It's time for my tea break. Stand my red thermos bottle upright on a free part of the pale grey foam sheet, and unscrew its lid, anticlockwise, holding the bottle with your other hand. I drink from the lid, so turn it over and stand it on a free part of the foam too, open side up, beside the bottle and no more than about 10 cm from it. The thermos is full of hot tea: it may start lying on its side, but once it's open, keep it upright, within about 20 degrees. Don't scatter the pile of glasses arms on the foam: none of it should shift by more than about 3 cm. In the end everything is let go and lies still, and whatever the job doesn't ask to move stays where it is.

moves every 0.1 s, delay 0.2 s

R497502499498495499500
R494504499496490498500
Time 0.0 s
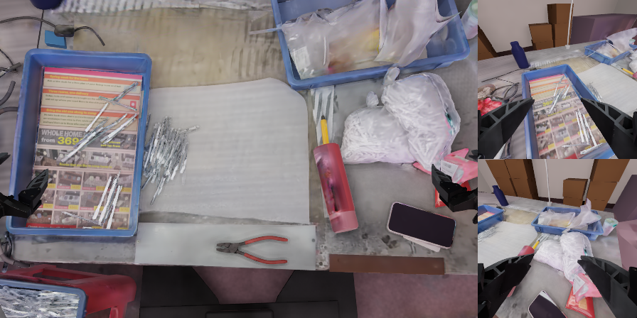C575 R597727312468557575593502538079e579712200 L397727310530556577593501463079e422716201

R492506498495485497500
R490507498494483497500e536477503
R491506498494483496500e538473504
R491509496493482494500
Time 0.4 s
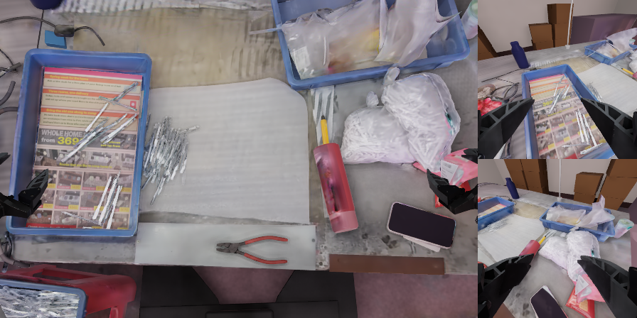C575 R594729312458562566585502552079e586708202 L397727310530556577593501463079e422716201

R490509496494482494500
R490507498495482495500
R491507498495482495500e532467514
R491506499495482494500e532462514
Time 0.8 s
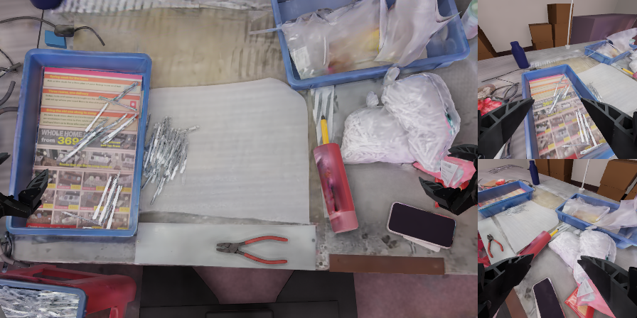C575 R590732310448570549569501572079e599699206 L397727310530556577593501463079e422716201

R493510495494482492500
R491509496496482493500
R490507498497483493500e519468520
R491506498497483493500e519463522
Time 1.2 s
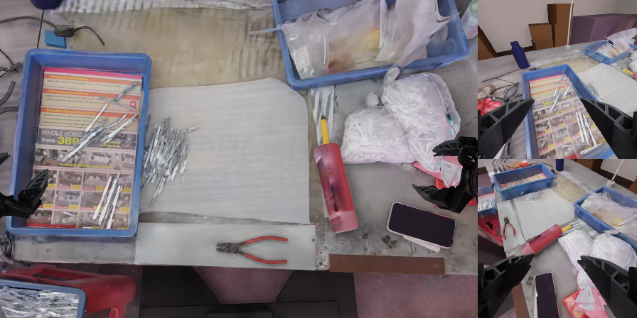C575 R585735309444578528545501589079e610685214 L397727310530556577593501463079e422716201

R493508496497482492500
R492507498498482492500
R491505499499482492500e505484524
R491504500499482493500e502489523
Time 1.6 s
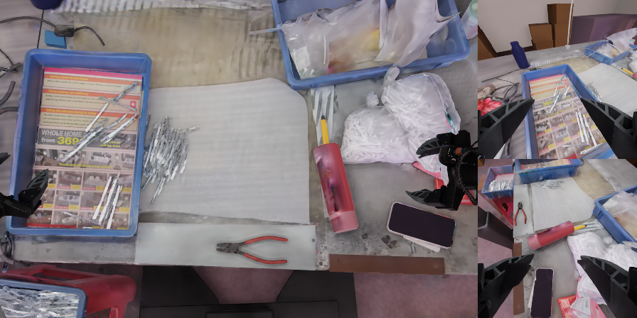C575 R582738308446583513524501597079e615677222 L397727310530556577593501463079e422716201

R493504500500482492500
R491504501501483493500
R488504501501483494500
R487504500501482494500e497500517
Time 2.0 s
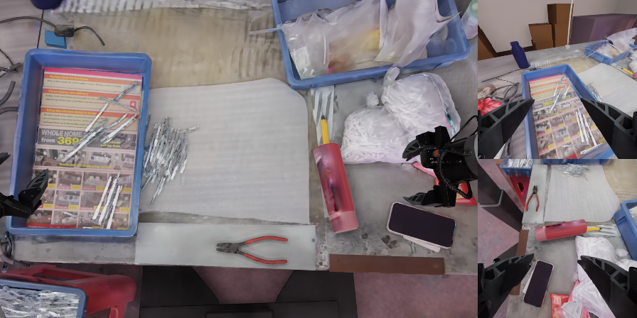C575 R579741307455589498499501600079e615674230 L397727310530556577593501463079e422716201

R487504500502482494500e498496516
R491504500503482493500
R490505500503482493500
R488505499503482494500
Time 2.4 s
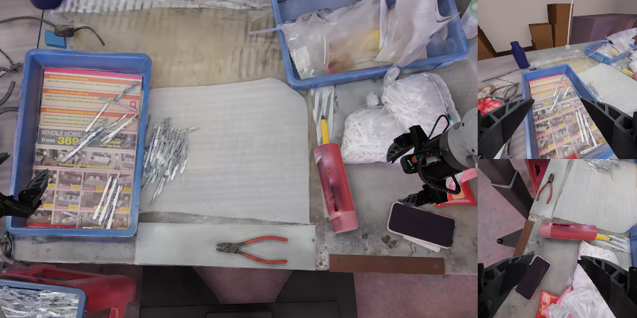C575 R575744306467594489470501595079e613676237 L397727310530556577593501463079e422716201

R487505499503482495500e498496512
R488506499503482494500e499493511
R492505499504482493500
R490505499505482495500
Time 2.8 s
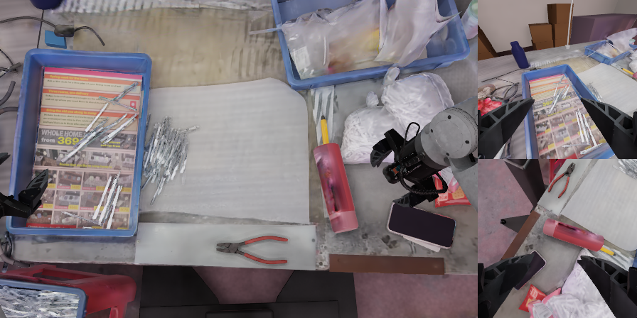C575 R570746305479597486447501585079e612677241 L397727310530556577593501463079e422716201

R489506498504482495500
R488506498504482495500e500495507
R488506498505482496500e501491506
R492505499506482495500
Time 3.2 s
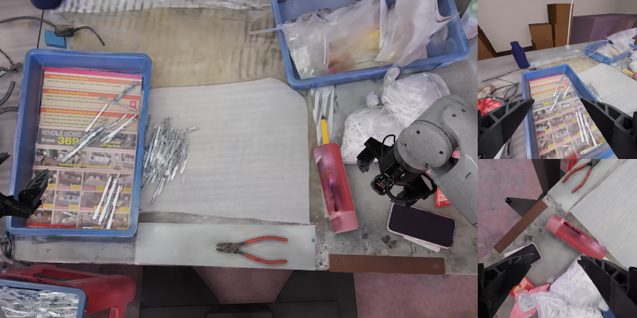C575 R567749305489599488429500570079e611677243 L397727310530556577593501463079e422716201

R491505498506482496500
R488506498506482497500
R488507497506482497500
R488507496505483498500e502493502
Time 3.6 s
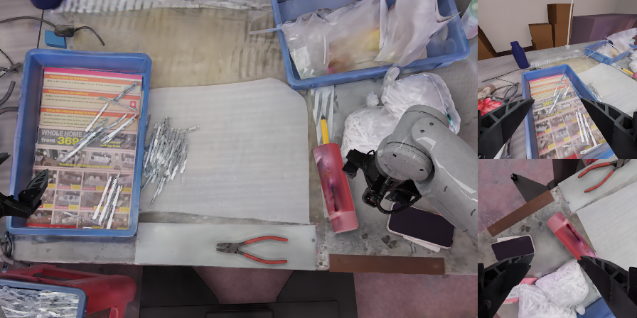C575 R564751305498600496413500549079e611675245 L397727310530556577593501463079e422716201

R492504496503490499500e503491503
R497502499503491498500
R495503500505488498500
R494504498504489499500
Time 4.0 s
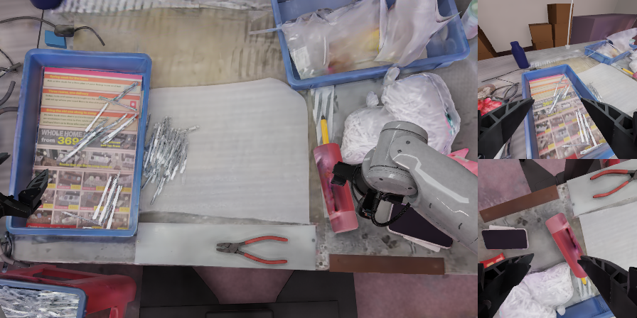C575 R560753304501600502405500531079e611674245 L397727310530556577593501463079e422716201

R494505496503490500500
R495504497503490499500
R495504496503491499500
R496504497503492500500
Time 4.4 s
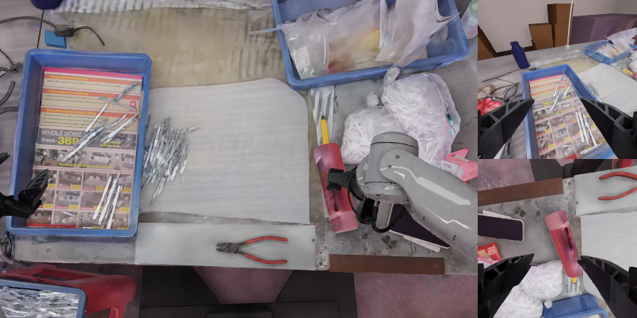C575 R557754305501600509401500516079e612674244 L397727310530556577593501463079e422716201

R497504497502493500500
R497504497502493500500
R496503498502493500500e502495499
R497503497502493500500e502495499
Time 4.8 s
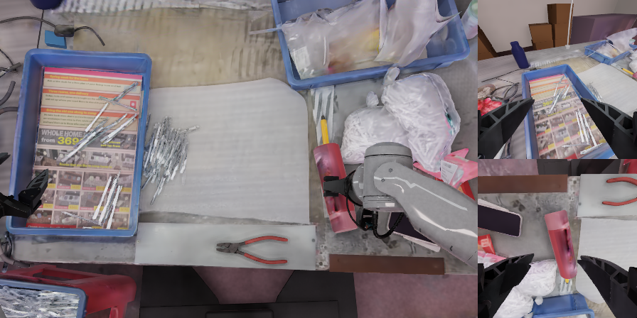C575 R555755304500599514400500504079e612674243 L397727310530556577593501463079e422716201

R497502499503492499500
R497503499503493500500
R496504497502493501500
R497503497502493500500
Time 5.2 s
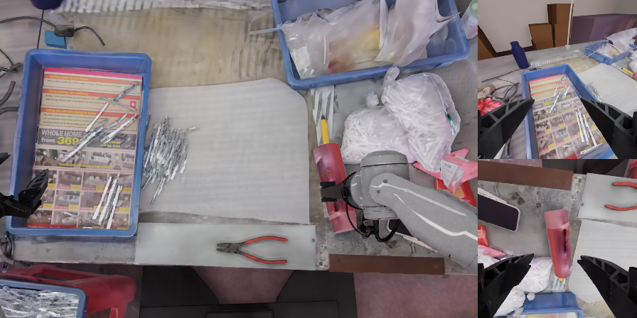C575 R554756304499598518400500493079e613673242 L397727310530556577593501463079e422716201

R496503497502493500500
R496504497502493500500
R499503497501496500500
R500501497
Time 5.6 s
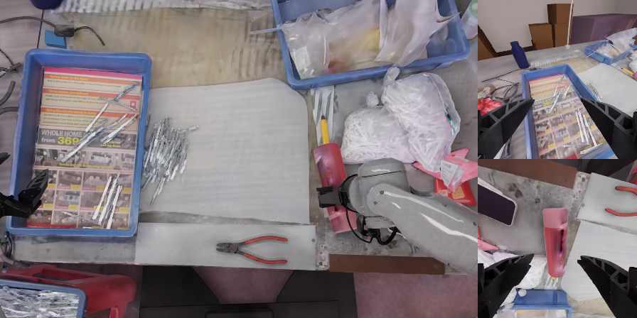C575 R552757304496597522401500483079e613672241 L397727310530556577593501463079e422716201

hold
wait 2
R501506501
R501512503
R501516503
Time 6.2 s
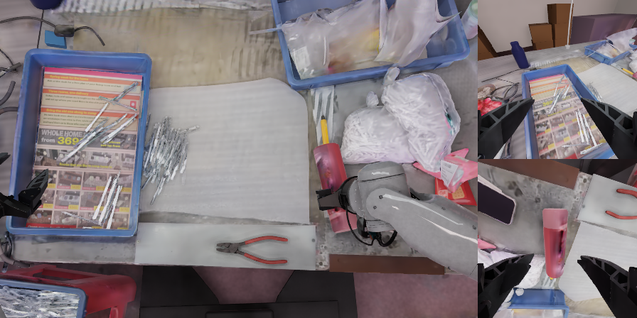C575 R552758304495597523402500481079e613672241 L397727310530556577593501463079e422716201

R500515503
R500515503
R500515504
R500515504
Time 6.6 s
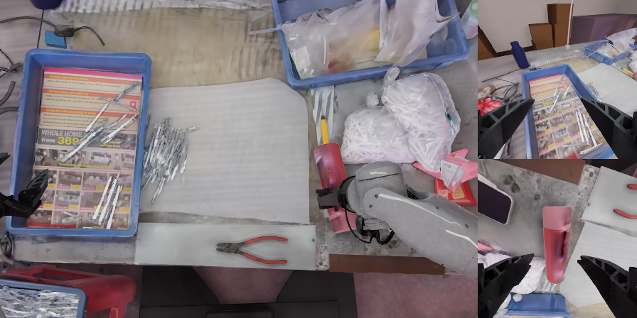C575 R552763305496597522402500481079e612675242 L397727310530556577593501463079e422716201

R499514504
R499513503
R500512502
R500510502
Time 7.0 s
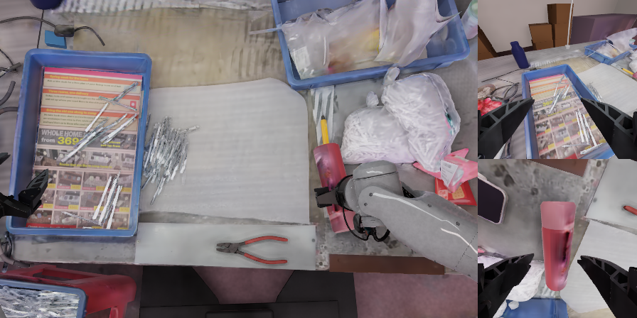C575 R552769307496597522402500481079e611677243 L397727310530556577593501463079e422716201

R499509502
R498509502
R499509502
R499508502
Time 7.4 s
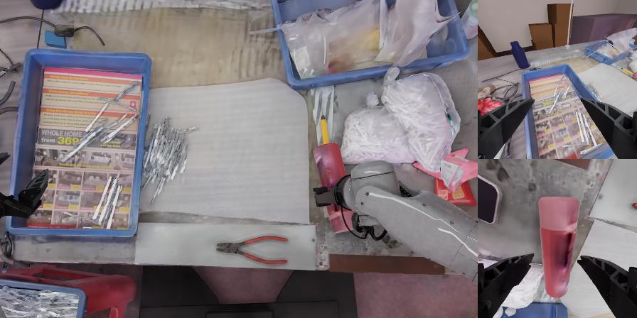C575 R553773308496597522402500481079e610679244 L397727310530556577593501463079e422716201

R499507502
R498507501
R499506501
R499506501
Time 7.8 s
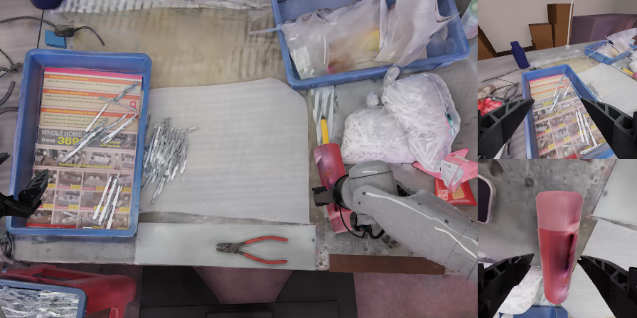C575 R552776309496597522402500481079e609681244 L397727310530556577593501463079e422716201

R499505501
R499505501
R499505501
R499506501
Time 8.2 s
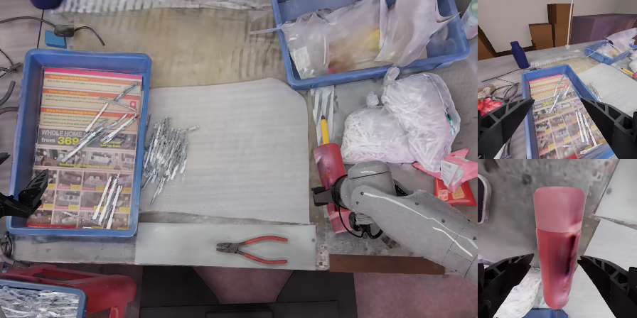C575 R552777309496597522402500481079e608682245 L397727310530556577593501463079e422716201

R498506501
R499506501
R499505502
R499505501
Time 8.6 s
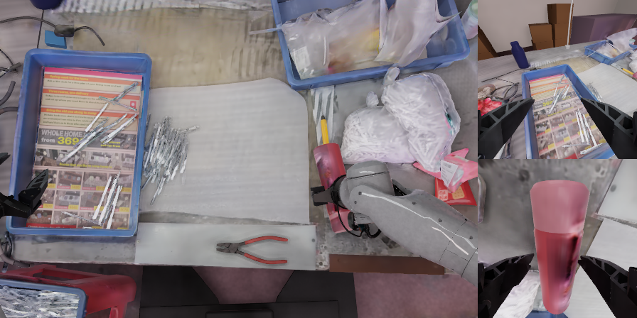C575 R552780310496597522402500481079e607683245 L397727310530556577593501463079e422716201

R498503501
R499502500500500500460
R499501500501500500460
R499501500501500500460
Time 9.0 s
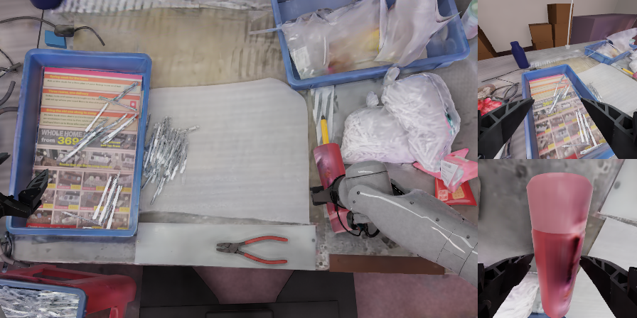C575 R552781310496597522402500481066e607683246 L397727310530556577593501463079e422716201

R500501500500500500460
R500501500500500500460
R500501500500500500460
hold
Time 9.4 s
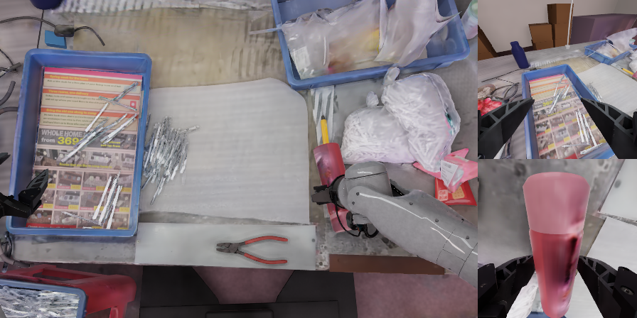C575 R552781310496597523402500481061e607683246 L397727310530556577593501463079e421715201

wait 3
R500495500 L502500500500503500500
R500489500 L504500501500505500500
R500484501 L505500501500506500500
R500481505 L505499501500506500500e480488492
R500481505 L505499501500506500500e477485490
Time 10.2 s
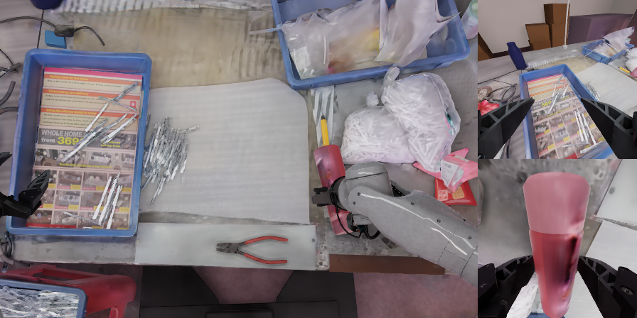C575 R552779309496598522402500481061e607683245 L398727311534556575591501458079e419715201

R500486505 L503504498498505501500
R500486504 L503503500499504500500
R500484503500501500490 L504501501500505500500
R500481505500502500490 L505500501500506500500e484489497
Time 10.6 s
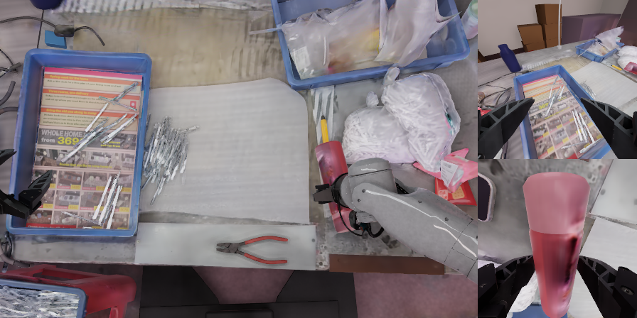C575 R552774309496598522402500481061e609680245 L399726311539556573588501452079e413711199

R500481506 L505500501500506500500e482486495
R500482505501501499490 L503503499499505501500
R500482504500502499490 L504502500499505500500
R499487505 L503501500499504500500
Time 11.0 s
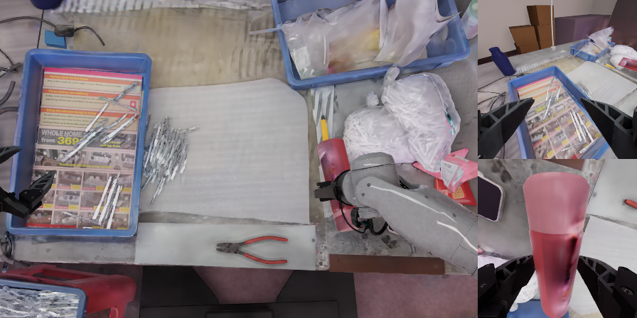C575 R552768309496598520402500483061e609679245 L401726311545556569583501445079e408707198

R500487505498506500490 L505500501500507500500e483487501
R501485503494512499490 L510499502500512500500e477482504
R498485507497510500490 L507503500499510501500
R498484507496510501490 L509502501499511501500
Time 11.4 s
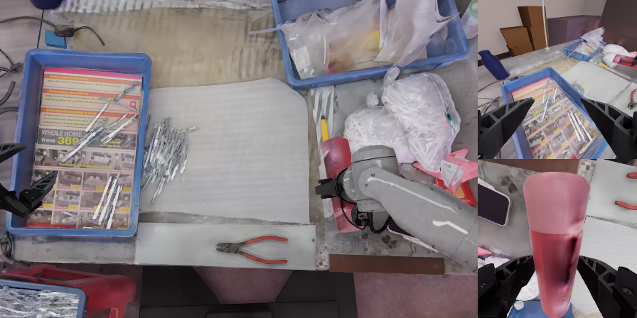C575 R553763308500599513400501493061e609678247 L404726312553556563576501435079e402703200

R500484504493514500490 L512500502499514500500
R499487508497510500490 L507499502499509500500e479480507
R498487507496509501490e497492513 L507500502499509501500e478476507
R500485503492514501490e497489515 L511503499499514502500
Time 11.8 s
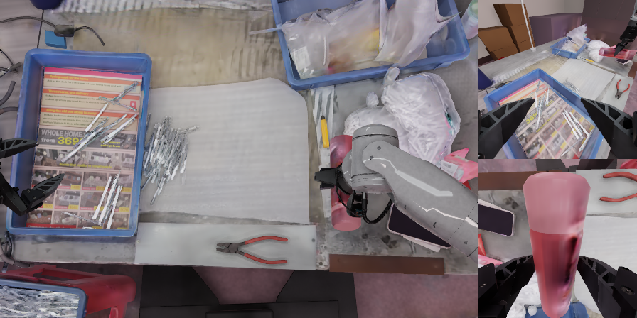C575 R552759308501600506400500507061e607678250 L408725312562557555566501425079e396699204

R501487507497509500490 L508502500499510500500
R500487507497509501490 L507500502499510500500e484481514
R499486502493514502490 L511499502499514501500e480473519
R499488506496510501490 L506502501499509502500
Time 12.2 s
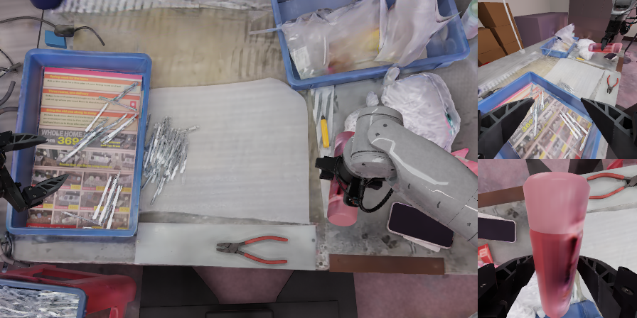C575 R552755308499600495403500524061e606675255 L412725313570557543552501414079e389691209

R499487506496510502490e499486510 L507502501499510501500
R497485503493514503490e500482511 L512500501499514501500e488478523
R502487507497509501490 L507498503500509501500e488476516
R500488506497509502490 L506502501499509502500
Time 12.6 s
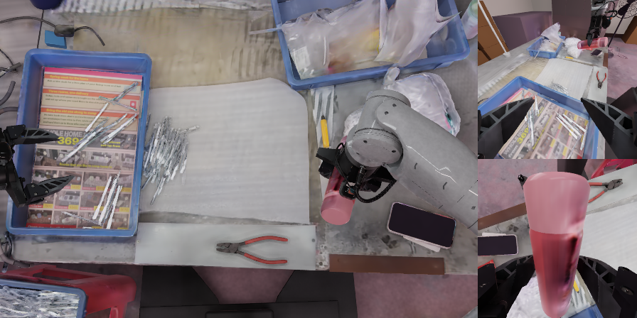C575 R551751308495599486408500539061e605673258 L415725313575558531538501408079e384685215

R495487503493514504490 L511502501499514501500
R497490506496510502490e499487507 L508498503500510501500
R494490507497510503490e499485508 L508497505501509501500e498492519
R493489505494514504490 L511499503500513502500e501495525
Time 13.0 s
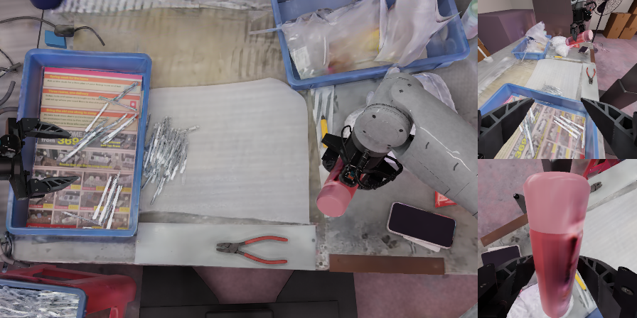C575 R550747309488597480415501553061e605670260 L419725313578560519523500403079e382680224

R496491507497509503490 L507500502500509502500
R493494506497509504490 L510498504500510500500
R488493506495514506490e498493505 L512499502500514501500
R492495506497510504490e499490505 L507499503500509502500
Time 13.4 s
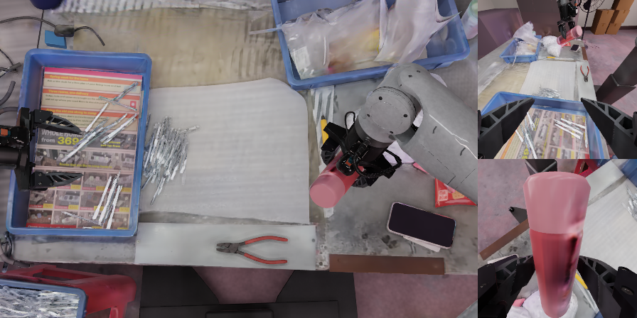C575 R548744310480595475424501565061e604667262 L423725314579561507508501400079e382678231

R493496507497509503490 L506499502500509503500
R488496507495514506490 L510499502500514502500
R491497506497509505490 L506499502500510502500
R492499505498509505490 L505500502500510504500
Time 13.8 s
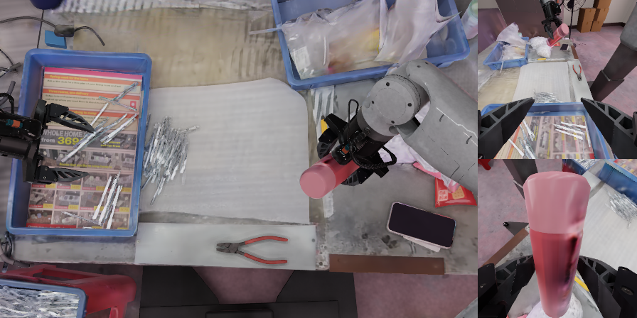C575 R543742312467590473439501579061e604665263 L428724315578562493489501401079e383671242

R486498506496514507490e501497500 L511500502500514503500
R492499504497510505490e501495501 L508499502500510502500
R495499505498509504490 L504500502500510504500
R489497507497513507490 L509500502501513503500
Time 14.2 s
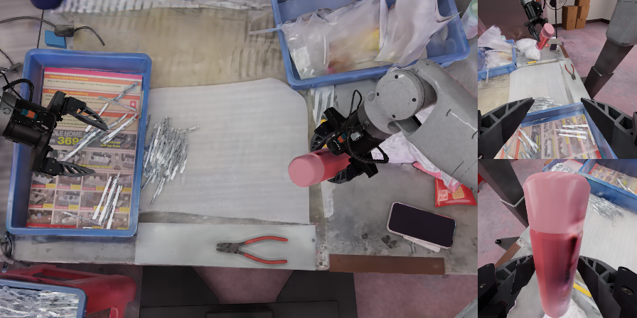C575 R539742313457586474449501586061e603665263 L432724316575564482476501403079e384662251

R492499505498510505490 L507500502501510503500
R492499505498510505490 L505500502500509504500
R488498506498514508490 L509500502501512504500
R492499504499510506490 L507499502501510504500
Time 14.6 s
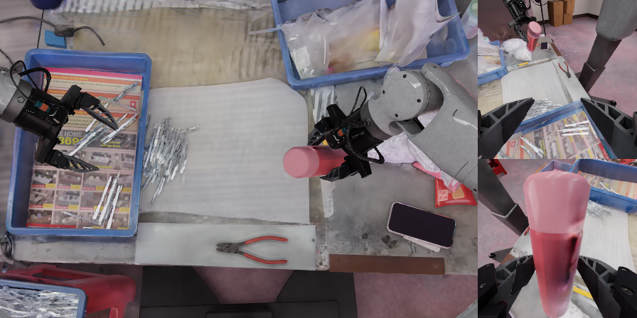C575 R535742315447582478463501593061e604666262 L435724316570566472462501408079e389654260

R493500502499510506490 L506500501501510503500e521478522
R488498505499513508490 L509500502501513503500
R492499503498510506490 L506500502501510504500
R491499503499509506490 L503501502501509505500
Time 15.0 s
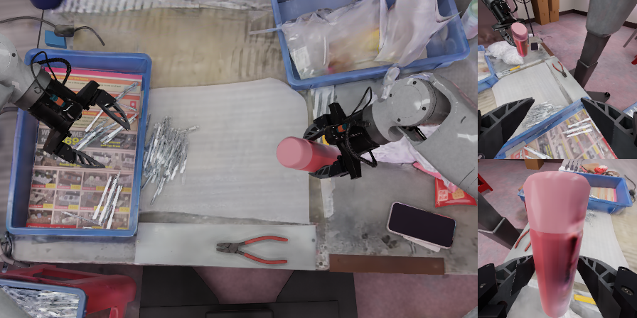C575 R531742317436576487480500598061e606667259 L440723317563568462447502415079e397645269

R488499506500512508490 L508500502502512503500
R491499503500510506490 L507500502502510504500
R492500502500510506490 L504501502501510504500
R489499505500512508490 L509500503502512503500e532487514
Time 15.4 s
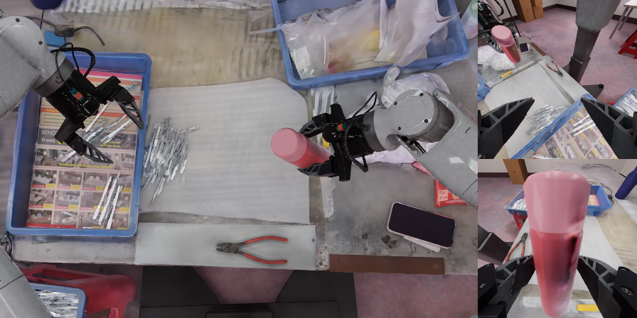C575 R527742319428569496495500600061e608669256 L444723318554572455435502424079e409638278

R491500503500510506490 L506499502502510504500
R491500502501510506490 L506499502502510503500
R489499504501512508490 L510499503502512503500
R491500502501509507490 L510499503502510503500
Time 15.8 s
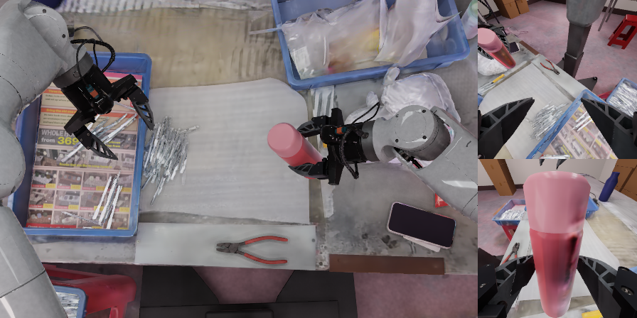C575 R523743321422562509511500599061e609670252 L448723319544575451424501435079e419633283

R491500502502509506490 L509499503502510502500
R489499505502512507490 L512499504503512502500
R489499502502510507490 L514498504502511501500
R490500502502509506490e501510490 L514498503502510500500
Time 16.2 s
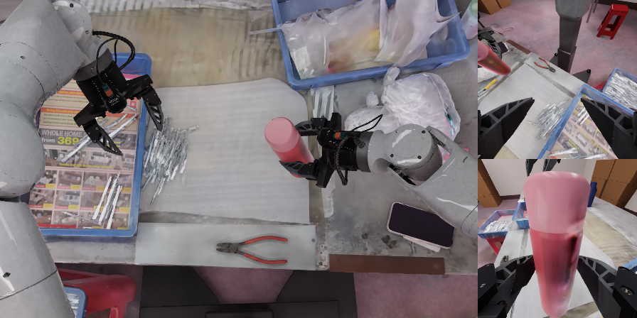C575 R520743323419554523528500596061e610672249 L451723320533579448415500447079e425632285

R490500504503511507490e500511490 L514499503502511501500
R489500502503510507490 L514499503502511501500
R488501500502510507490 L514499503502511501500
R488500503503511507490 L515499503503511500500
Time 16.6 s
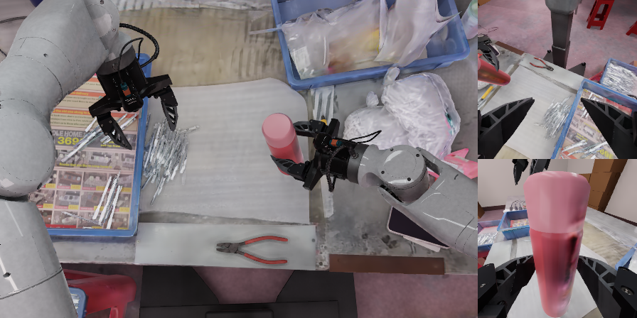C575 R517744325420546538543499590061e611675246 L456723321523582448408500460079e428633286

R488500501503509506490 L515499502503511500500
R487500501504509506490 L515499502503510500500
R487500502505510506490 L516500502503510500500
R487501500504510506490 L516500502504510500500
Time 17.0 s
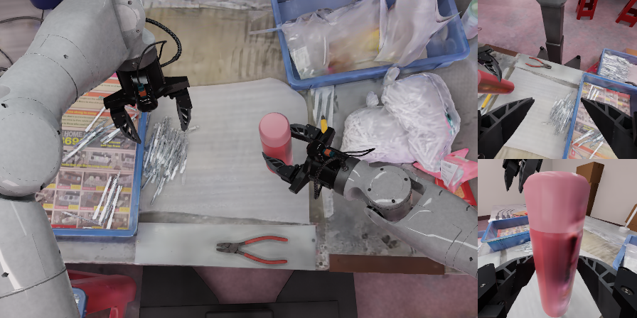C575 R513745326424537553556499583061e610679244 L461722322514586450403500474079e430633286

R487501501504510506490 L516500502504510500500
R487501501504510506490 L517499502505510500500
R487501501504509506490 L517500502505510500500
R486502502503505504490 L513499501504508500500
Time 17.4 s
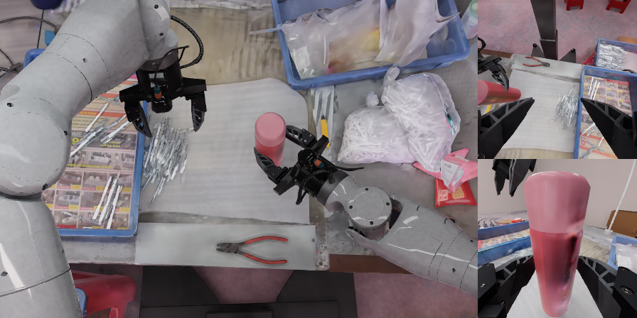C575 R510746328431528567569499572061e607685244 L466722324506589455401500488079e432634287

R485503504 L510499501503505499500
R485502506 L508500501502504499500
R486502506e490512502 L508499501502504499500
R485501506e490512501 L507500501502504500500
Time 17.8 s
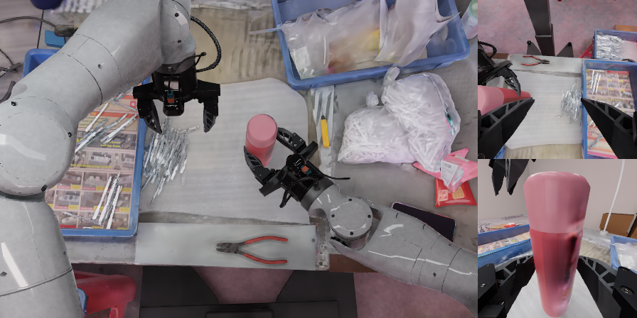C575 R505748329434524572574500567061e603690244 L471722325501591459400500497079e433634287

R486501506 L508500501503504500500
R485501506 L508500500503504500500
R490499506 L506500500501503500500
R492501505 L506500501502503499500
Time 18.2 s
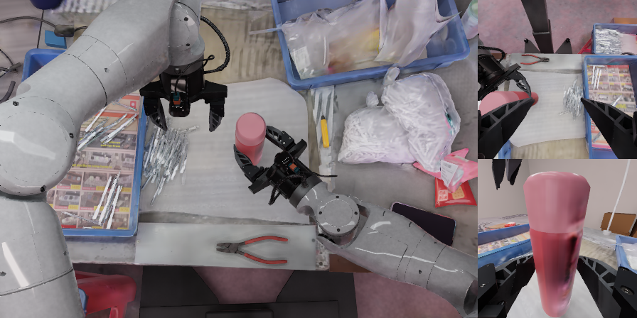C575 R499751330434524572574500568061e599695246 L473722325499593463400500503079e434634288

R493506505 L508501502503504499500
R491508504 L509500500503504499500
R491509504 L509500501504505500500
R491509503 L510499501504505500500
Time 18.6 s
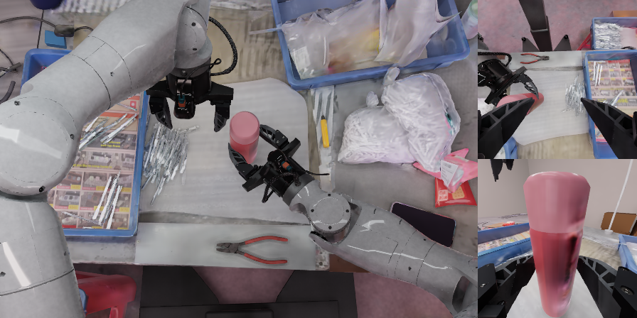C575 R497754332435524572574500567061e596697247 L475723326498594466400500508079e434633288

R492509503 L510499501503504499500
R494503501 L512500502504505499500
R496499501 L514501503506506499500e504496500
R497496501 L516501502506507498500e503497500
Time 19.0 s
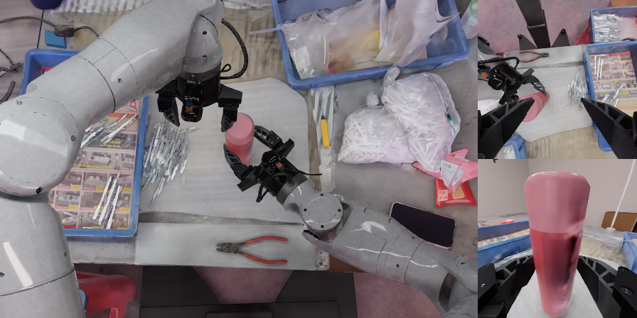C575 R494758333435524572574500567061e592700248 L479723327496596472401500514079e435633287

R498496501 L512501502505506499500
R498496501 L512501501504504499500
R498496501 L512502501504503498500
R498496501 L512502500504504498500
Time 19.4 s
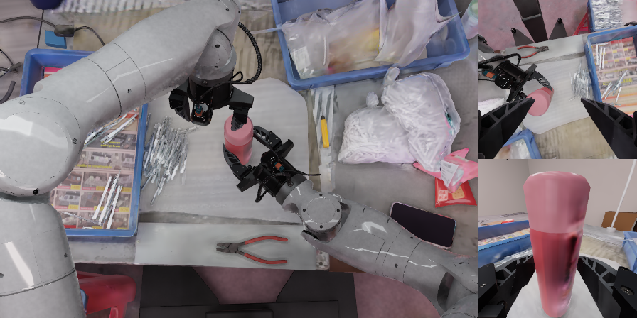C575 R494759333435524572574500567061e592700248 L484723329495598480403500523079e435632287

R498497501 L510501500504503498500
R499498501 L509501500504503499500
L508501501503503499500
L506501500e496508501
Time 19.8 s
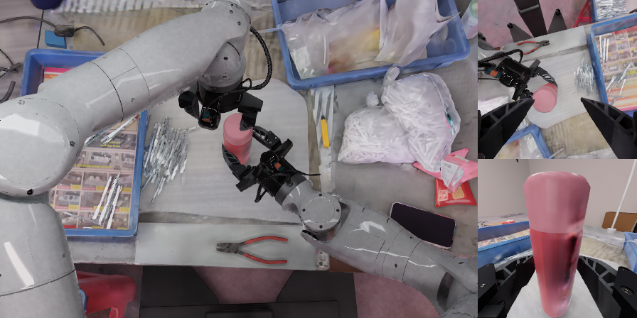C575 R494758333434523572574500568061e592701248 L488724330496599487404500527079e435633288

L505501500502501499500e495509501
L506502500
L507501499502501498500
L506501500503501499500
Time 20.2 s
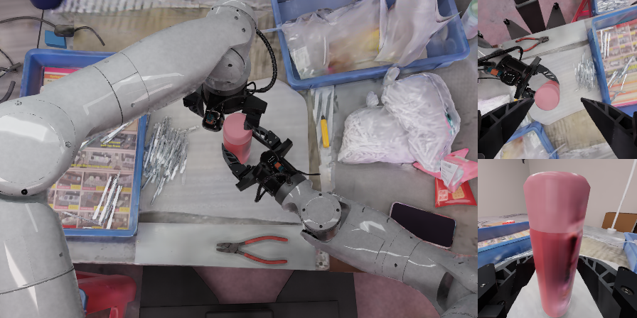C575 R494758333434523572574500568061e591701248 L490724330497600491404499530079e434635288

L505501500
L505501500502501499500
L506501501502501499500
L506501500502501499500
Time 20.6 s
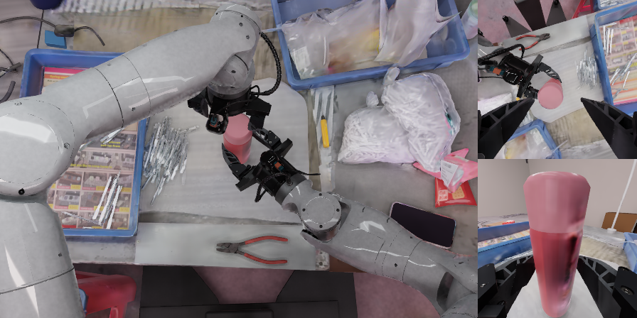C575 R494758333434523572574500568061e591701248 L492724330497600494405499531079e434635288

L505501501502501499500
L506501500502501499500
L505501500502501499500
L505501500502501499500
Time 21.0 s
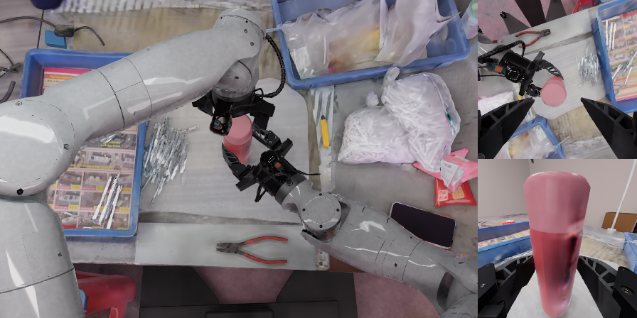C575 R494758333434523572574500568061e591701248 L494725331499600498405499532079e434635288

L504501500
L502501499
hold
hold
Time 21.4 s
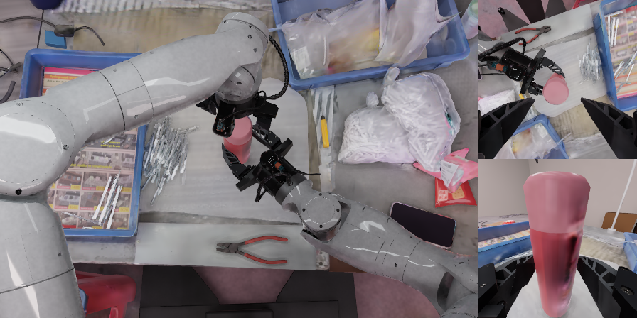C575 R494758333434523572574500568061e591701248 L495725331499600500406499533079e434636288

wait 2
R500502500
R500504500
R499505499
R499504498
R499505498
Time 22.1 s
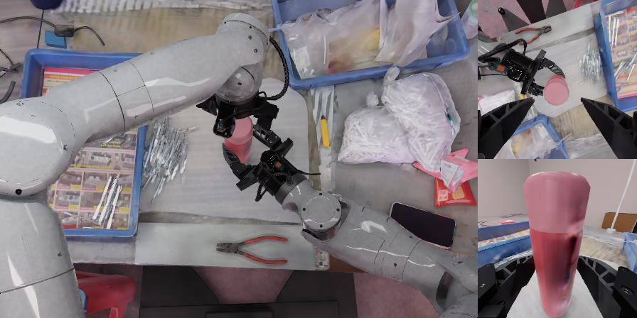C575 R494758334434522572574500567061e591701249 L495725331499600500406499533079e434636288

R499506498
R499507497
R499505497
R499505497
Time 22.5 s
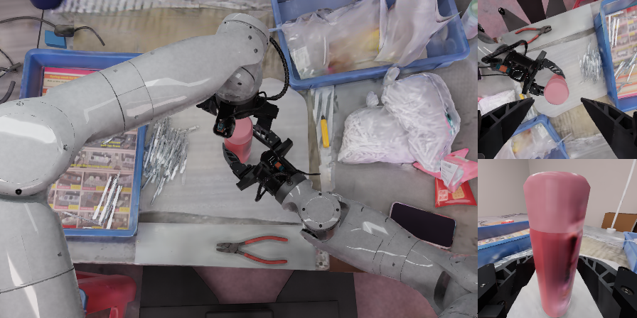C575 R494760334434522572574500567061e590701249 L495725331499600500406500533079e434636288

R499506498
R499507497
R499507497
R500508497
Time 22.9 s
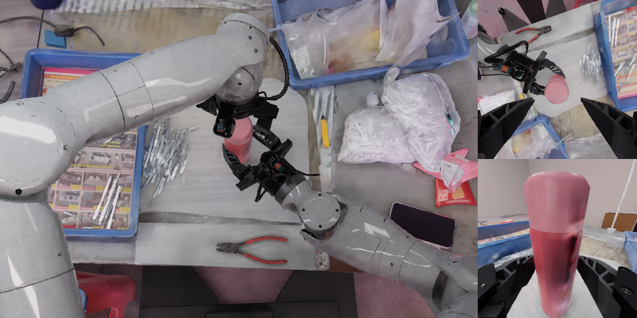C575 R494760334434522572574500567061e590702249 L495725331499600500406500533079e434636288

R500510496
R500500500500500500490
R500500500
hold
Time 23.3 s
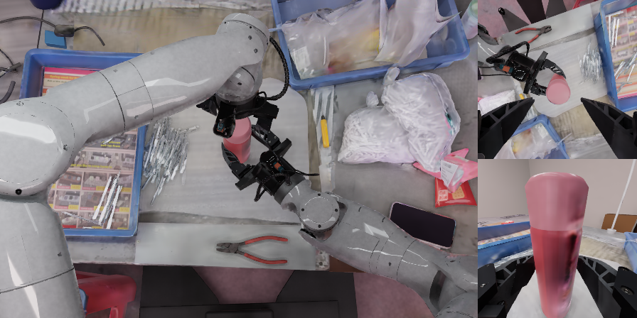C575 R493760335434520572574500567061e589702249 L495725331499600500406500533079e434636288

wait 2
L500506501
L500512502500501499500
L500515501
L500514500
L500508501
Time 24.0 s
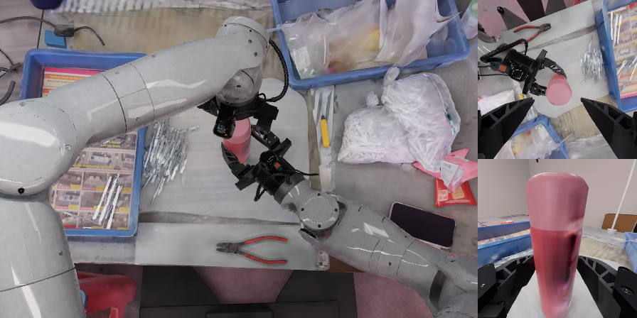C575 R493760335434521572574500568061e589702249 L496729332500600500406500534079e434638288

L500507501
L500508501
L500510500
L499510501
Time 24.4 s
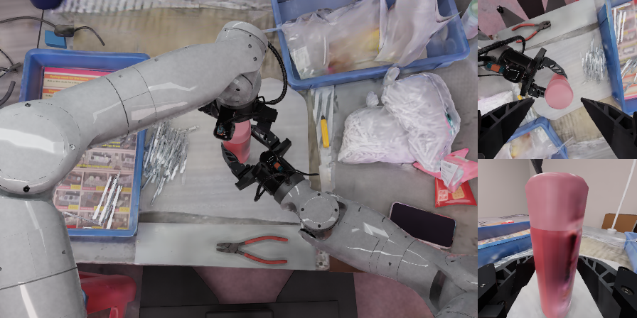C575 R493760335434521572574500567061e589702249 L496732332501600500406501534079e434640289

L499509501
L499508501
L500506500
L500505500
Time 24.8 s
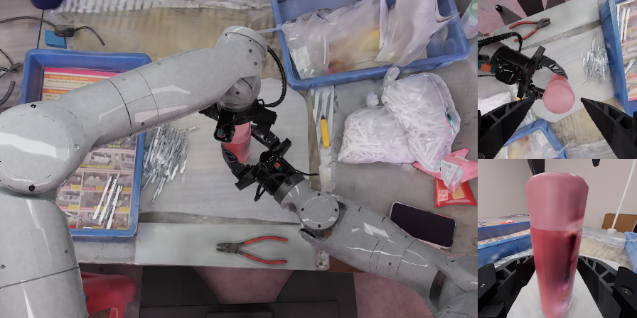C575 R493760335434521572574500567061e589702249 L496736332501600500406501534079e434643289

L500505500
L499506501
L499506501
L499505500
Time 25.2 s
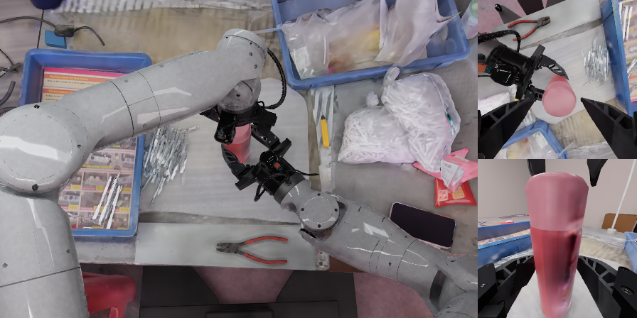C575 R493760335434521572574500567061e589702249 L496738332501600500406501534079e435644290

L500505500
L500505500
L499505500
L499505500
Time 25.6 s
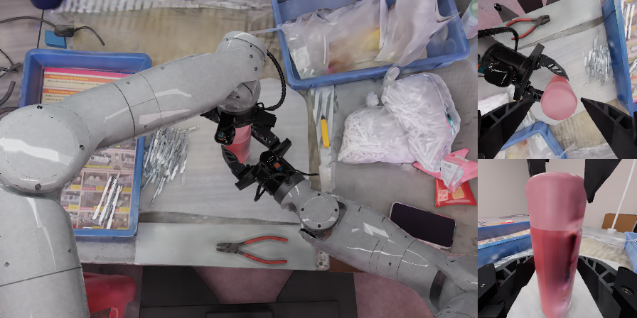C575 R493760335434521572574500567061e589702249 L496739332501600500406501534079e435645290

L499506501
L499506501e503497500
L500505500e503496500
L498501501501500500460
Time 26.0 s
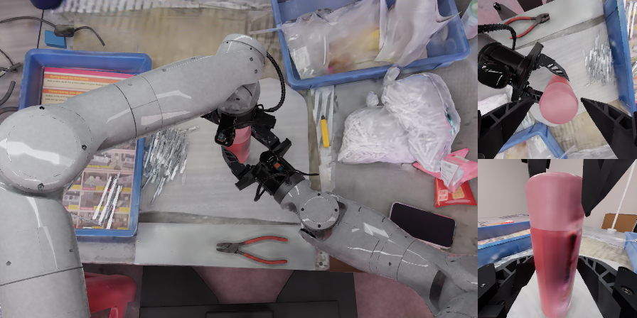C575 R493760335434521572574500567061e589702249 L496741332501600500406501534079e435646290

L499500501501500500460
L499499501500500500460
L501499500500500500460
L501499500500500500460
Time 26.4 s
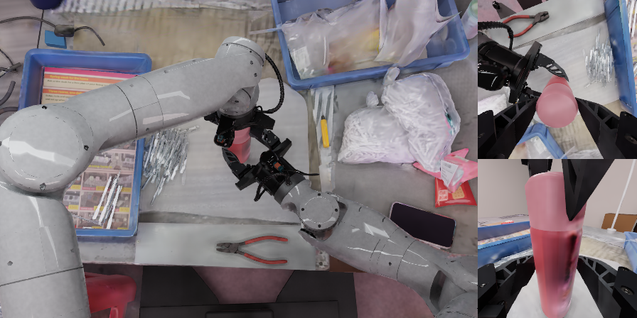C575 R493761335434521572574500567061e589702249 L496742332501600500406501534057e435645290

L501499500500500500460
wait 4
L500500500500478500490
L500500500500456500490
L500500500500450500490
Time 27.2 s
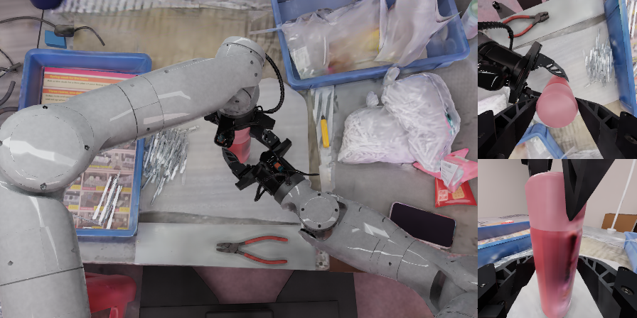C575 R493761335434521572574500567061e589702249 L496742332501600500404501527057e436645290

L500500500500450500490e494514500
L499500500499450500490e492518500
L500500500499449499490
L499501500499450499490
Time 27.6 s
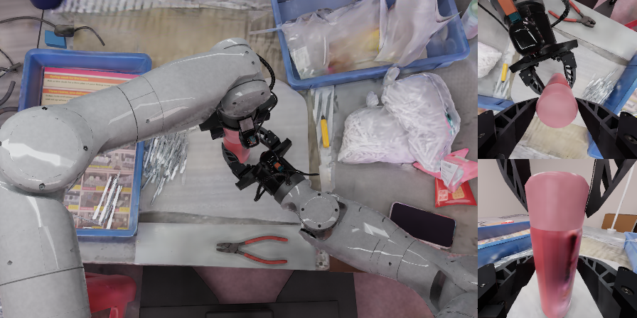C575 R493760335434521572574500567061e589702249 L496742332500600501411501455057e435647290

L499501500499450500490
L498502500499450500490
L498502499500450500490e493525497
L498499499500471500490e494517498
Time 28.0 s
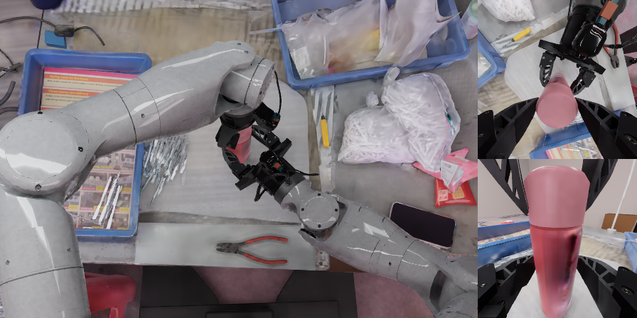C575 R493761335434521572574500567061e589702249 L496742333501600500467501406057e434652290

L499497498499493499490
L498499498
L498500498
L498501498
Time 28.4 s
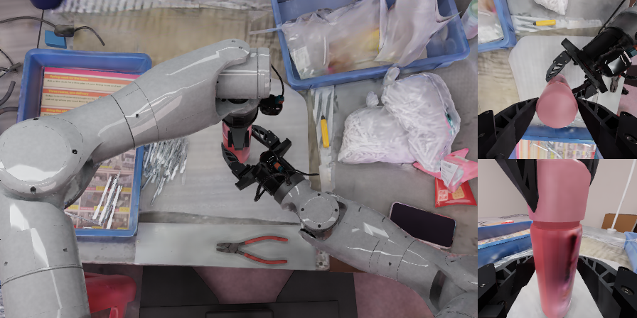C575 R493761335434521572574500567061e589702249 L496740333501600501501501400057e432657289

L498501498
L498502498
L499502499
L499501499
hold
L499495499
L499489499
L499486500
L499486500
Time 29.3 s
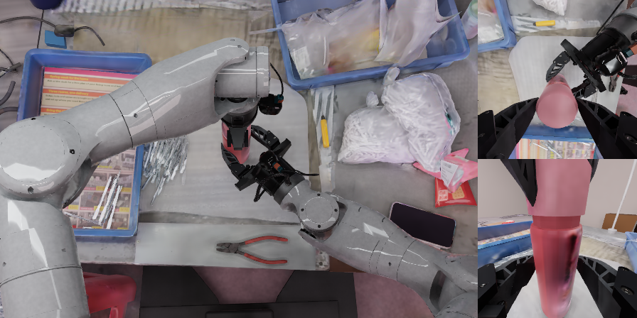C575 R493761334434521572574500568061e589702249 L496739332501600501500501400057e432656289

R501500501500500500518 L500486500
R501500501500500500518 L500485500
R501500501501500500515 L499485501
R499498500 L499484503e500483500
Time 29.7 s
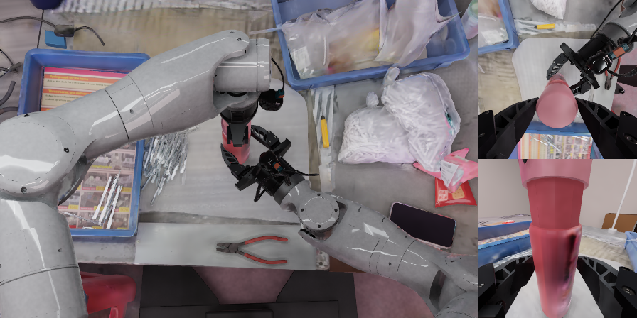C575 R493761334434521572574500568069e589702249 L496733332501600500500500400057e431652289

R502496496497500504500 L500488502502499495490e489491497
R506493491493500508500 L501492504504498491490
R508493491493500507500 L501495501503497490490
R508494491494499507500 L503496499503498489490
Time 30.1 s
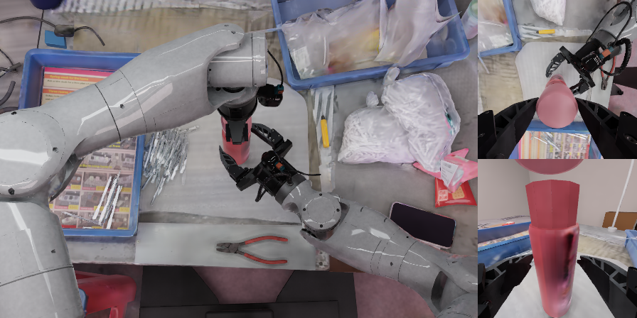C575 R494760333433521572574505567078e590702248 L496728332505600501502501400057e428649288

R508493490493499508500 L503495500503498488490
R509494492493500507500 L503496500503498489490
R508493491494500508500 L504496500503497489490
R508493490493500508500 L504496498503497488490e479508489
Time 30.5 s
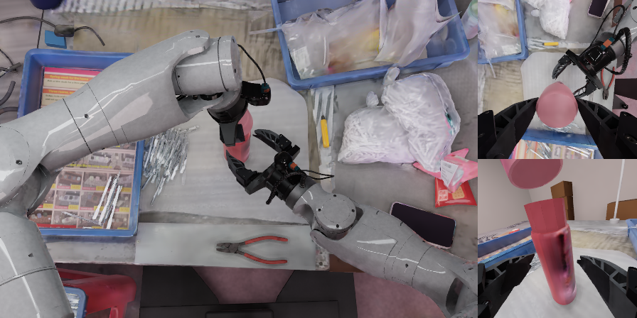C575 R498757329430521569572522566078e595699245 L497726331522597506506504400057e417655284

R508495491493500507500 L503496499503498489490e481504489
R508493491494499507500 L501498500504498491490
R509493490493499508500 L503498499503497489490
R509494491493500508500 L504498498503497489490
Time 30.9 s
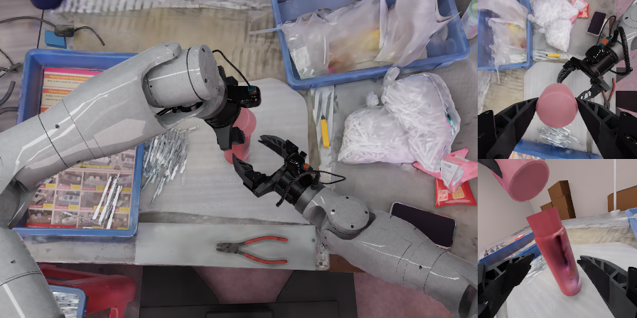C575 R500755326428520567569535563078e599697243 L498725331536593510510506401057e410658280

R508494491493500508500 L504499499503497489490
R508493491493500508500 L504499497503498489490e485508486
R508493492493500507500 L502499498503497490490e486505487
R508493492493499508500e507496489 L502500499503497490490
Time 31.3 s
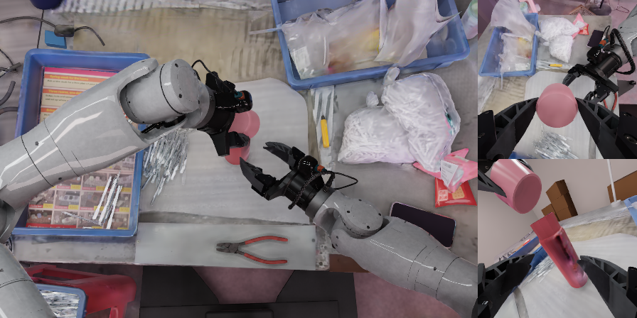C575 R504752322426518564563550559078e602694240 L500725329550586515515508401057e403664274

R508491491492499509500e507496489 L504500498503497489490
R509493493492500508500 L503500498503497490490
R508491493492500508500 L503499498503497489490
R508490493491500509500 L503499498503497488490
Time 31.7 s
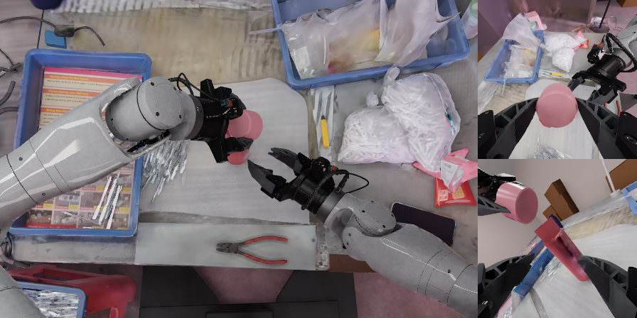C575 R507749319423517562556564552078e605692236 L501724328561576520520509402057e398668268

R506491493493500508500 L502500498502497490490
R506491494494500507500 L502500498502497490490
R506489494493500508500 L503499499503497489490
R507490495493500507500 L502501498503497490490
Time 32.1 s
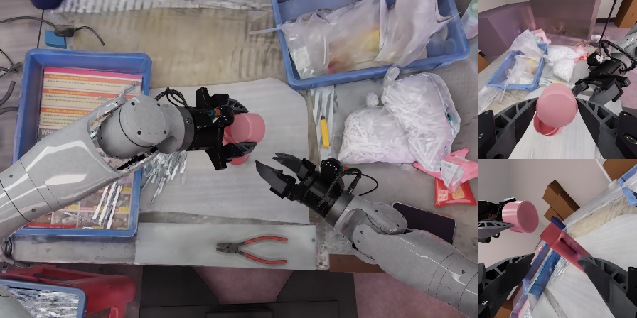C575 R510746317421514560547577544078e607689234 L503724327572565525525509404057e394672262

R506489495493499507500 L503501498503497490490
R506487496493499508500 L503500498503497489490
R505488497494500508500 L502500498502497490490
R504488498494500508500 L501501498502497490490
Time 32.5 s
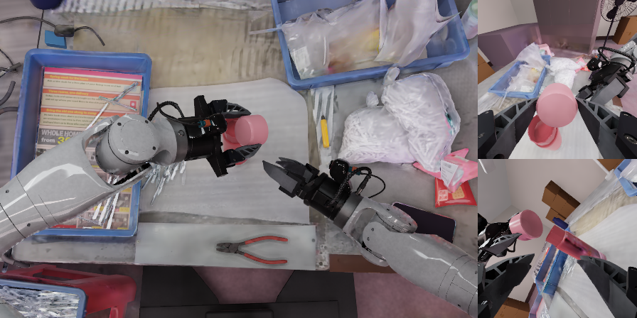C575 R512741315419512558538586535078e609686233 L505723326581551530529509405057e391675257

R504487498493500508500 L502500499503497489490
R505487499493500507500 L501501499502496490490e499513488
R503488498494499506500 L501502499502496491490e500513489
R503488499495500506500 L501501500502497491490
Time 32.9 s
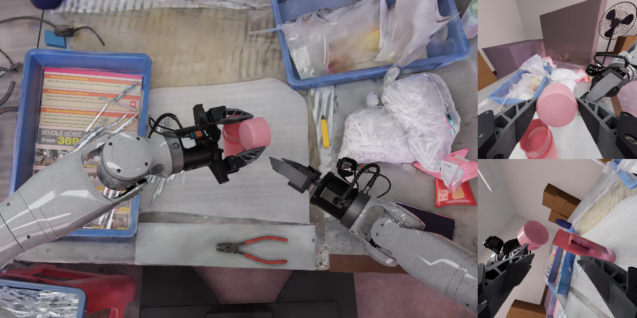C575 R514735314418508557526594524078e611683232 L506723324587536534534507406057e390679252

R503489500495500506500 L500501500502497492490
R502491499495500505500 L500500501502497493490
R502492500496500505500 L501501500501498494490
R502492500497499504500 L501501501502498494490
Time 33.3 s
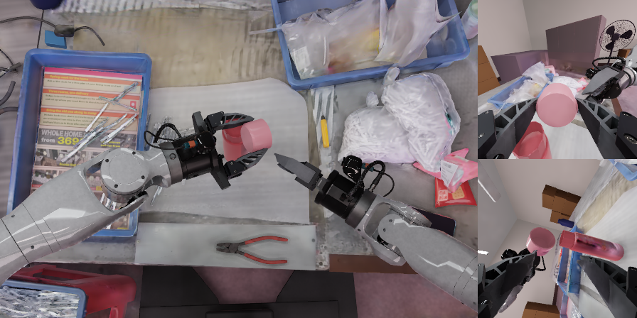C575 R515732313417506556518597517078e612681231 L507723323589525538538505408057e390682249

R502493500497500504500 L501500501502498494490
R502493501497500504500e501500495 L501501500501498495490
R501494499497500503500 L501501500501498496490
R502495500498501503500 L501501500501498496490
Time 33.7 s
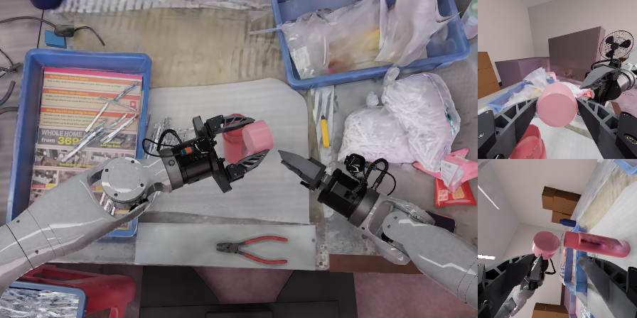C575 R516729313417504555512599511078e613680231 L507722322590516540540504408057e391684248

R501496499498500502500 L501501501501499497490
R501496500498500502500 L501502501501499497490
R501495500498500502500 L500501501501498497490
R501495500498500502500 L500501501501498497490
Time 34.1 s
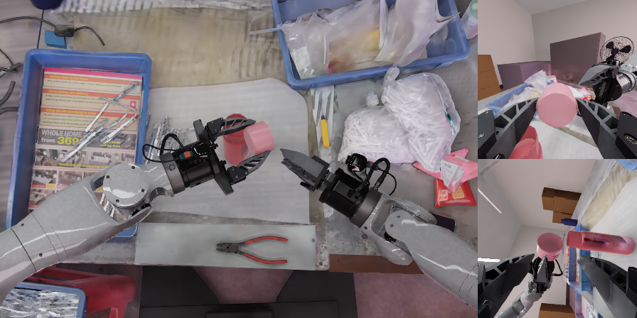C575 R516727313417503556508599507078e613679230 L508722322590510541541502409057e392686247

R501495500498500502500 L501500501501499496490
R501496500498500503500 L501501501501499496490
R501496500498500503500 L501501500501498497490
R502496500497500503500 L501501500501498497490
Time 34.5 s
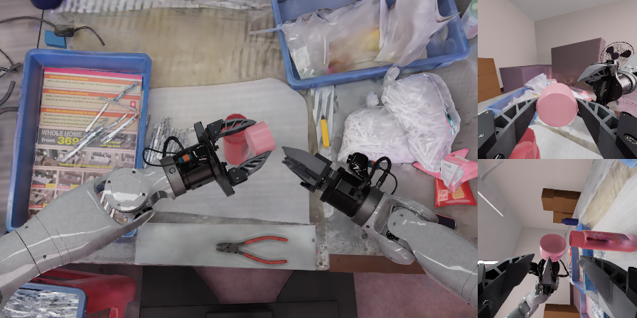C575 R516725313417501555505600504078e614679230 L508722322590505543543501410057e392688247

R502495500497500502500 L501500500501499496490
R501495500499500502500 L500501501500499497490
R500498500
Le502505497
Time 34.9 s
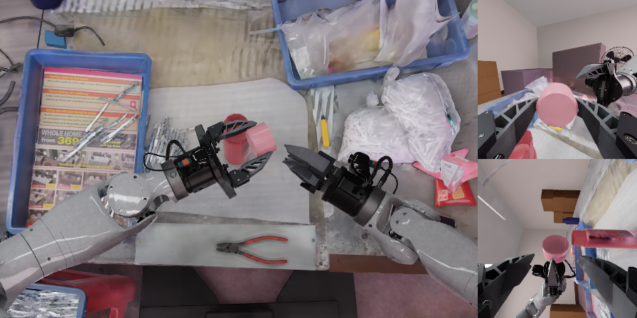C575 R517723313417500555500600500078e614678229 L509722321590500544544500410057e393690246

Le502504497
L500500502
hold
hold
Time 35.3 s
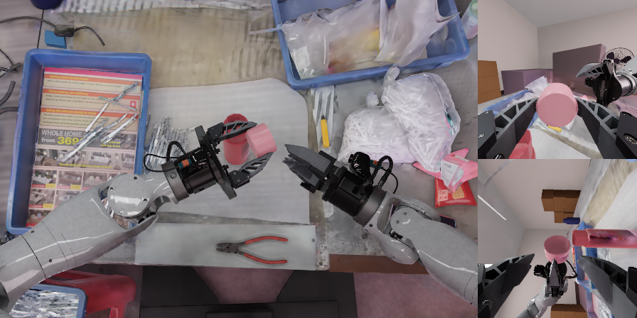C575 R517723313417500555500600500078e614678229 L509722321590500544544500410057e394690246

hold
hold
hold
hold
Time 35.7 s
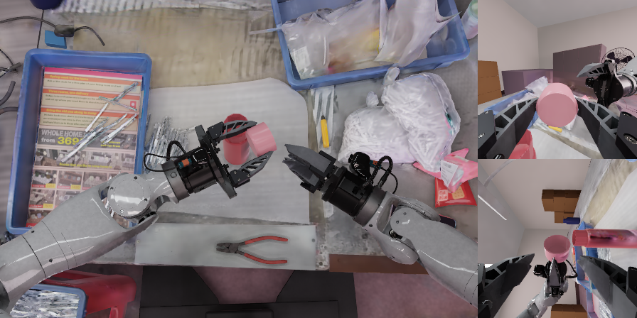C575 R517723313417500555500600500078e614678229 L509722321590500544544500410057e394691246

R496500503
R492500507
R490499509
R491498508
R492499507
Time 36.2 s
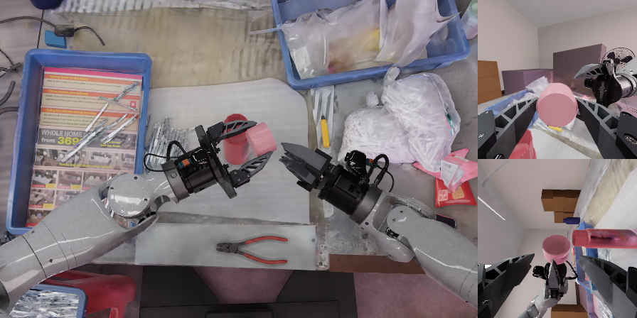C575 R515723315417500555500600500078e613680230 L509722321590500544544500410057e394691246

R494499506
R495499506
R495499506
R494499505
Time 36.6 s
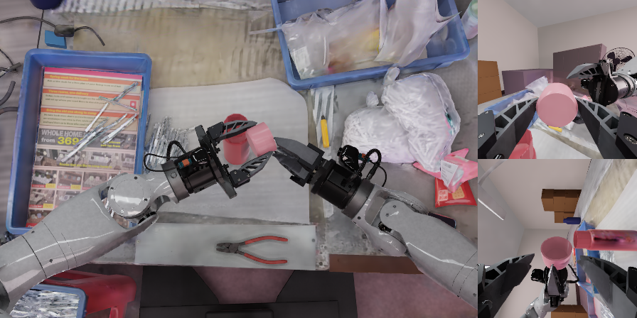C575 R512723317417500555500600500078e611683231 L509722321590500544544500410057e394691246

R495499505
R496499505
R496499504
R496499504
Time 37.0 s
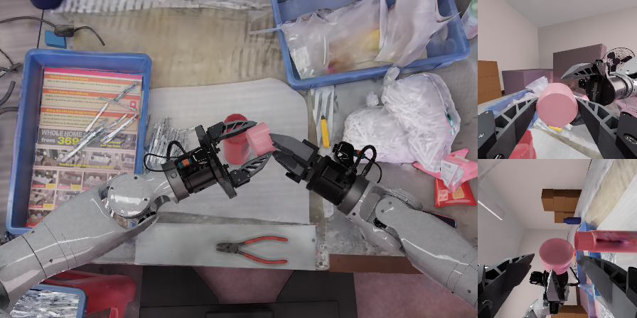C575 R510723319417500555500600500078e610684233 L509722321590500544544500410057e394691246

R496500504
R496500504
R496499504
R496499504500501499500
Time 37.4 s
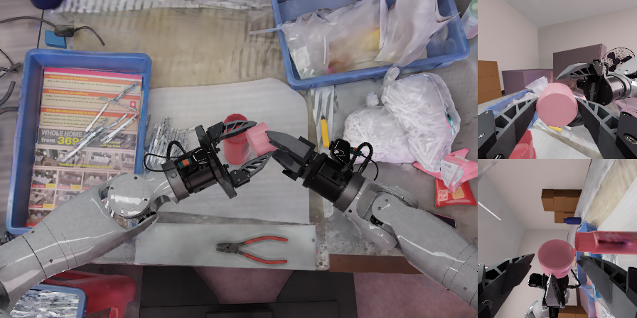C575 R508723320417500555500600500078e609686233 L509722321590500544544500410057e394691246

R496500504
R495499503
R496499504
R497499504
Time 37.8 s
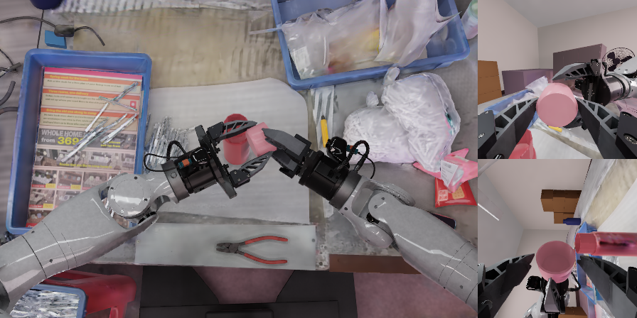C575 R506723321417500556500600500078e609687234 L509722321590500544544500410057e394691246

R498500502500500500460
R499500501500500500460
R500500501500500500460
R500499500500500500460
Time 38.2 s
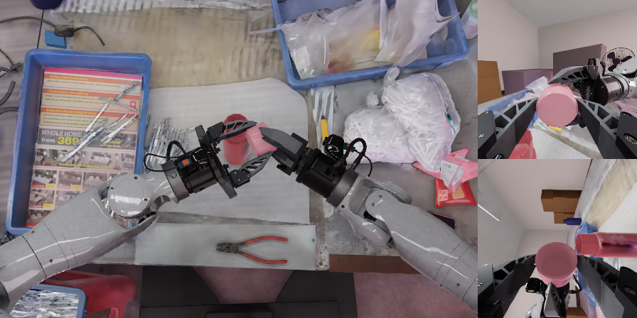C575 R505723322417500556500600500061e608688235 L509722321590500544544500410057e394691246

R500499500500500500460
R500499500500500500460
hold
hold
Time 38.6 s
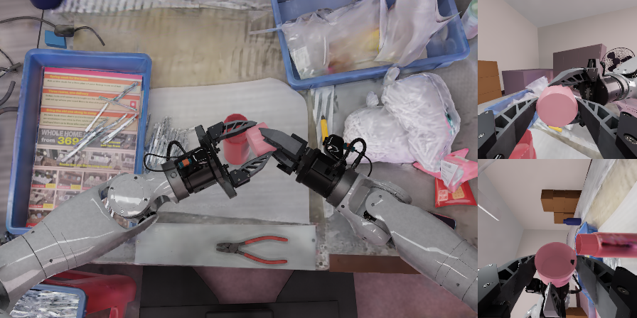C575 R505723322417500556500600500057e608688235 L509722321590500544544500410057e394691246

hold
hold
L500500500500500500523
L500500500500500500523
L500500500500500500519
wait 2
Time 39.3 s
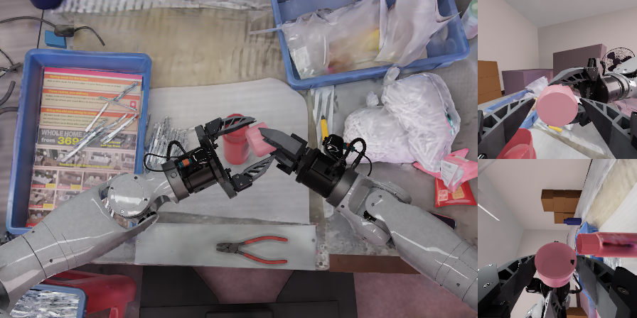C575 R505723322417500556500600500057e608688235 L509722321590500544544500410077e394691246

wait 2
L486491494
L473481487
L465473484
L464470481
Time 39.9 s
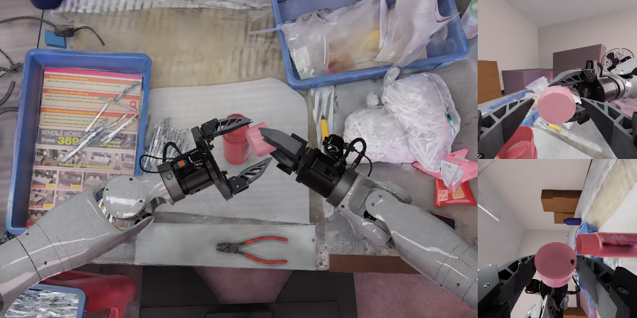C575 R505723322417500556500600500057e608688235 L505720320590500544544500410078e391688243

L462470480
L462471480
L463471481
L463470481
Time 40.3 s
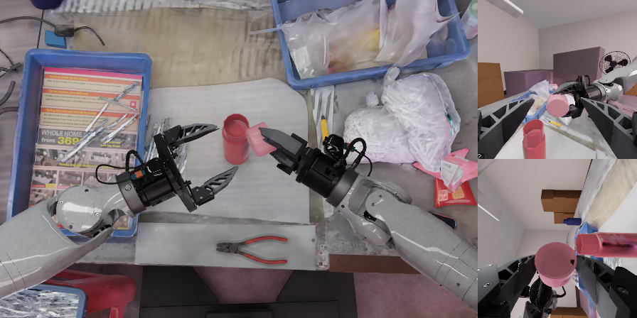C575 R505723322417500556500600500057e608688235 L490709312590500544544499410078e381673233

L478482489
L494495497
L501498499
hold
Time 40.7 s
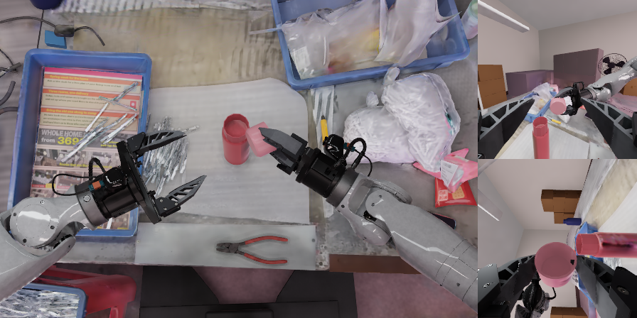C575 R505723322417500556500600500057e608688235 L478701307590500545545500410078e377660224

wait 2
R502505498503499495490
R503510495506498491490
R504512494507498490490
R504512494507498490490
R504511495506499491490
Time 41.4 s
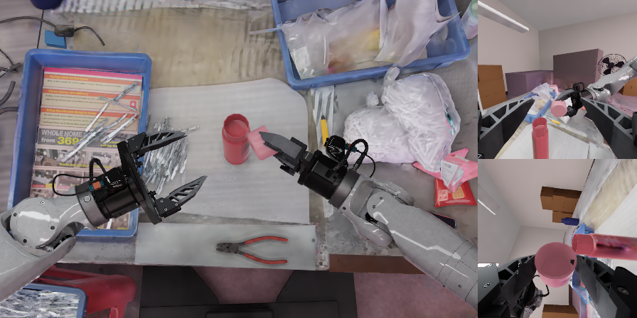C575 R506725321416504555509599506057e609687235 L478700306590500544544500410078e377659224

R503511495506499491490
R502512494506498490490
R503513495506498490490
R502513497507498490490
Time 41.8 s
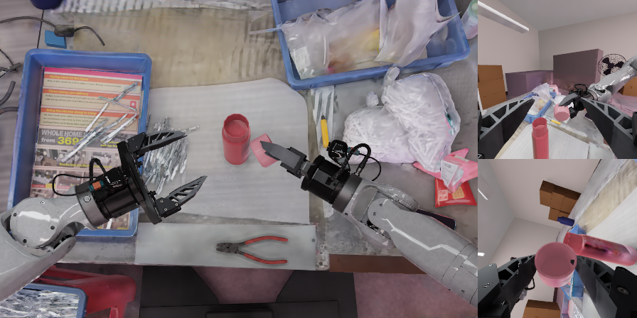C575 R508730318416510553522596516057e610685234 L478700306590500544544500410078e377659224

R502514497507498490490
R502513498506499490490
R501514499507499489490
R499513499508498488490
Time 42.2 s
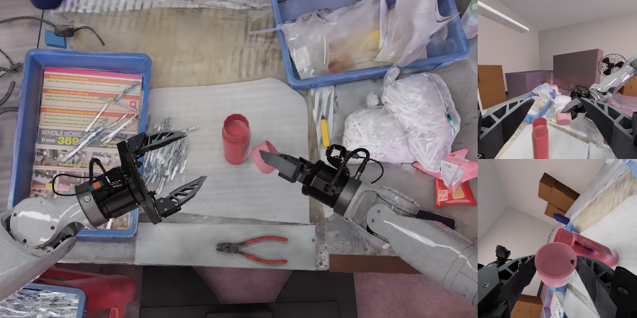C575 R509736317417518553536590526057e610684234 L478700306590500544544500410078e377659224

R499509499506498492490
R498508499506498492490
R498512500507498490490
R497510500506498492490e497506498
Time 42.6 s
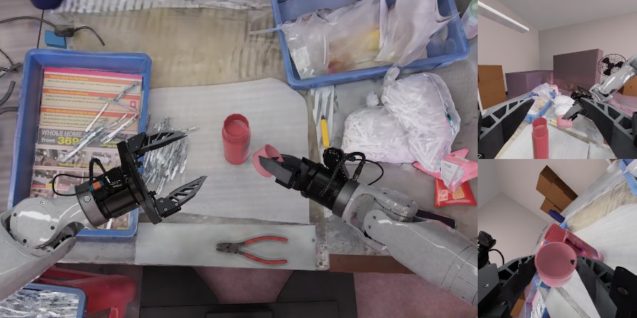C575 R510742316419526553550579537057e610684234 L478700306590500544544500410078e377659224

R498511501506499492490e496507498
R499514501506499490490
R498513500506498491490
R497512500507498491490
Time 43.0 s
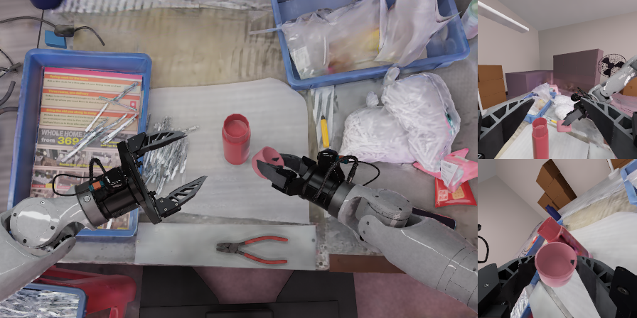C575 R510747317422531554558568545057e609686235 L478700306590500544544500410078e377659224

R498513501507499490490
R497512501506498491490
R497511501506498491490
R498513501507498490490
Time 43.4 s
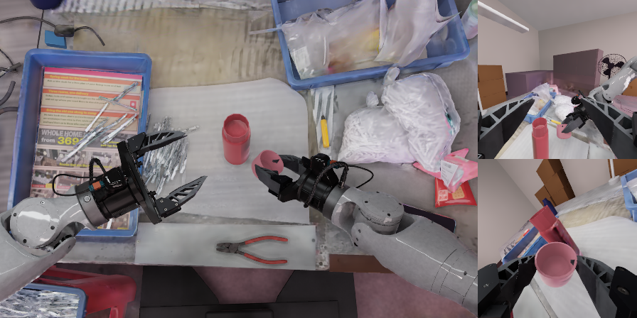C575 R510753317425537555566554552057e608687235 L478700306590500544544500410078e377659224

R497512500507498491490
R497512501506498491490
R497513501507498490490
R497512501507499491490
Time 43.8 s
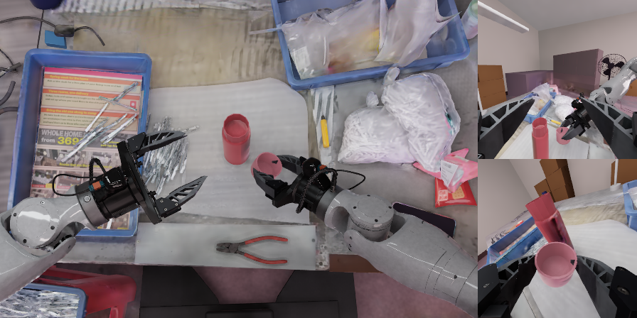C575 R509759317430543557571537560057e606689237 L478700306590500544544500410078e377659224

R497513500506499491490
R497513501506498491490
R497512500506498491490
R498512501506498491490e493510498
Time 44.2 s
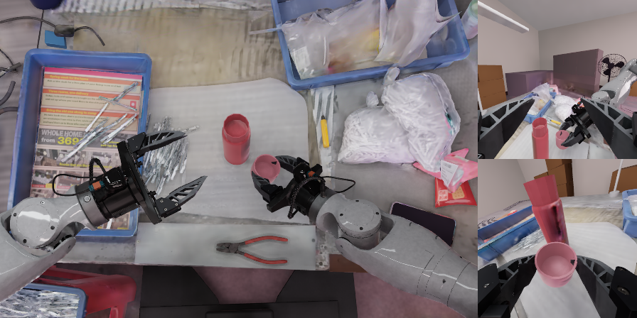C575 R509764318435546560574522564057e605691237 L478700306590500544544500410078e377659224

R497512500506498491490e493510498
R498512500506499492490
R497508499504499495490
R498508499
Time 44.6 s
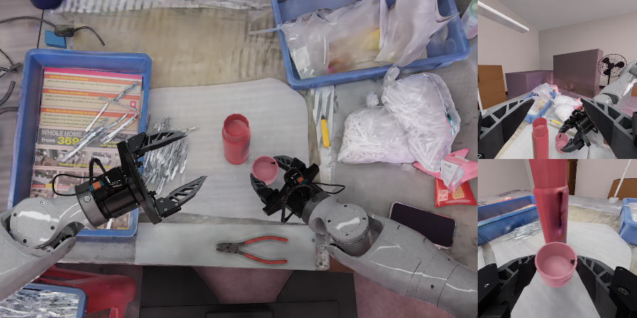C575 R509768318440549563574505567057e602694238 L478700306590500544544500410078e377659224

R498508500
R498508500
R497507500
R497507499
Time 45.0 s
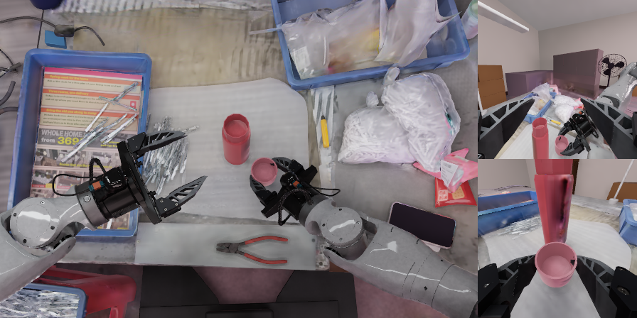C575 R509772319441550564574501567057e601696238 L478700306590500544544500410078e377659224

R497506499
R497505499
R498505500
R498505499500499499490
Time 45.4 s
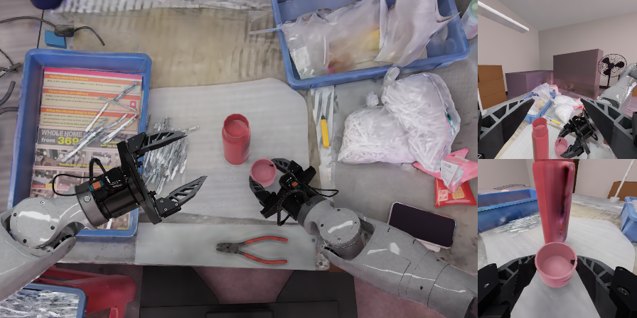C575 R509774319441550564574501567057e600697238 L478700306590500544544500410078e377659224

R497505499
R497504500
R498504501
R498504500
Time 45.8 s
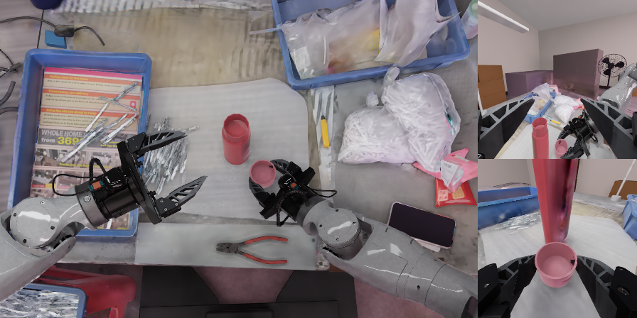C575 R509777319441551563574500568057e599698238 L478700306590500544544500410078e377659224

R497504500
R497504500
R497504500
R497503500
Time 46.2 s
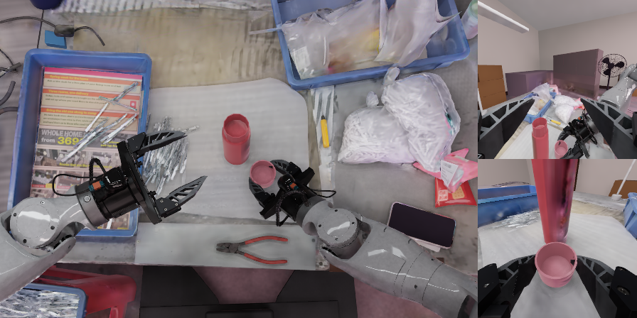C575 R509778319442551564574500568057e598699239 L478700306590500544544500410078e377659224

R497501499
R498499499
R498499500
R498499500
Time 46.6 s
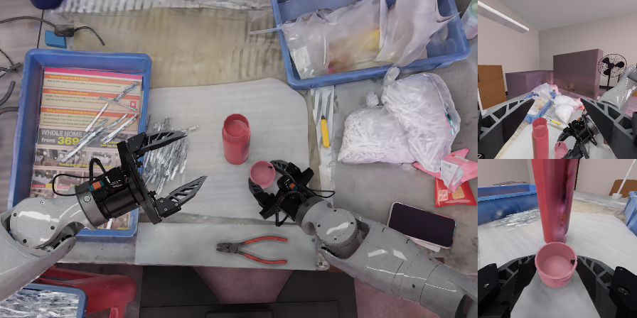C575 R508780319441550563574500568057e597700239 L478700306590500544544500410078e377659224

R498499500
R498499500
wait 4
R500502500
R500504500
R501506500
R501504499
R501504499
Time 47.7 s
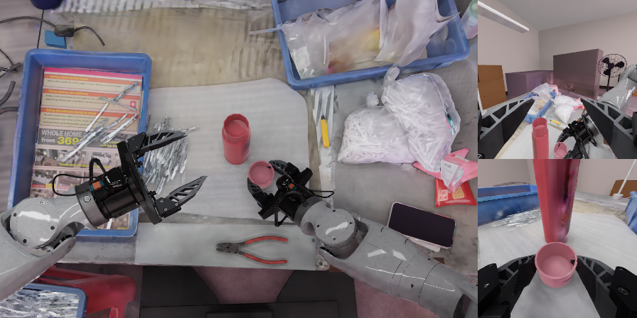C575 R508780319441550563573500568057e596700239 L478700306590500544544500410078e377659224

R501506499
R501508499
R500500500500500500490
R500500500
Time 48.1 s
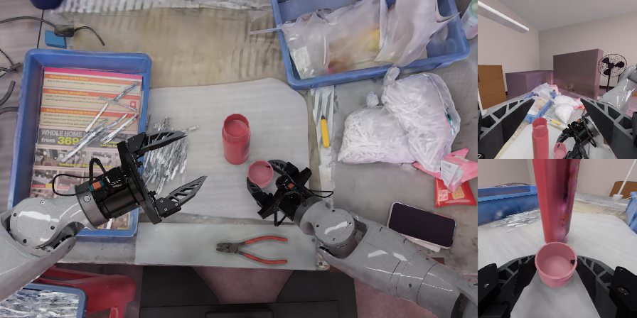C575 R507780320441549564573500568057e596701239 L478700306590500544544500410078e377659224

hold
hold
hold
R501501500500500500523
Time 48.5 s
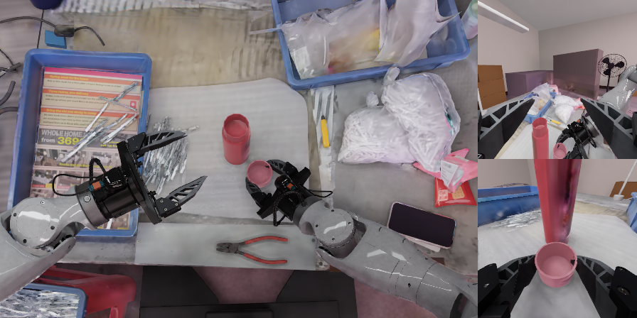C575 R507780319440549564573500568057e596701239 L478700306590500544544500410078e377659224

R501501500500500500523
R501501500500500500518
hold
hold
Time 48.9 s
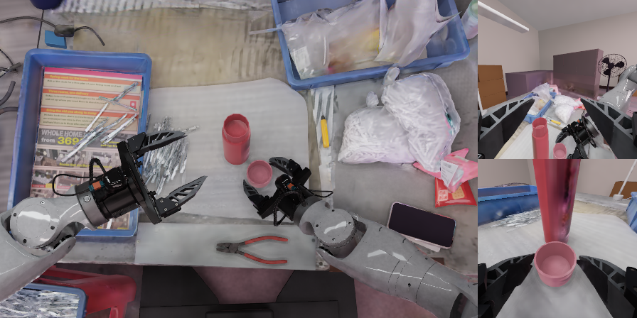C575 R507781320441549564573500568076e596701239 L478700306590500544544500410078e377659224

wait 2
R506491493
R513482486
R520474481
R522468478
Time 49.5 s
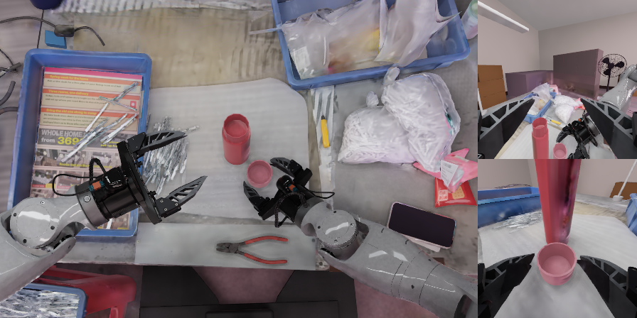C575 R508778318440549564573501568078e598699238 L478700306590500544544500410078e377659224

R520462479
R518459481
R517457483
R517457482e520461483
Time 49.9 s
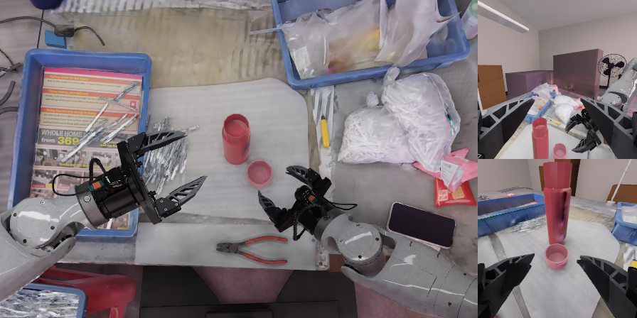C575 R516764310440549564573501568078e609687233 L478700306590500544544500410078e377659224

R511475489e511477488
R504493496
hold
hold
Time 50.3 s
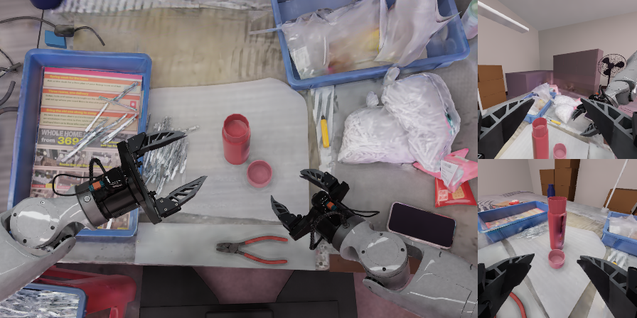C575 R521751305440549564573500568078e615675228 L478700306590500544544500410078e377659224

hold
hold
hold
hold
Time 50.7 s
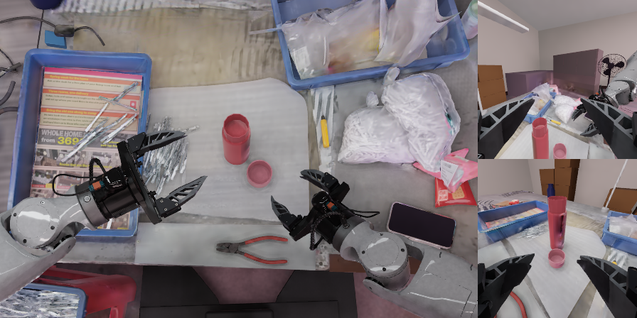C575 R521751304440549564573500568078e615675228 L478700306590500544544500410078e377659224

hold
hold
hold
hold
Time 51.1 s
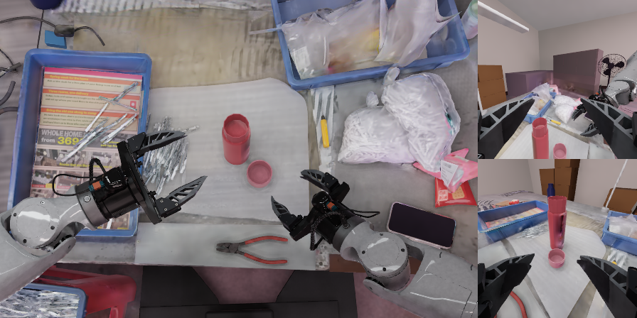C575 R521751304440549564573500568078e615675228 L478700306590500544544500410078e377659224

hold
hold
hold
hold
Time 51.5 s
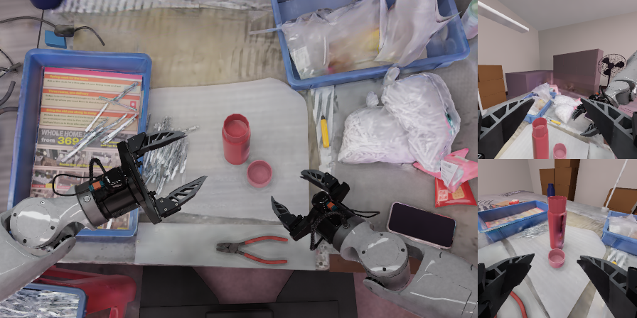C575 R521751304440549564573500568078e615675228 L478700306590500544544500410078e377659224

done
